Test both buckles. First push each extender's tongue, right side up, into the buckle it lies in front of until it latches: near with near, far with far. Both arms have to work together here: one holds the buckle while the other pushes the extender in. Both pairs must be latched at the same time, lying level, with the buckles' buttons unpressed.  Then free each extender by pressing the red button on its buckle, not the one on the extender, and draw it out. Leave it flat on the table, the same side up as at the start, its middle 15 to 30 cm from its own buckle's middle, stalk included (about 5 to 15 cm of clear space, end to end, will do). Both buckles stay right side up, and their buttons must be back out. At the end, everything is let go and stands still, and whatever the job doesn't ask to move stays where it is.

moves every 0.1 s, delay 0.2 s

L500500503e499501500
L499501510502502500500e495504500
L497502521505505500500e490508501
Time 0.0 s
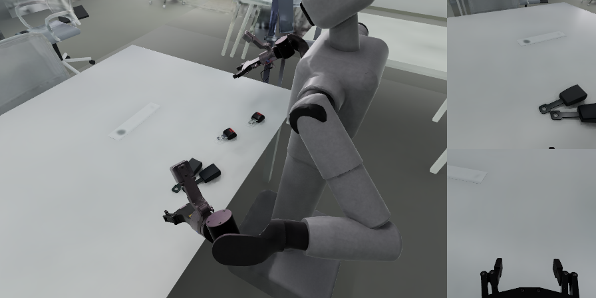C545 R516670552421557522527500596071e633654498 L466670361449557564578500563071e579635320

L496503532507507500500e484511501
L495503542508509501500e479514502
L496503550509512501500e474516503
L497501557510514501500e469517504
L499499563510515501500e465517505
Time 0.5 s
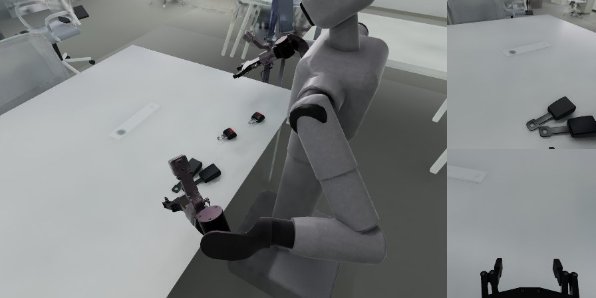C545 R516670552421557522527500596071e633654498 L465671375456550575584495553071e572639321

L502498567509517501500e461516506
L506496568508519502500e458514507
L510495568508520503500e455512509
L514496566506521503500e453508510
L517498561504521503500e451504510
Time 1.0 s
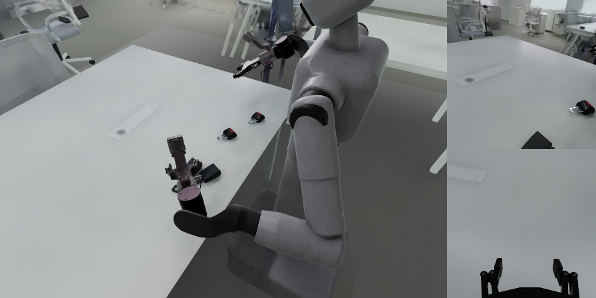C545 R516670552421557522527500596071e633654498 L465671407479535591596491525071e554647323

L519500555502521503500e450499510
L520504547499521504500e451495510
L519507538497520505500e452491510
L517511529495518505500e455487509
L513515519493517505500e457483508
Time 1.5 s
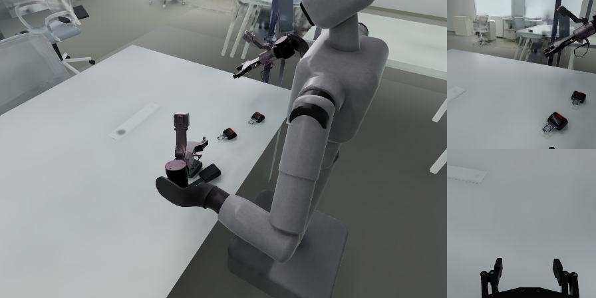C545 R516670552421557522527500596071e633654498 L473671436512531594599496489071e530647327

L508518509492516506500e460479507
L502521500491513506500e464477505
L497523492490511506500e468475503
L492522485489510506500e472474502
L488521480489508506500e476474501
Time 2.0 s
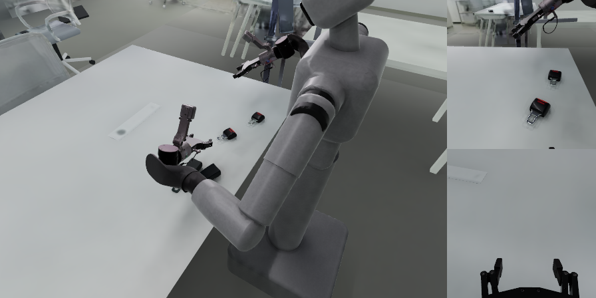C545 R516670552421557522527500596071e633654498 L478680442533545583593502462071e511638330

L484519477490505506500e481475499
L482518473490504505500e484476498
L481515472490503505500e487478498
L482512473491502504500e490481497
L484509476493501503500e493484497
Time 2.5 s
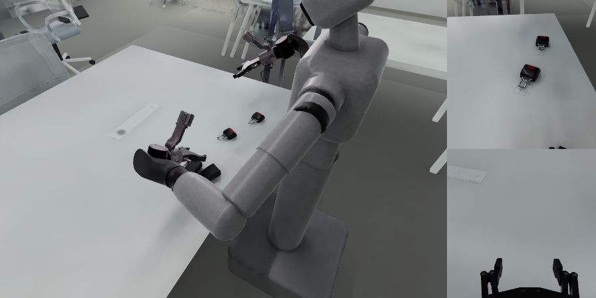C545 R516670552421557522527500596071e633654498 L474689433538560570587502452071e500627330

L486507479495500503500e495487497
L489505484496500502500e497490497
L493503490e498494499
L497501496e499497499
L499501498
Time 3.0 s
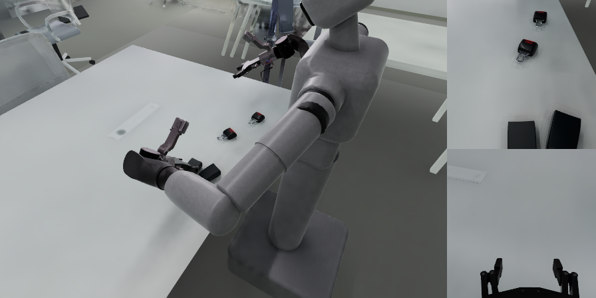C545 R516670552421557522527500596071e633654498 L467694422536570562586500450071e497620329

hold
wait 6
R497500497500499500500e499500501
R489500488500496500500e497499505
R478499475500492500500e494498510
R470499463500488499500e491497515
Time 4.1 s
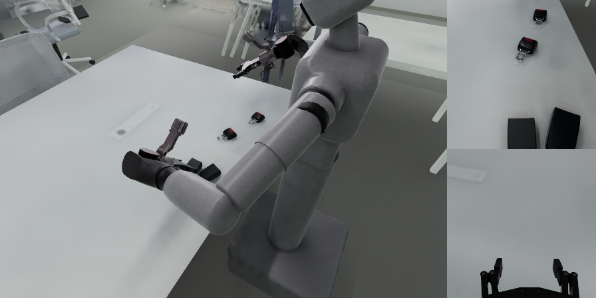C545 R515670551421557521526500597071e632653499 L466694421536570561586500450071e497619329

R465499451501484499500e488495519
R464501442501481498500e487494521
R468505436501480497500e485492523
R474509433502479495500e485489525
R483513433503479494500e485487525
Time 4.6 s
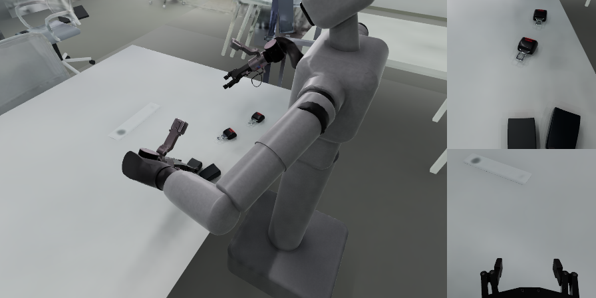C545 R502671531419559504504500600071e628652505 L466694421536570561586500450071e497619329

R492517436503480493500e486486525
R501522441503481492500e487485523
R509525448503482491500e489484522
R516526455503484491500e490484520
R520526464504487491500e492484518
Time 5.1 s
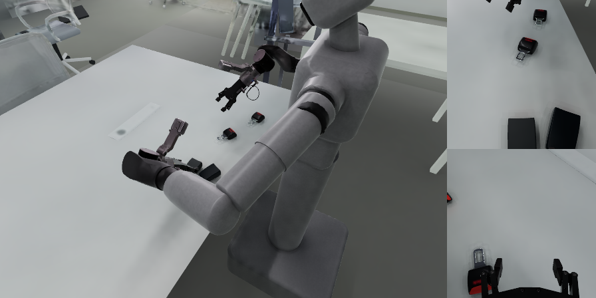C545 R497680495432569477466498594071e621645517 L466694421536570561586500450071e497619329

R521524473504489491500e493486515
R520520481503491492500e495488512
R516515487502494495500e497491509
R510510493501496497500e499494505
R504504498e499497502
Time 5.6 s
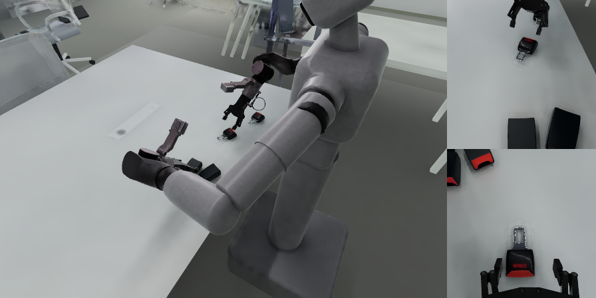C545 R507692480448580469448500585071e617638525 L466694421536570561586500450071e497619329

hold
hold
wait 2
R500504500 L499504502
R499508500 L499508505
R499510499 L500510507
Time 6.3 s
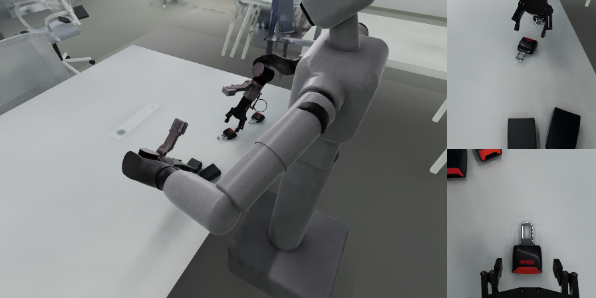C545 R509694479451581468446500584071e617637526 L466694421536570562586500450071e497620329

R499510498 L500508507
R500509498 L500507506
R500506499 L500505504
R500505498 L502505503
R499505498 L502506503e496497503
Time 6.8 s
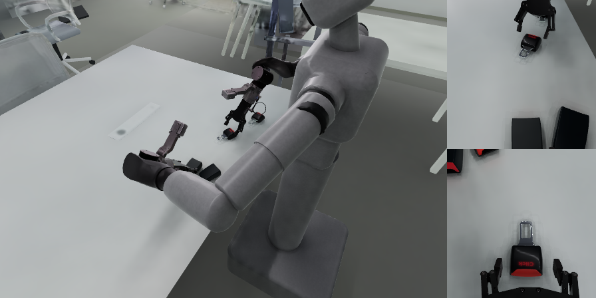C545 R509698479451581468445500584071e616638525 L465698423535570562587500450071e496622331

R499506498 L503506504e496497503
R499506499 L502505503
R500505498 L502504503
R500505498 L503505503
R500504498 L502505502
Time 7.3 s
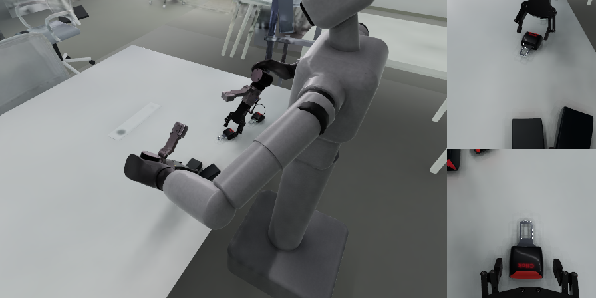C545 R508700479451581468445500584071e616639525 L466700424535570562587500450071e495622333

R500504499e498498502 L503505503
R499504499e497498502 L503505503
R499504500 L503505503
R499504500 L503505502
R499504499 L503505502
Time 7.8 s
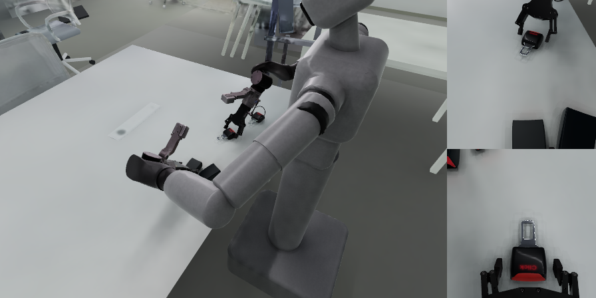C545 R508703479451581468445500584071e615639525 L466702425535570562587500450071e495622333

R499504499 L503505502e497498503
R499504499 L503505503e497497503
R499504499 L502504503
R499503499 L501502502
R500501498 L502501502
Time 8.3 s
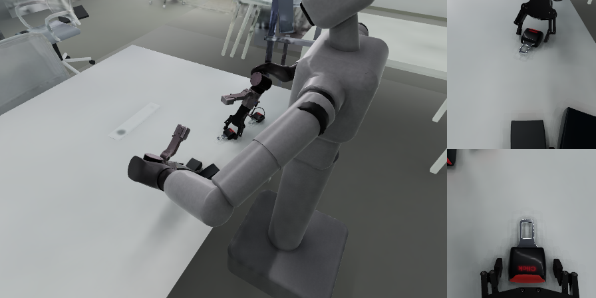C545 R508704479451581468445500584071e615639525 L467704425535570562587500450071e494622334

R500500499 L501501501
L502501501
L502500502
L502500502
L502500501
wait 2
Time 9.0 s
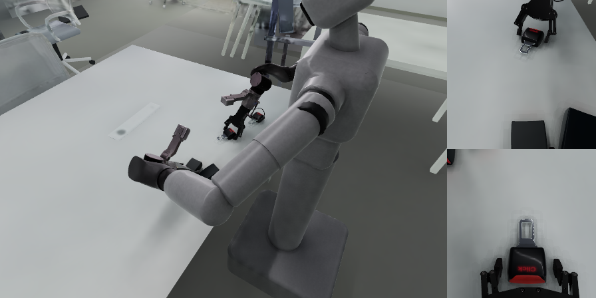C545 R508705479451581468446500584071e615639524 L467705426535570562587500450071e494622335

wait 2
R500500499500501500463 L500500500500500500463
R500500500500501500463 L500500500500500500463
R500500499500500500475 L500500500500500500474
R500500500500500500482 L499500500500500500485
R500500500500500500482 L500500500500500500485
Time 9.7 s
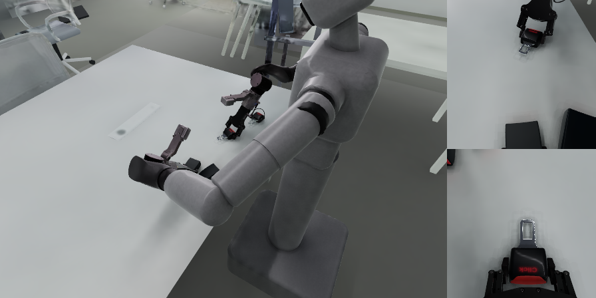C545 R508705478450581468446500584053e615639524 L467705426536570562586500450049e494622335

R500500500500500500482 L500500500500500500485
L498500501500501500490
L497500502500502500490
L495501503500502501490
L495501502500502501490
L495501502499502500490
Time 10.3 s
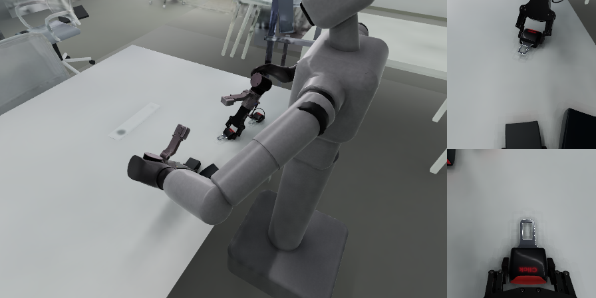C545 R508705478450581468446500584053e615639524 L467705426537570561585500448049e493623336

L495501502499502500490
L494501502500502500490
L494501501500502500490
L494501501500502501490e494496508
L495501502500502501490e493495508
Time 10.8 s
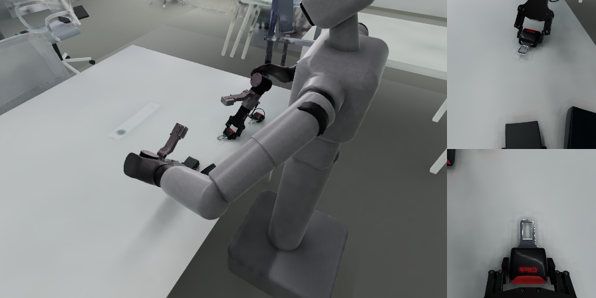C545 R508705478450581468446500584053e615639524 L465705428540570559583500444049e491624340

L496501501
L497501500
L498501499
L498501499
L499501499
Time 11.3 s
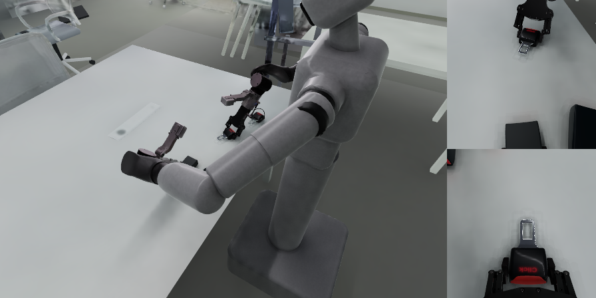C545 R508705478450581468446500584053e615640524 L464704428541570558582501442049e490623342

L499501499
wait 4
R492495494
R484490488
R475490482500494501490
R472494480501487501490
R469496480501484501490
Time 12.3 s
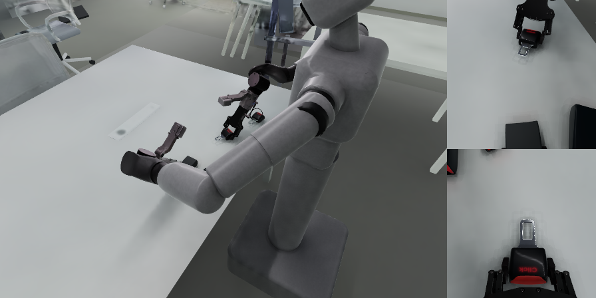C545 R504703475451581467445500583053e610641523 L463705428540570558582501442049e490623342

R467497480501484501490
R466498481501484501490
R469498482501486501490
R479498489501491500490
R484499490501493500490
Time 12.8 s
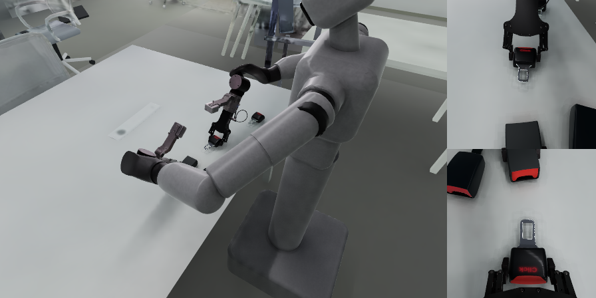C545 R492703464461581456426500567053e591640523 L463705428540570558582501442049e490623342

R485500491501492500490
R485499490501492501490
R487500493501495501490
R493500496
R495501496
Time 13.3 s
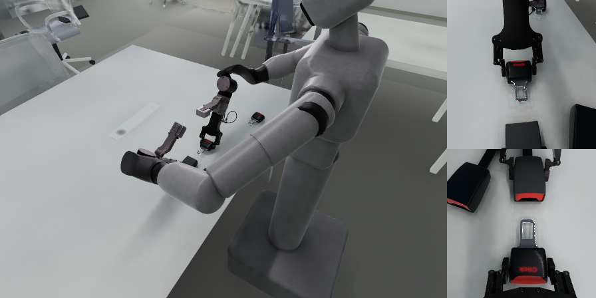C545 R483702458468581452416499554053e578637519 L463705428540570558582501442049e490623342

R495502495
R495502494
R495502495
R495502495
R495502495
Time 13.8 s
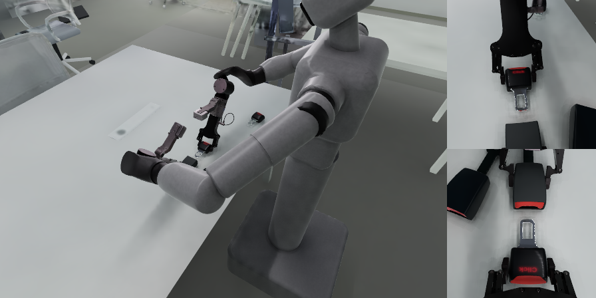C545 R481703455469581451415499553053e574638517 L463705428540570558582501442049e490623342

R496502497
R498501500
hold
hold
R497500498500500501490
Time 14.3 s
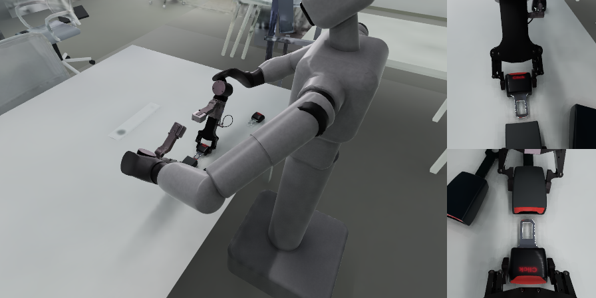C545 R480704453469581451415499553053e573638516 L463705428540570558582501442049e490623342

R495501496499500502490
R494501492
R493501490
R492500488
R492500488
R492500489
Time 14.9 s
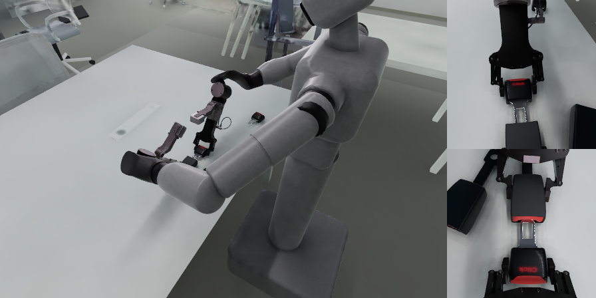C545 R477705450467580450415498553053e571639514 L463705428540570558582501442049e490623342

R492500489
R493500488
R494500489
R495500491
R498500495
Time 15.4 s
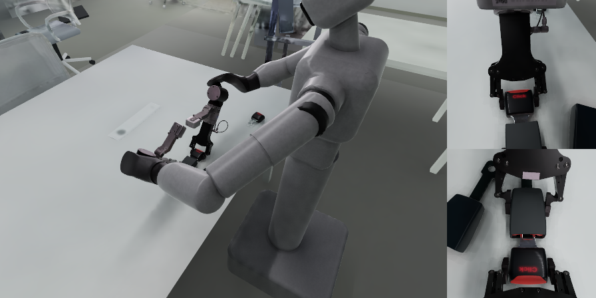C545 R474705445467580451415498553053e567640510 L463704428540571558582501443049e490623342

R499499497
R502500500
R503500503
R504501505
R505501505
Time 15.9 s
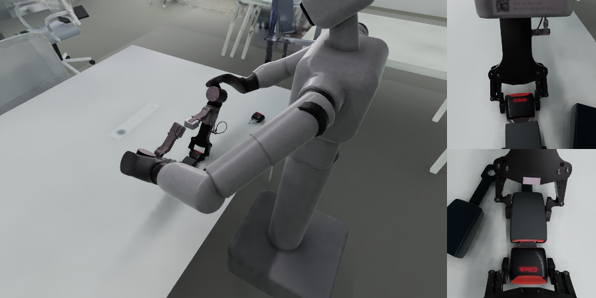C545 R473705444467581451415498553053e566640509 L463704428540571558582501443049e490623342

R505502505
R503502504
R502502503 L499501498
R502502503 L499501498
R501502503 L499500498
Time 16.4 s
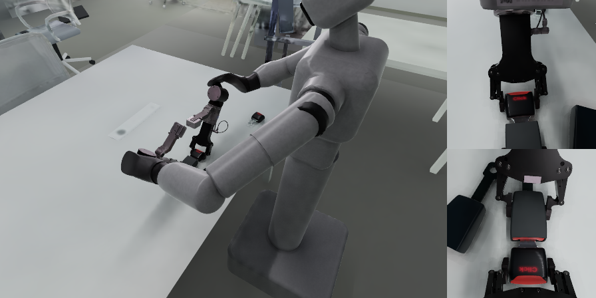C545 R474705445467580450415498552053e568640510 L464705429541570559582501442049e490623342

R501502503 L499500498
R501502503 L499500498
R501501503 L499500498
R501501503 L499500498
R501502503 L499500498
R501502503 L499501498
R501501503 L499500498
R501501503 L499500498
R501502502 L498501498
R500502502 L498500498
R500501503501500500519 L498500498499500500522
R500501503501500500519 L498500498499500500522
R500501502500500500515 L499499501500500500517
L500497504
L500497503
L501497503
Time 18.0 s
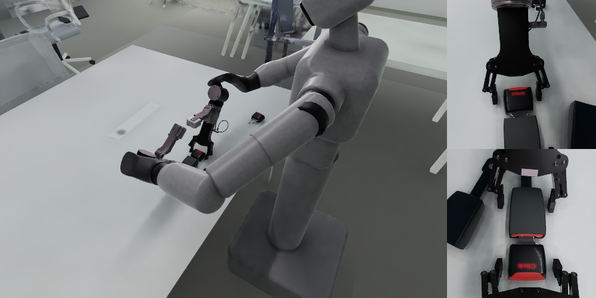C545 R474705446467580451415498553070e568639511 L463706427540571557582500442069e490623342

L501498502
R500493499 L500493501
R501488500 L499488500
R501484502 L498484498
R501484503 L498484498
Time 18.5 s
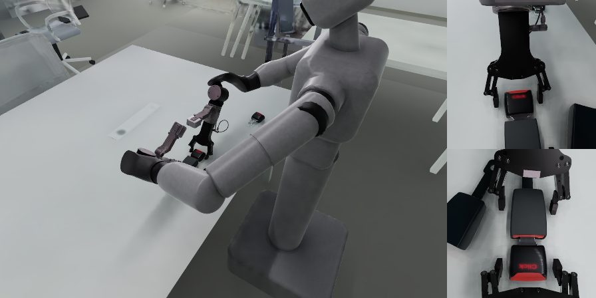C545 R475704446467580450415498552070e568639511 L463704428541571557582500442069e490622342

R500485503 L498486498
R500486503 L498486498
R500485503 L498485498e497487495
R500484503 L498485498e497486495
R500484503 L498486496
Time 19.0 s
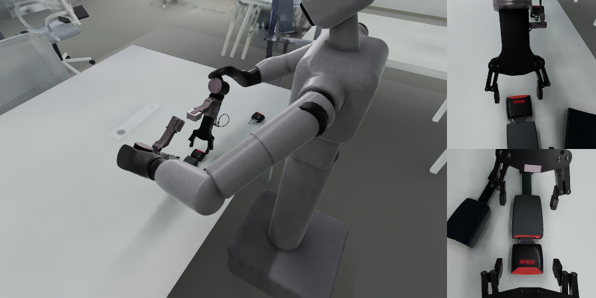C545 R475698447467580450415498552070e568637513 L463697427541571557582500442069e490619339

R500485502 L499487497
R500491501 L499493498
R500496501 L500498499
hold
hold
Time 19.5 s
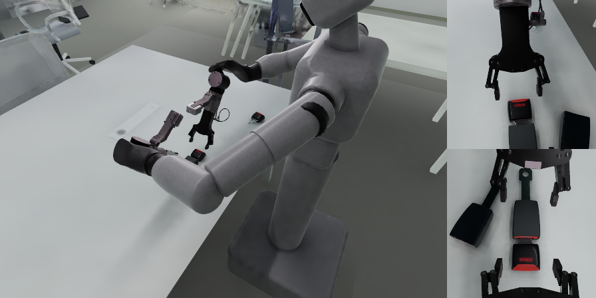C545 R476691447467580450415498552070e569635515 L462691427541571558582500442069e489615337

hold
R501500501e502501500
R504500503497502500500e508506501
R509501506493504499500e518512501
R514502511490505499500e528517502
R519503518488506500500e538520502
R525505526488508500500e547521501
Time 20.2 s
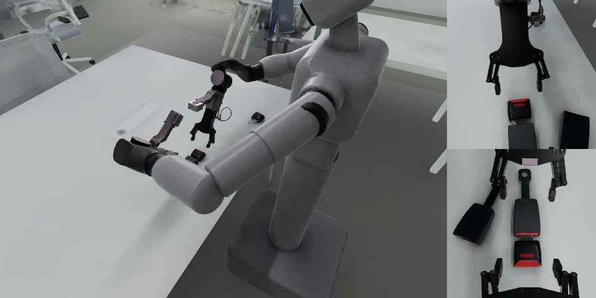C545 R477690449466578447416500554070e572637516 L462691426541571558582500442069e489615337

R531507535489510499500e554520500
R536508542491511500500e559516498
R542510549493511500500e564511497
R550511554496510500500e566504496
R556511556500509499500e566496496
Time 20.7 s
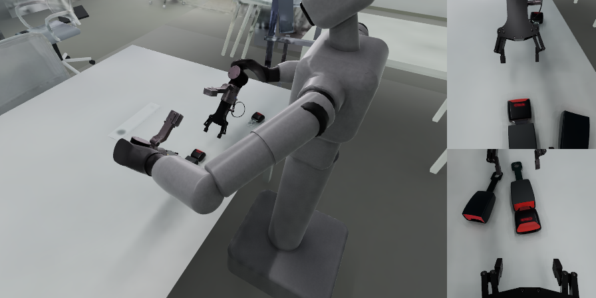C545 R491692466457566439426512566070e598646517 L462691426541571558582500442069e489615337

R561509555503508498500e564488497
R562505551506505498500e560482497
R562502546508502497500e554477498
R558499539509500497500e546473499
R553497532510498496500e539471500
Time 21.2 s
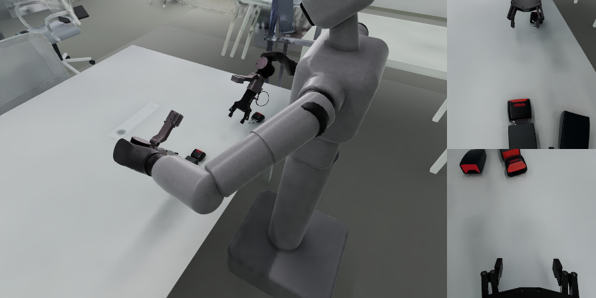C545 R517694494450568447434510574070e628642517 L462691426541571558582500442069e489615337

R547495525510496496500e531472501
R539493518509495496500e524474502
R531494513507495496500e517478503
R522496508505495497500e511483503
R513498504503497498500e506490501
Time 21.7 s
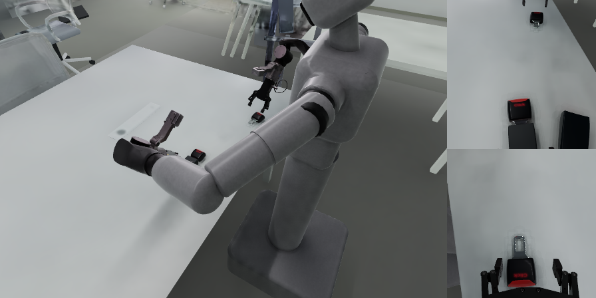C545 R539691508456578456430501572070e645630518 L462691426541571558582500442069e489615337

R505500501e503496500
hold
hold
hold
hold
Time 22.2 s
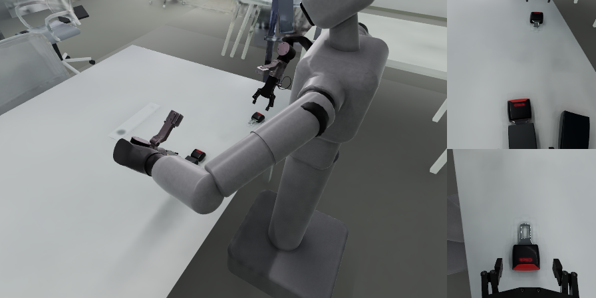C545 R544690510459581457428500569070e647626519 L462691426541571558582500442069e489614337

L502500500500501500500e499499500
L509502497500505501500e498495501
L519504493500510501500e496489501
L527505488500514501500e495484501
L529506483500515501500e495481500
L529506479499514500500e496481499
L527505477499513499500e497482499
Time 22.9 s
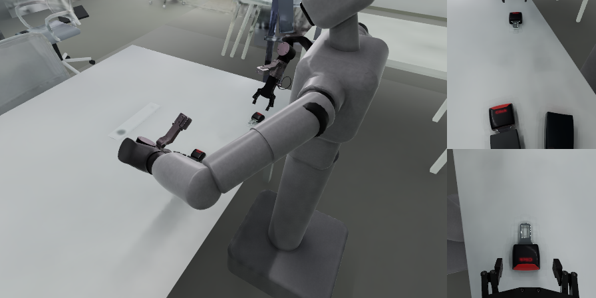C545 R544690510459581457428500569070e647626519 L471692424548571552572502431069e488610337

L521503480499510499500e498485499
L512501486499506499500e499490499
L505500494e500496499
L501500498
hold
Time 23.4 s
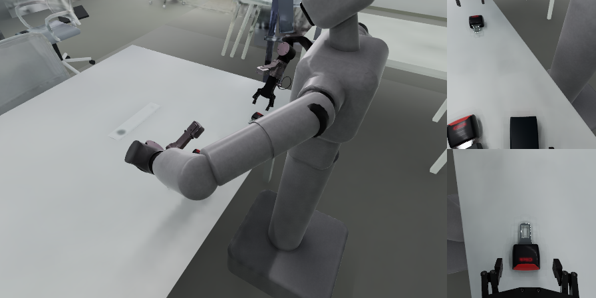C545 R544690510459581457428500569070e647626519 L481694416557571542560500420069e486604337

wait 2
R500506499 L503504500
R499511499 L504508502
R498513498500499500500e497495506 L505510503
R498511499e497493507 L505509503
R500511500 L504508502
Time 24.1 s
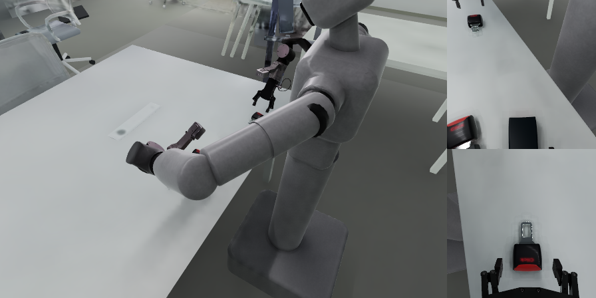C545 R544693510460581457428500569070e647626519 L482695416557571542559500419069e486604337

R499507499 L503506501
R498506499 L502506501
R498507499 L502507501
R498507499e497498504 L502507501e497497505
R498506499e497497505 L502506501e497496505
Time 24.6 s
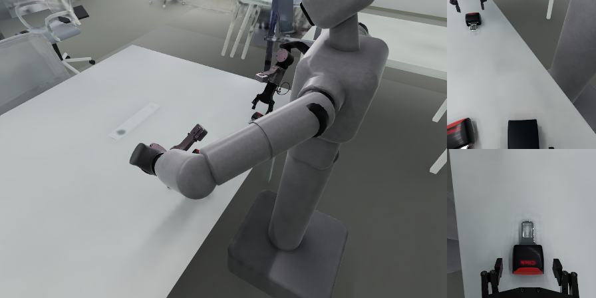C545 R544697509460581457427500568070e646625520 L484698417557570542559500419069e486605339

R499506500 L501505501
R499505500 L501504501
R498504500500499501500 L501504501
R498503500 L501504500
R498503500 L501504500
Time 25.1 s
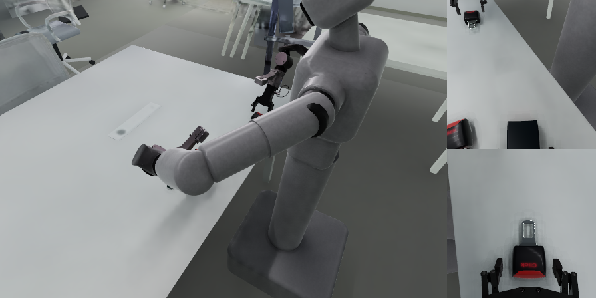C545 R543700509460581457427500568070e645625521 L484701418557570542559500419069e485605340

R498503500 L501504500
R499504499 L501504501
R499504499 L501505501
R498504499 L502505501
R498504500 L502505500
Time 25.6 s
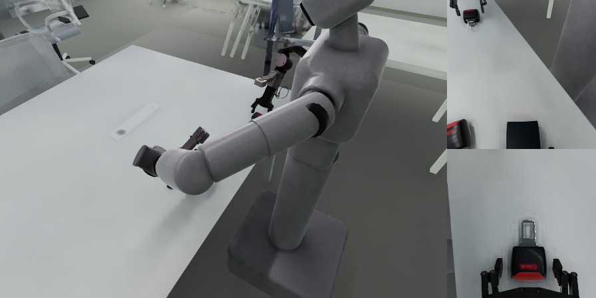C545 R543702508460581457426500567070e644626521 L485702418557570542559500419069e485606341

R498504500 L502505500
R498504500 L501505501
R498504499 L501505501
R498502499 L501503501
L501502500
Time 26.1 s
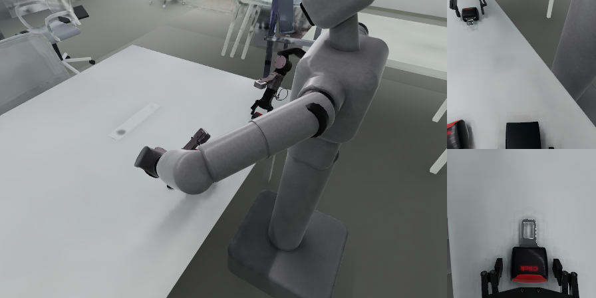C545 R543705508461581457426500567070e644628520 L486704419557570542559500419069e484606342

hold
hold
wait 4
R500500500500500500464 L500500500500499500464
R500500500500500500464 L500500500500499500464
R500500500500500500475 L500500499500500500475
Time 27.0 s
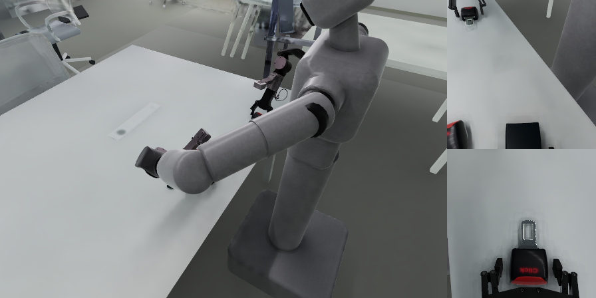C545 R542705508460581457426500568065e643628520 L486704419557571542559500419064e484607342

R500500500500500500483 L500500499500500500485
R500500500500500500482 L500500499500500500485
R500500500500500500482 L500500499500500500485
L500500499500495500490
L499500498500490500490
L499501498500488500490
L499501498500488500490
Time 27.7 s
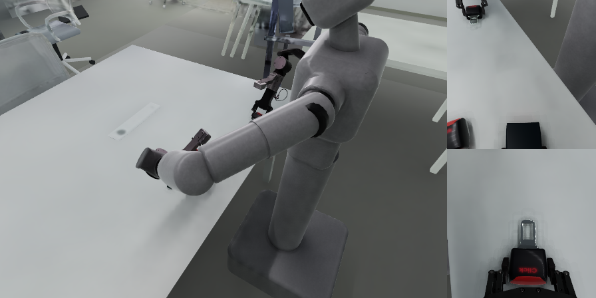C545 R542705508460581457426500568053e643628520 L486704419556571544561500421049e485607341

L500501498500493500490
L501501498
hold
hold
hold
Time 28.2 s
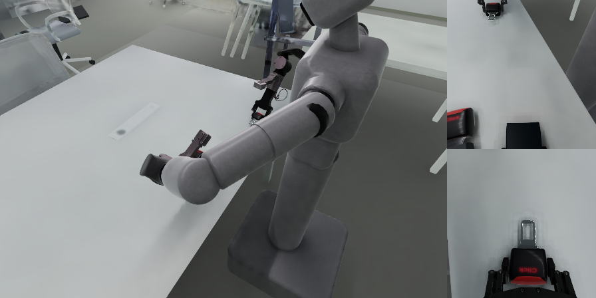C545 R542705508460581457426500568053e643629520 L485704418548571552572501431049e488605335

R494495490
R489489480
R483490470
R481494468
R486497476
R486497477
R484498472
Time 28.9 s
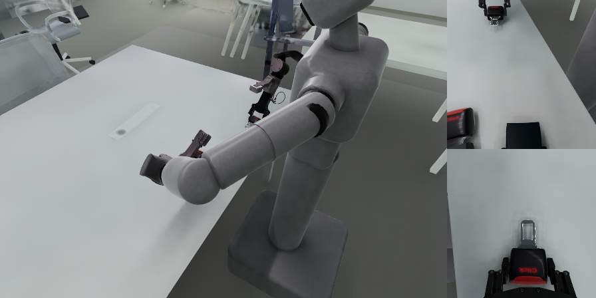C545 R538703498461581457427500568053e641632519 L485704418548571552572501431049e488605335

R486497474
R485497475
R483498472
R486497474500500501490
R485497475
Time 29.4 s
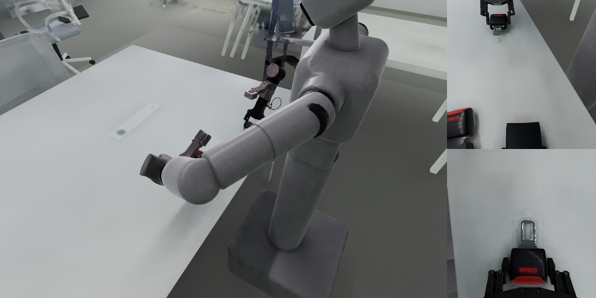C545 R531703486461582458427500568053e636639516 L485704418548571552572501431049e488605335

R483498471
R486497474
R486497475
R483498472
R486497474
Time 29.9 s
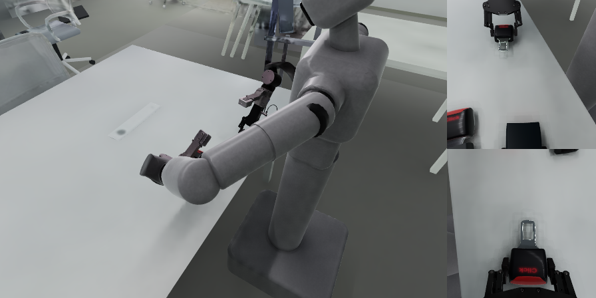C545 R524703473460582458427499568053e629646512 L485704418548571552572501431049e488605335

R486497475
R484498472501500500490
R487498474
R486497475
R484499473
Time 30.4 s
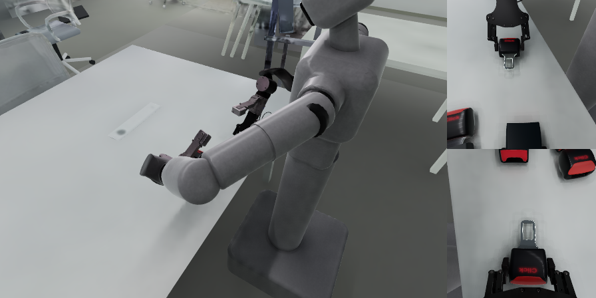C545 R518702460460582459427499568053e620653508 L485704418548571552572501431049e488605335

R486498475
R488499479
R489500482
R490499481
R491500485501499501490
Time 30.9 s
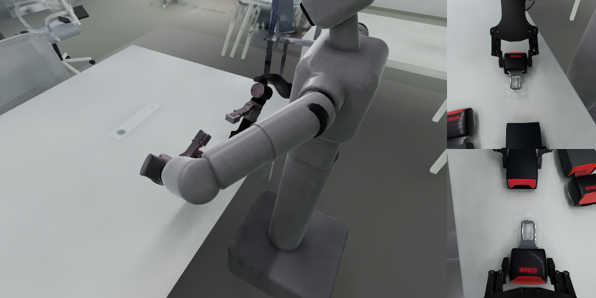C545 R512702449460582459427499568053e612657502 L485704418548571552572501431049e488605335

R495500492
R496501494e497505490
R495502495e496505488
R495502491
R496502493
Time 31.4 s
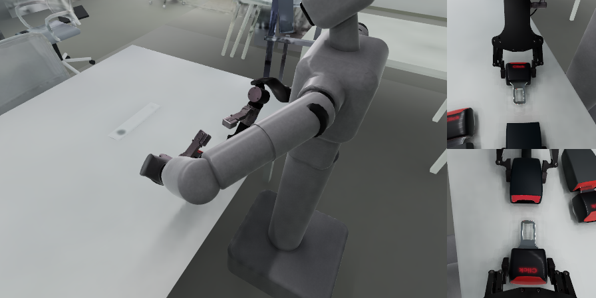C545 R508703443459582460427497568053e608659498 L485704418548571552572501431049e488605335

R496502494
R495502495
R495502496
R498501497
hold
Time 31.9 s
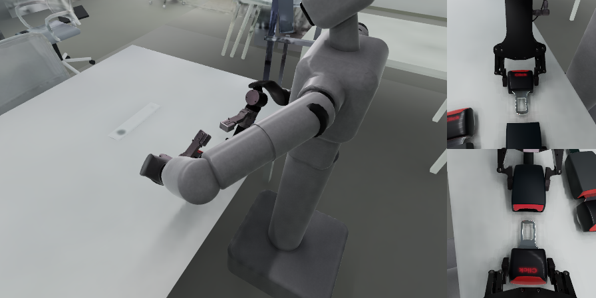C545 R506704440460582459427498568053e606661495 L485704418548571552572501431049e488605335

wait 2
R497499497
R494499494501500502490
R492500492
R492500490
R491500490
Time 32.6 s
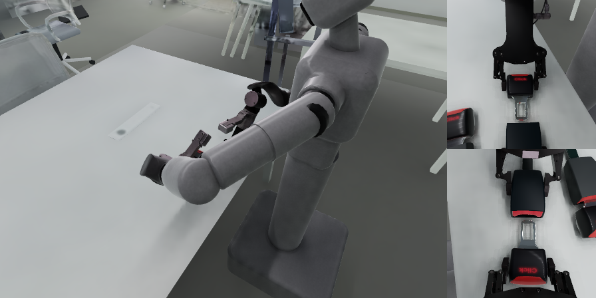C545 R504704439458582460427496568053e604661494 L485704418548571552572501431049e488605335

R489500491
R490500491
R490500491e491503486
R490499491e492503485
R492499490
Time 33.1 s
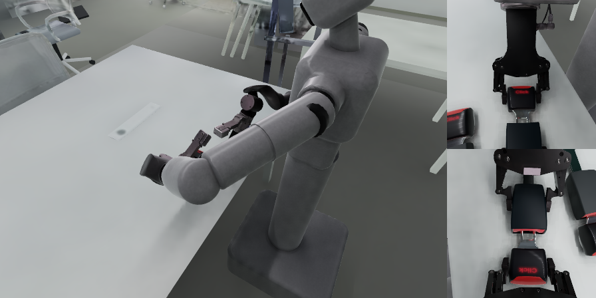C545 R500704434458582460427496568053e600662490 L485704418548571552572501431049e488605335

R494500493
R497500496
R498500497
R501500500
R503500502
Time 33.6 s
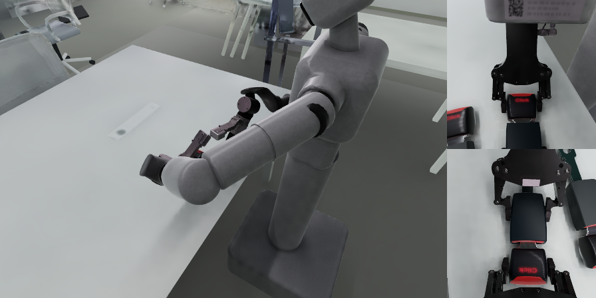C545 R497704431458582460427496568053e597663486 L485704418548571552573501431049e488605335

R505500504
R506501505
R505501504
R503501503
R502501503e503501496 L498500499
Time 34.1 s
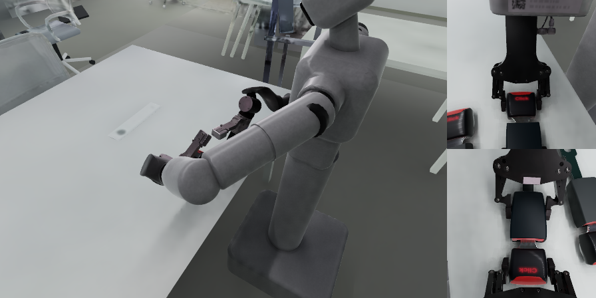C545 R498704432458581460426496568053e599663487 L485704418549570552572501431049e488605335

R501501502e503501496 L498500499
R501501502 L497500499
R501501502 L497500499
R501501502 L498500499
R500501502 L498500499
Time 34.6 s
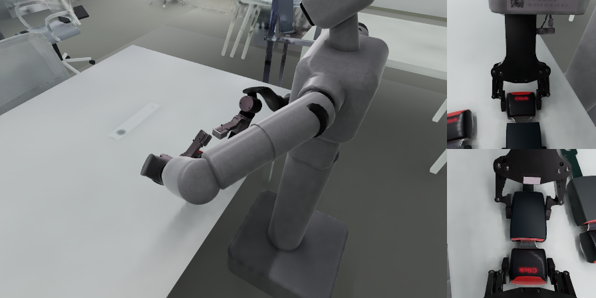C545 R499704432458581459426496568053e600663486 L486704418549570552572501431049e488605335

L497500499
L497500499
L497500499
L497500499
L497500499
L497500499
R500501502500500500519 L497500499500499500522
R500501502500500500519 L497500499500499500522
R500501501500500500515 L498499500500500500517
R501500497 L500498503
R501499498 L500498503
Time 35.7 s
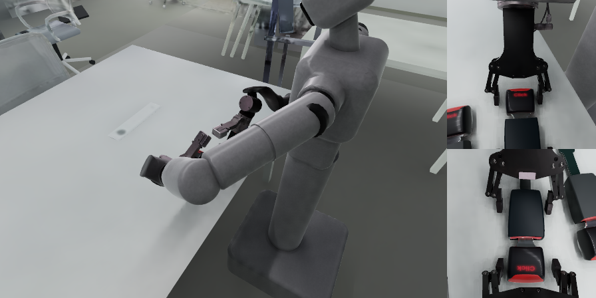C545 R499705433458582460427496568069e600663486 L485705417549571551573500431067e488605335

R500499498 L500498503
L500498503
R500494499 L500498502
R500490500 L500499502
R499488500
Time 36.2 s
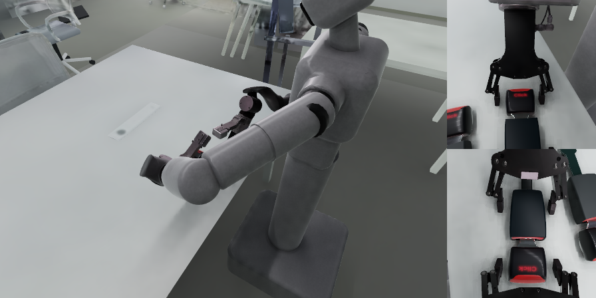C545 R499704433458581460427496568070e600663486 L485705417549571551572500431069e488605335

R499489501
R499490501
R499491501
R500492501e499501496
R500494501e500502494
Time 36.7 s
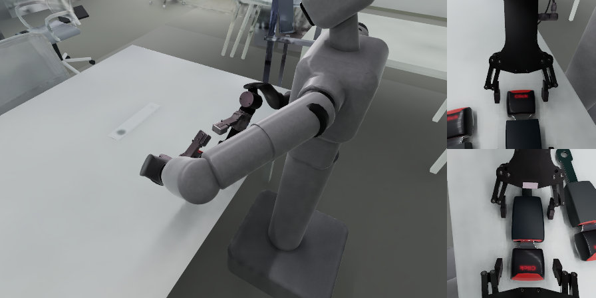C545 R499699432458581459427496568070e598663487 L485705418549571551572500431069e488605335

R499494499501498501500
R499494499503495502500
R498494500503494503500
R498495501503494503500
R499495501503495503500
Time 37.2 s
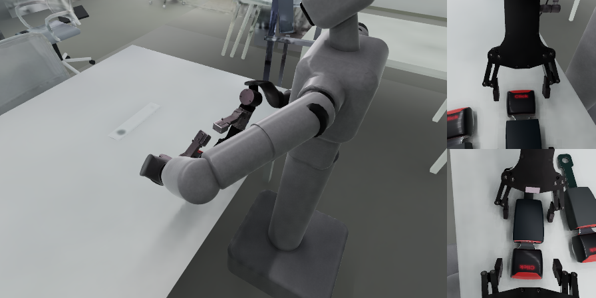C545 R499697432459582460424493564070e597663488 L485705418549571551572500431069e488605335

R499495500503495503500e497499504
R499496500502497502500
R499496500502497502500
R499495499502496502500
R499495500503495502500
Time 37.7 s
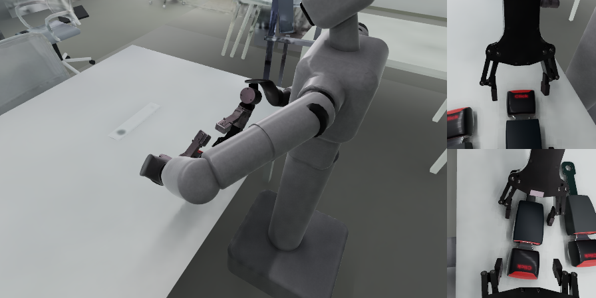C545 R499695432458581460419488558070e595662490 L485705418549571551572500431069e488605335

R498495501503495503500
R498495501503495503500
R499496501503496502500
R499495500503496502500
R499497500512478511500
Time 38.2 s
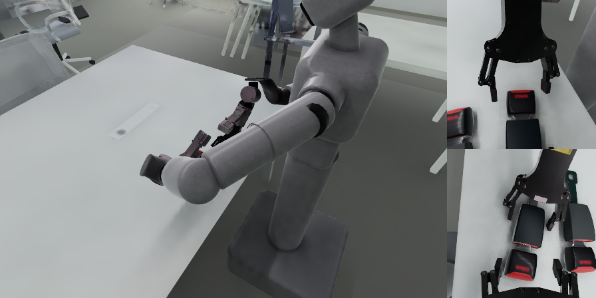C545 R498693432458581459416483551070e594661493 L485705418549571551572500431069e488605335

R500499501521460519500
R500501505525455521500e480469548
R499500506525456522500e478466544
R498500507523461520500
R499501505520465517500
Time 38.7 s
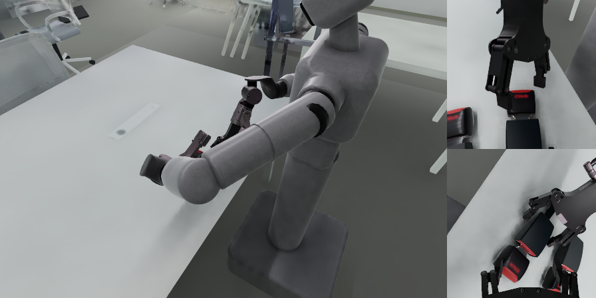C545 R498691430459581458413451491070e587652506 L485705418549571551572500431069e488605335

R498500503515474513500
R498500504511481510500
R499500503506490505500
R499501503502498501500
hold
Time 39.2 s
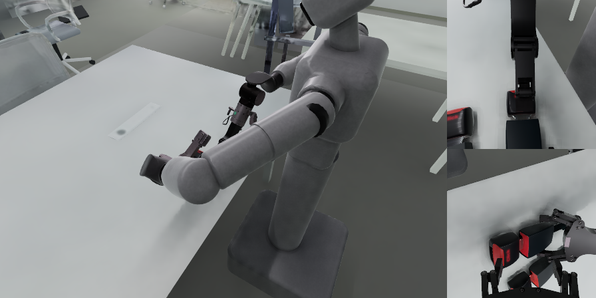C545 R498691431458581459445441441070e580643516 L485705418549571551572500431069e488605335

hold
hold
R496501497501500498480 L500500500500500500464
R492501493503500496480 L500500500500500500464
R489500489503500495487 L500500500500500500475
R488500488502500496500 L500501500500500500486
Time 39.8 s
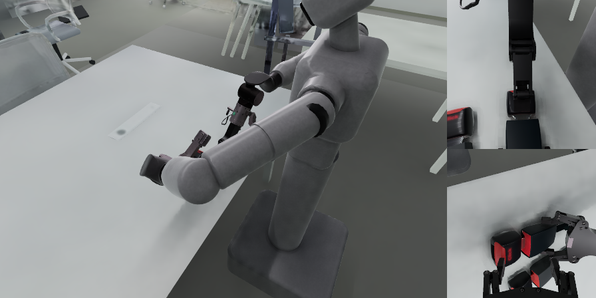C545 R497692431460583461445444438059e578642515 L485705418549571551572500431054e488605335

R490500490502500497500 L500501500500500500486
R492503491502500497500e480490495 L500500500500499500486
R492506492501500497500e481489496
R491507494502500498500
R493506494
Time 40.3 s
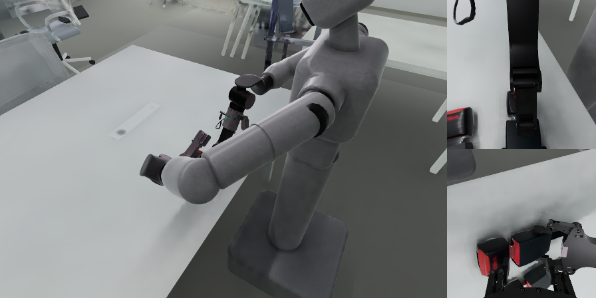C545 R494693426466587464441450436051e569641510 L485705418549571551572500431049e487606335

R496504494
R497505497e491492500
R497507497e491491501
R496507499
R497506498
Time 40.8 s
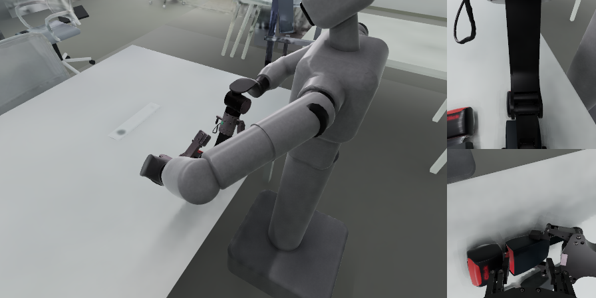C545 R491696423468588465440452436051e564639507 L485705418548571552573500431049e488605335

R497504497
R497502496
R498501495
R497501495e492494498
R497500495e491493498
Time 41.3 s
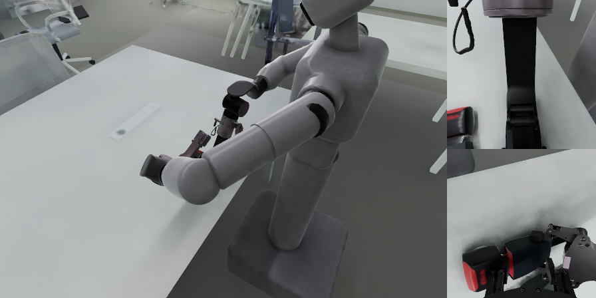C545 R489699423467588466440453435051e562637506 L485705418548571552573500432049e488605335

R497499495
R497499496
R498499497
R498499497
R500498498
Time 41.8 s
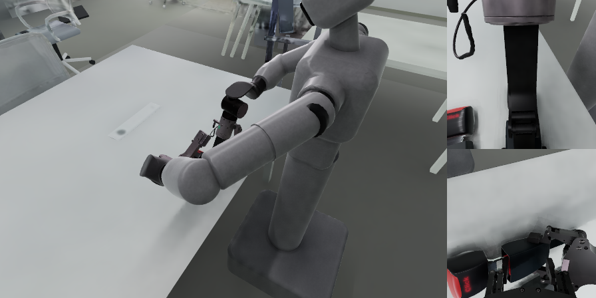C545 R488699421468588466440453435052e560636506 L485705418548571552573500432049e488605335

R501498499
R502498501
R502498501
R503498501e499495504
R503498501e499494505
R503499502
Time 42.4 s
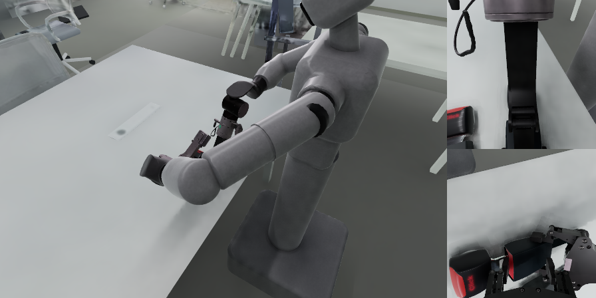C545 R489699422468588466440453435052e560636507 L485705418548571552573500432049e488605335

R502500503
hold
hold
hold
hold
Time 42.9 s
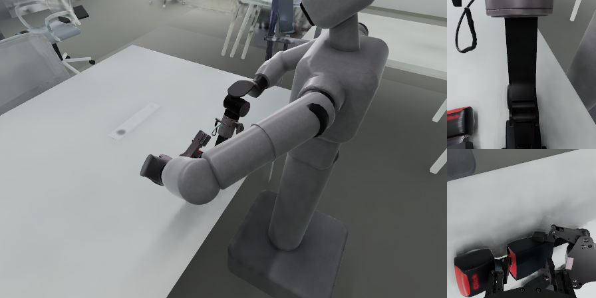C545 R490699423467588465440452435051e561634509 L485705418548571552573500432049e488605335

R504499504
R508499508
R512500512
R514501514
R517501518
R520501520
R522501521
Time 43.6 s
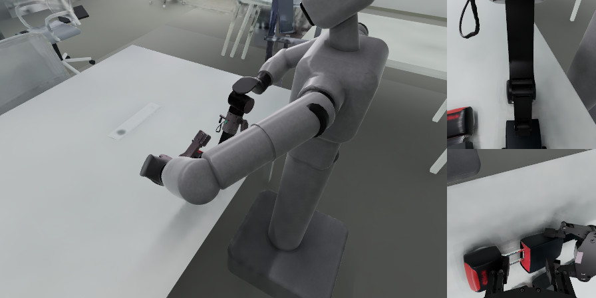C545 R495698428467588465440452435051e565634514 L485705418548571552573500432049e488605335

R522501521
R519501517
R515501514
R507479505
R500457499
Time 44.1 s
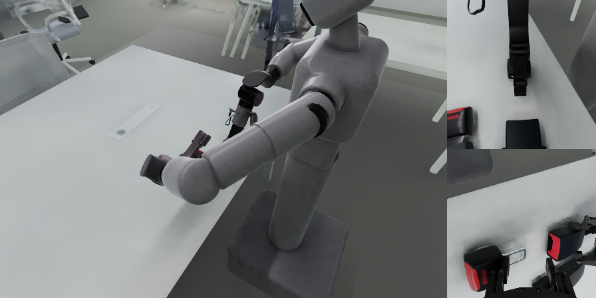C545 R504698438467588465440452436051e575631523 L485705418548571552573500432049e488605335

R494465497
R495487499
hold
hold
L500500500500500500522
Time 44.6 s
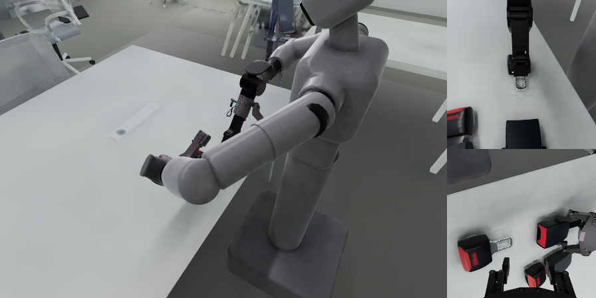C545 R504688439467588465440452436051e575628525 L485705418548571552573500432049e488605335

L500500500500500500522
L500500500500500500518
L500500500500500500505
hold
hold
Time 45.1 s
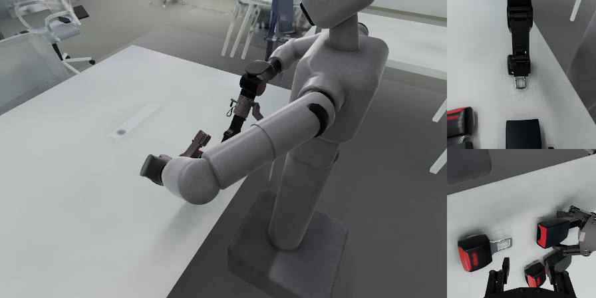C545 R504688439467588465440452435051e575628525 L485705418548571552573500432069e488605335

hold
L500495499
L499489498
L497485498
L496484499
L497485500
L497485500
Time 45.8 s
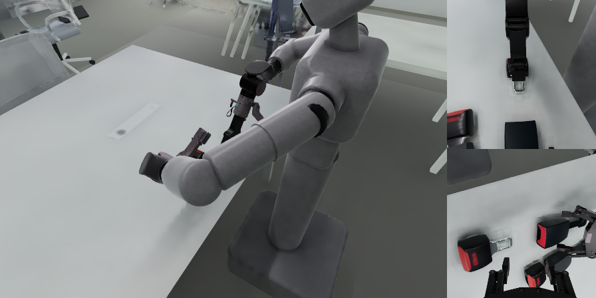C545 R504688439467588465440452435051e575628525 L485702417549571551573500431069e488604333

L497484499
L496484499
L496484499
L497485500
L498491500
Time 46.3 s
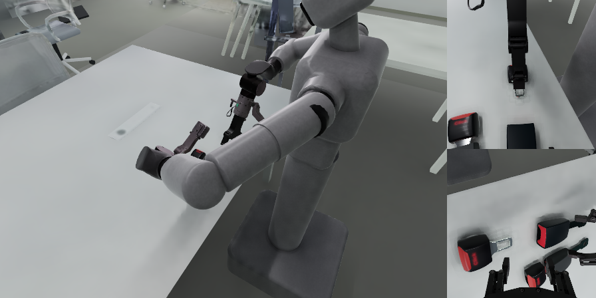C545 R504688439467588465440452435051e575628525 L485694416549570551573500431069e490601330

L498497500
hold
hold
L491501503500499500500e498501503
L474504509499494501500e494505510
L456507516499490501500e491510517
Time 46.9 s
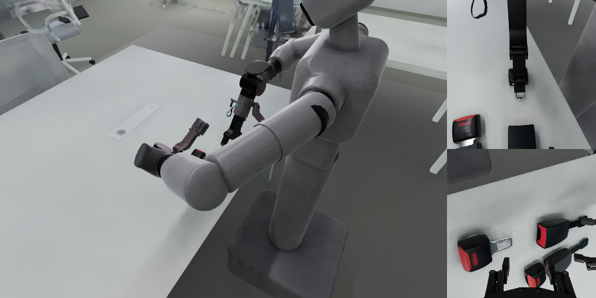C545 R504688439467588465440452435051e575628525 L484691416549570552573500431069e491600329

L447508519500487501500e490514521
L451507518500488500500e491515520
L468506512500491499500e494511515
L486503506501496500500e497505507
L496502501
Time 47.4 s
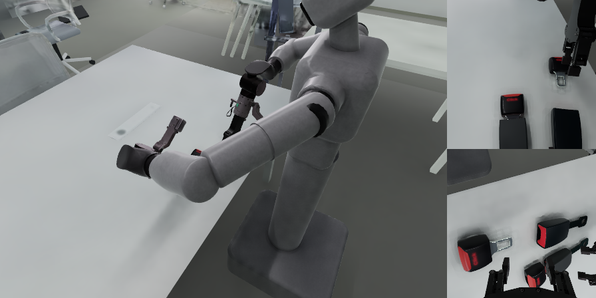C545 R504688439467588465440452435051e575628525 L463693423539571559584500445069e487605336

hold
hold
hold
R497501500500500499500e496499498
R489504499501498499500e489498496
R478507499501496500500e482495492
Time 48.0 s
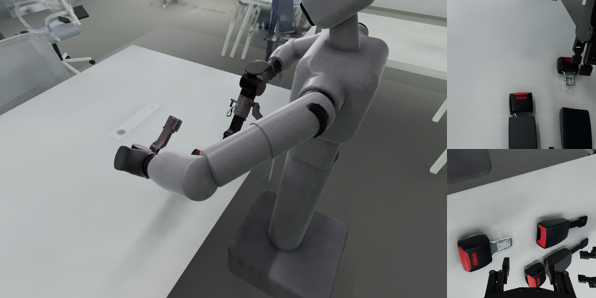C545 R504688439468588465440452435051e574628524 L461694424537570560585501447069e486606338

R469510498501495500500e475492489
R461510499501494499500e470489486
R457508499501493500500e467487483
R454504501500494501500e468485482
R457501501500495500500e469483481
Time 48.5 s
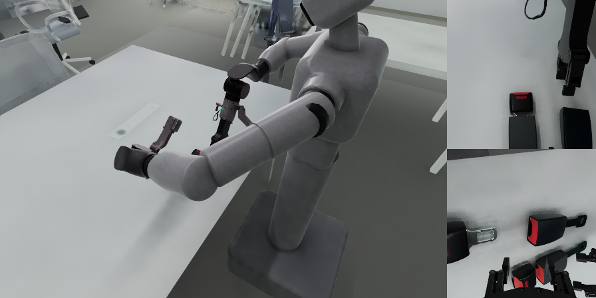C545 R491692437472589463446454430051e564625519 L461694424537570560585501447069e486606338

R459498502501496500500e472483480
R465495502501496501500e476485482
R473495501500497501500e483488486
R483496501e490492492
R493498501e496496497
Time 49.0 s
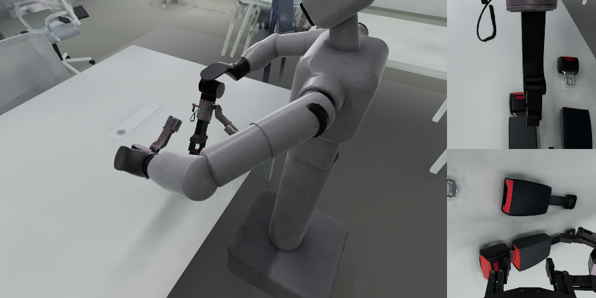C545 R472692436476588460453453425051e551618510 L461694424537570560585501447069e486606338

hold
hold
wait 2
L503511505e498505506
L509531514e496515516
L514537515e496518518
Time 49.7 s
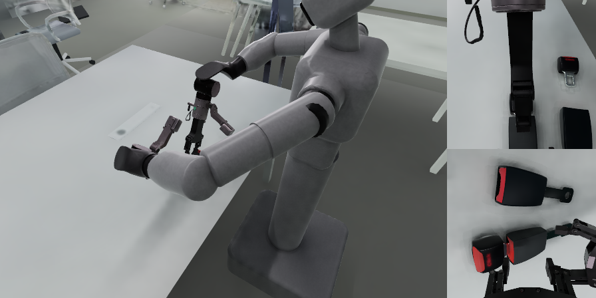C545 R469691436476588460453453425051e548616508 L461694424537570560585501447069e486606338

L510522508e498511510
L503506501
hold
hold
L499498501
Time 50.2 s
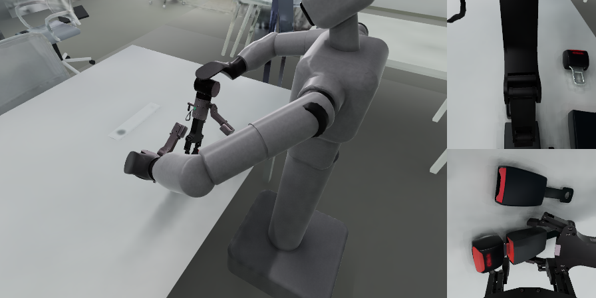C545 R469691436476588460453453425051e548616508 L464705429537571560585501447069e485611343

L499498501
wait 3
R498505498 L500500500500499500464
R497510497 L500500500500499500464
R498512495 L500500500500500500475
R499511495 L500501500500500500485
R498510495 L500501500500500500485
R498510495 L500500500500500500485
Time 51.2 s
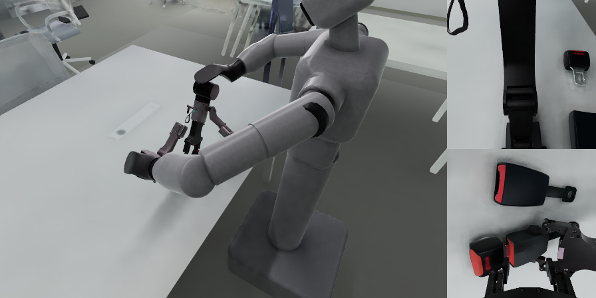C545 R468694435475588460453453425051e548617506 L464705429537571560585501447049e485611343

R499509496
R500507496
R499505496
R498504494
R498503495
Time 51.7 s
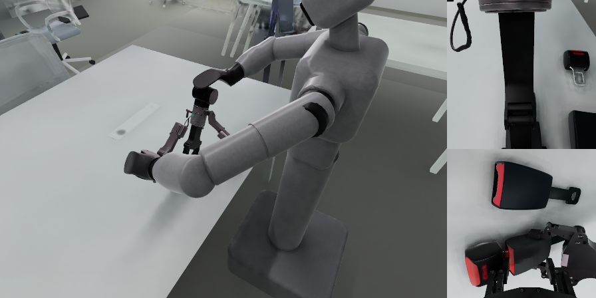C545 R467697434475588460453453425051e547619503 L464705429537571560585501447049e485611343

R499502495
R499501493
R498501492
R499501493
R500500495
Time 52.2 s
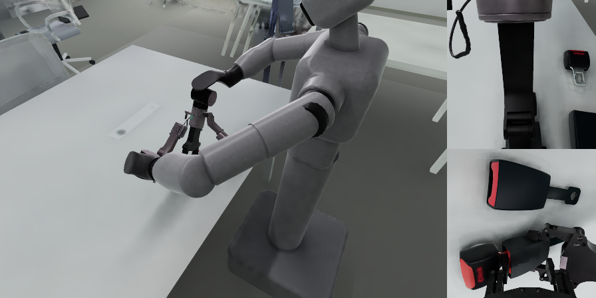C545 R466698433475589461453454425051e546619501 L464705429537571560585501447049e485611343

R501500496
R502500497
R503500499
R503500500
R503500502
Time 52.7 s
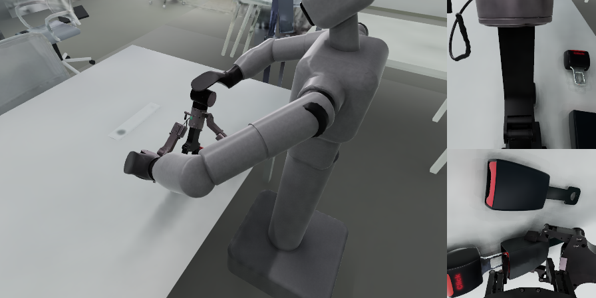C545 R465699432475589461453454425052e545619501 L464705429537571560585501447049e485611343

R503500503
R504500503
R504500503
R503500503
R501500504e504505502
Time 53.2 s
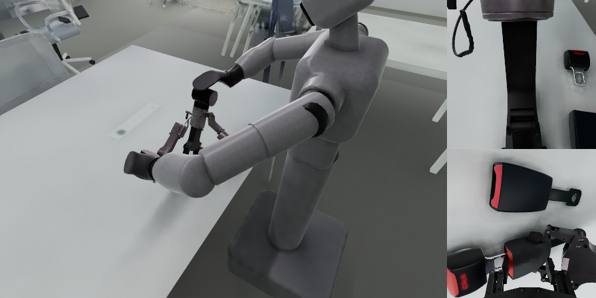C545 R467698433475588460453453425051e546619502 L464705429537571560585501447049e485611343

R500500503e503505501
R501501502
R500501503
R500501503
R500501502
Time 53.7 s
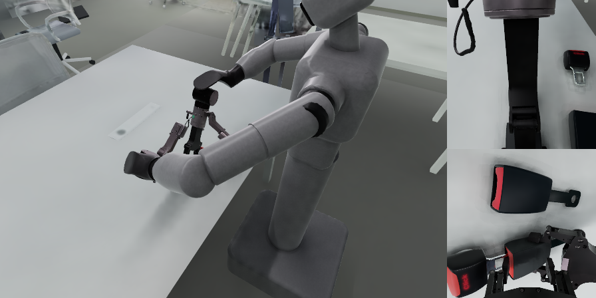C545 R467698433475588460453453425051e547620503 L464705429537571560585501447049e485611343

R500501502
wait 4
R504500506
R507500511
R511500516
R513499517
R515499522
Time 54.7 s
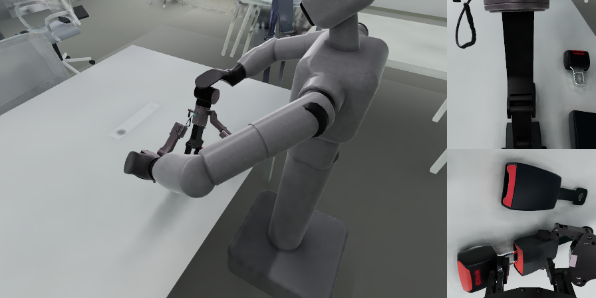C545 R469699437476588460453453425051e549620506 L464705429537571560585501447049e485611343

R517499526
R519500527
R519500527
R515499522
R512499519
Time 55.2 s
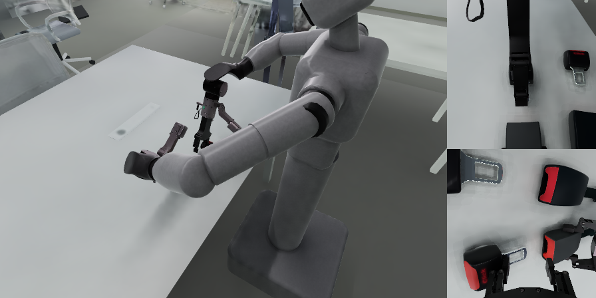C545 R477699449476588460453453425051e557619516 L464705429537571560585501447049e485611343

R505477507
R500456498
R495464495
R496486499
hold
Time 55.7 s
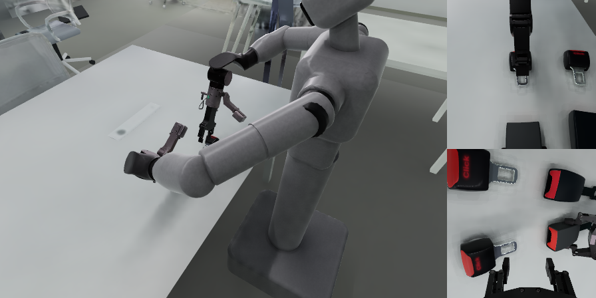C545 R481689454476589460453454425051e562615523 L464705429537571560585501447049e485611343

hold
hold
R500499499500500501520 L500500500500500500522
R500499499500500500520 L500500500500500500522
R500500500500500500513 L500500500500500500517
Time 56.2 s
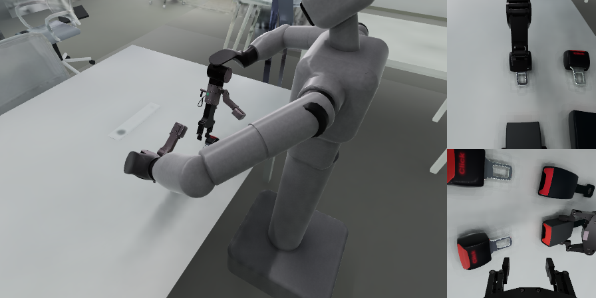C545 R480688454475588460453453425051e562614523 L464705429537571560585501447049e485611343

hold
hold
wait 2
R501499500 L499495499
R501498501 L499490499
R501498502 L498488498
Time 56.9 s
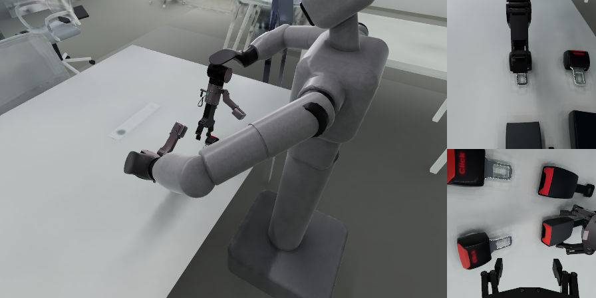C545 R480687454475588460453453425070e562614523 L464704429537570560585501447069e485611343

R501497502 L497488498
R501497501 L497489498
R501497501 L497490498
R501498501 L498492498
R500498502 L498492498
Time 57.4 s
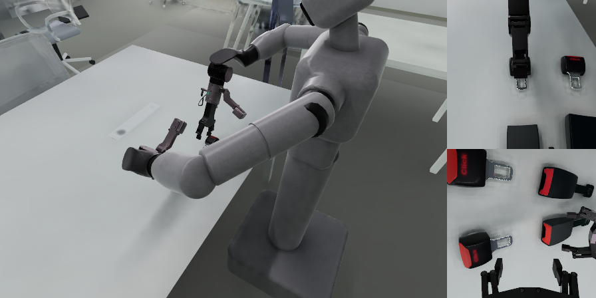C545 R481687455475588460453453425070e562614524 L464700428537571560585500447069e485609341

R500498502 L498492498
R500498501 L498493499
R501498501 L498494499
R501498501 L498494498
R500498501 L498494498
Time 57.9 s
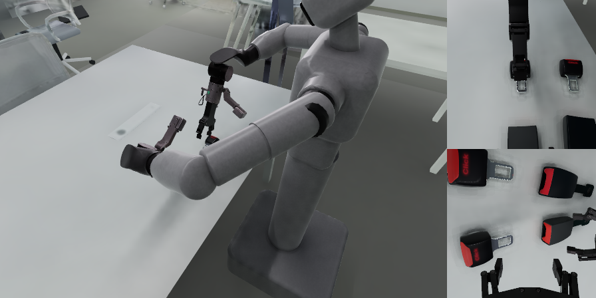C545 R481686455475588460453453425070e562613524 L464696428537571560585501447069e486607339

R500498501 L498494499
R500498501 L498494499
R501498501 L498495498
R501498501 L498495498
L499495498
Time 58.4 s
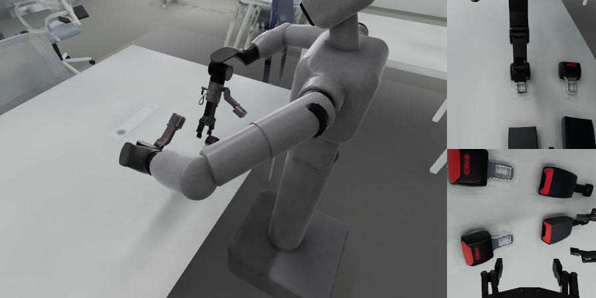C545 R481686455475588460453453425070e563613524 L463694428537570560585501447069e486606339

L498494499
R500499501 L498494499
L498494499
R500499501 L499496498
L499498499
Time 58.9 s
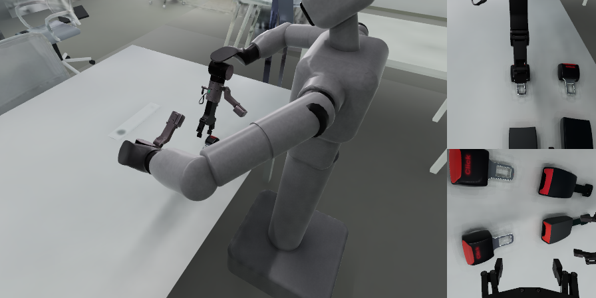C545 R481685456475588460453453425070e563613525 L463692427537571560585501447069e486605338

L499499499
L498499499
L498499499
L498499499
hold
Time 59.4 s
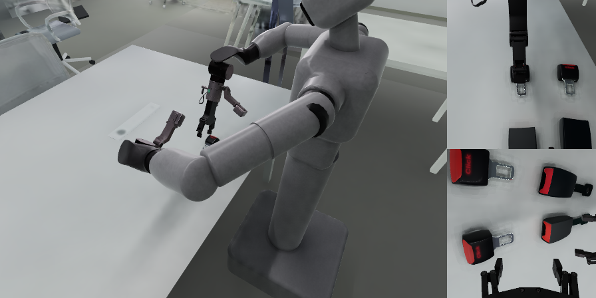C545 R481685456475588460453453425070e563613525 L463691427537570560585501447069e486605337

hold
hold
hold
hold
hold
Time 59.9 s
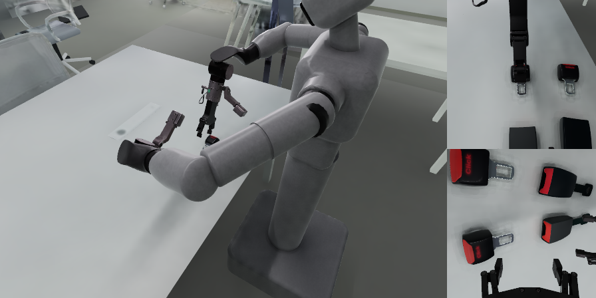C545 R481685456475588460453453425070e563613525 L463691427537571560585501447069e486605337

hold
hold
hold
hold
hold
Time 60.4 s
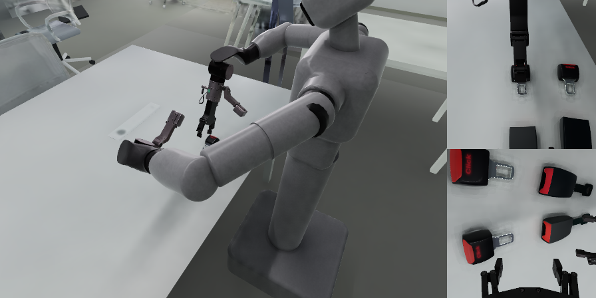C545 R481685456475588460453453425070e563613525 L463691427537571560585501447069e486605337

done
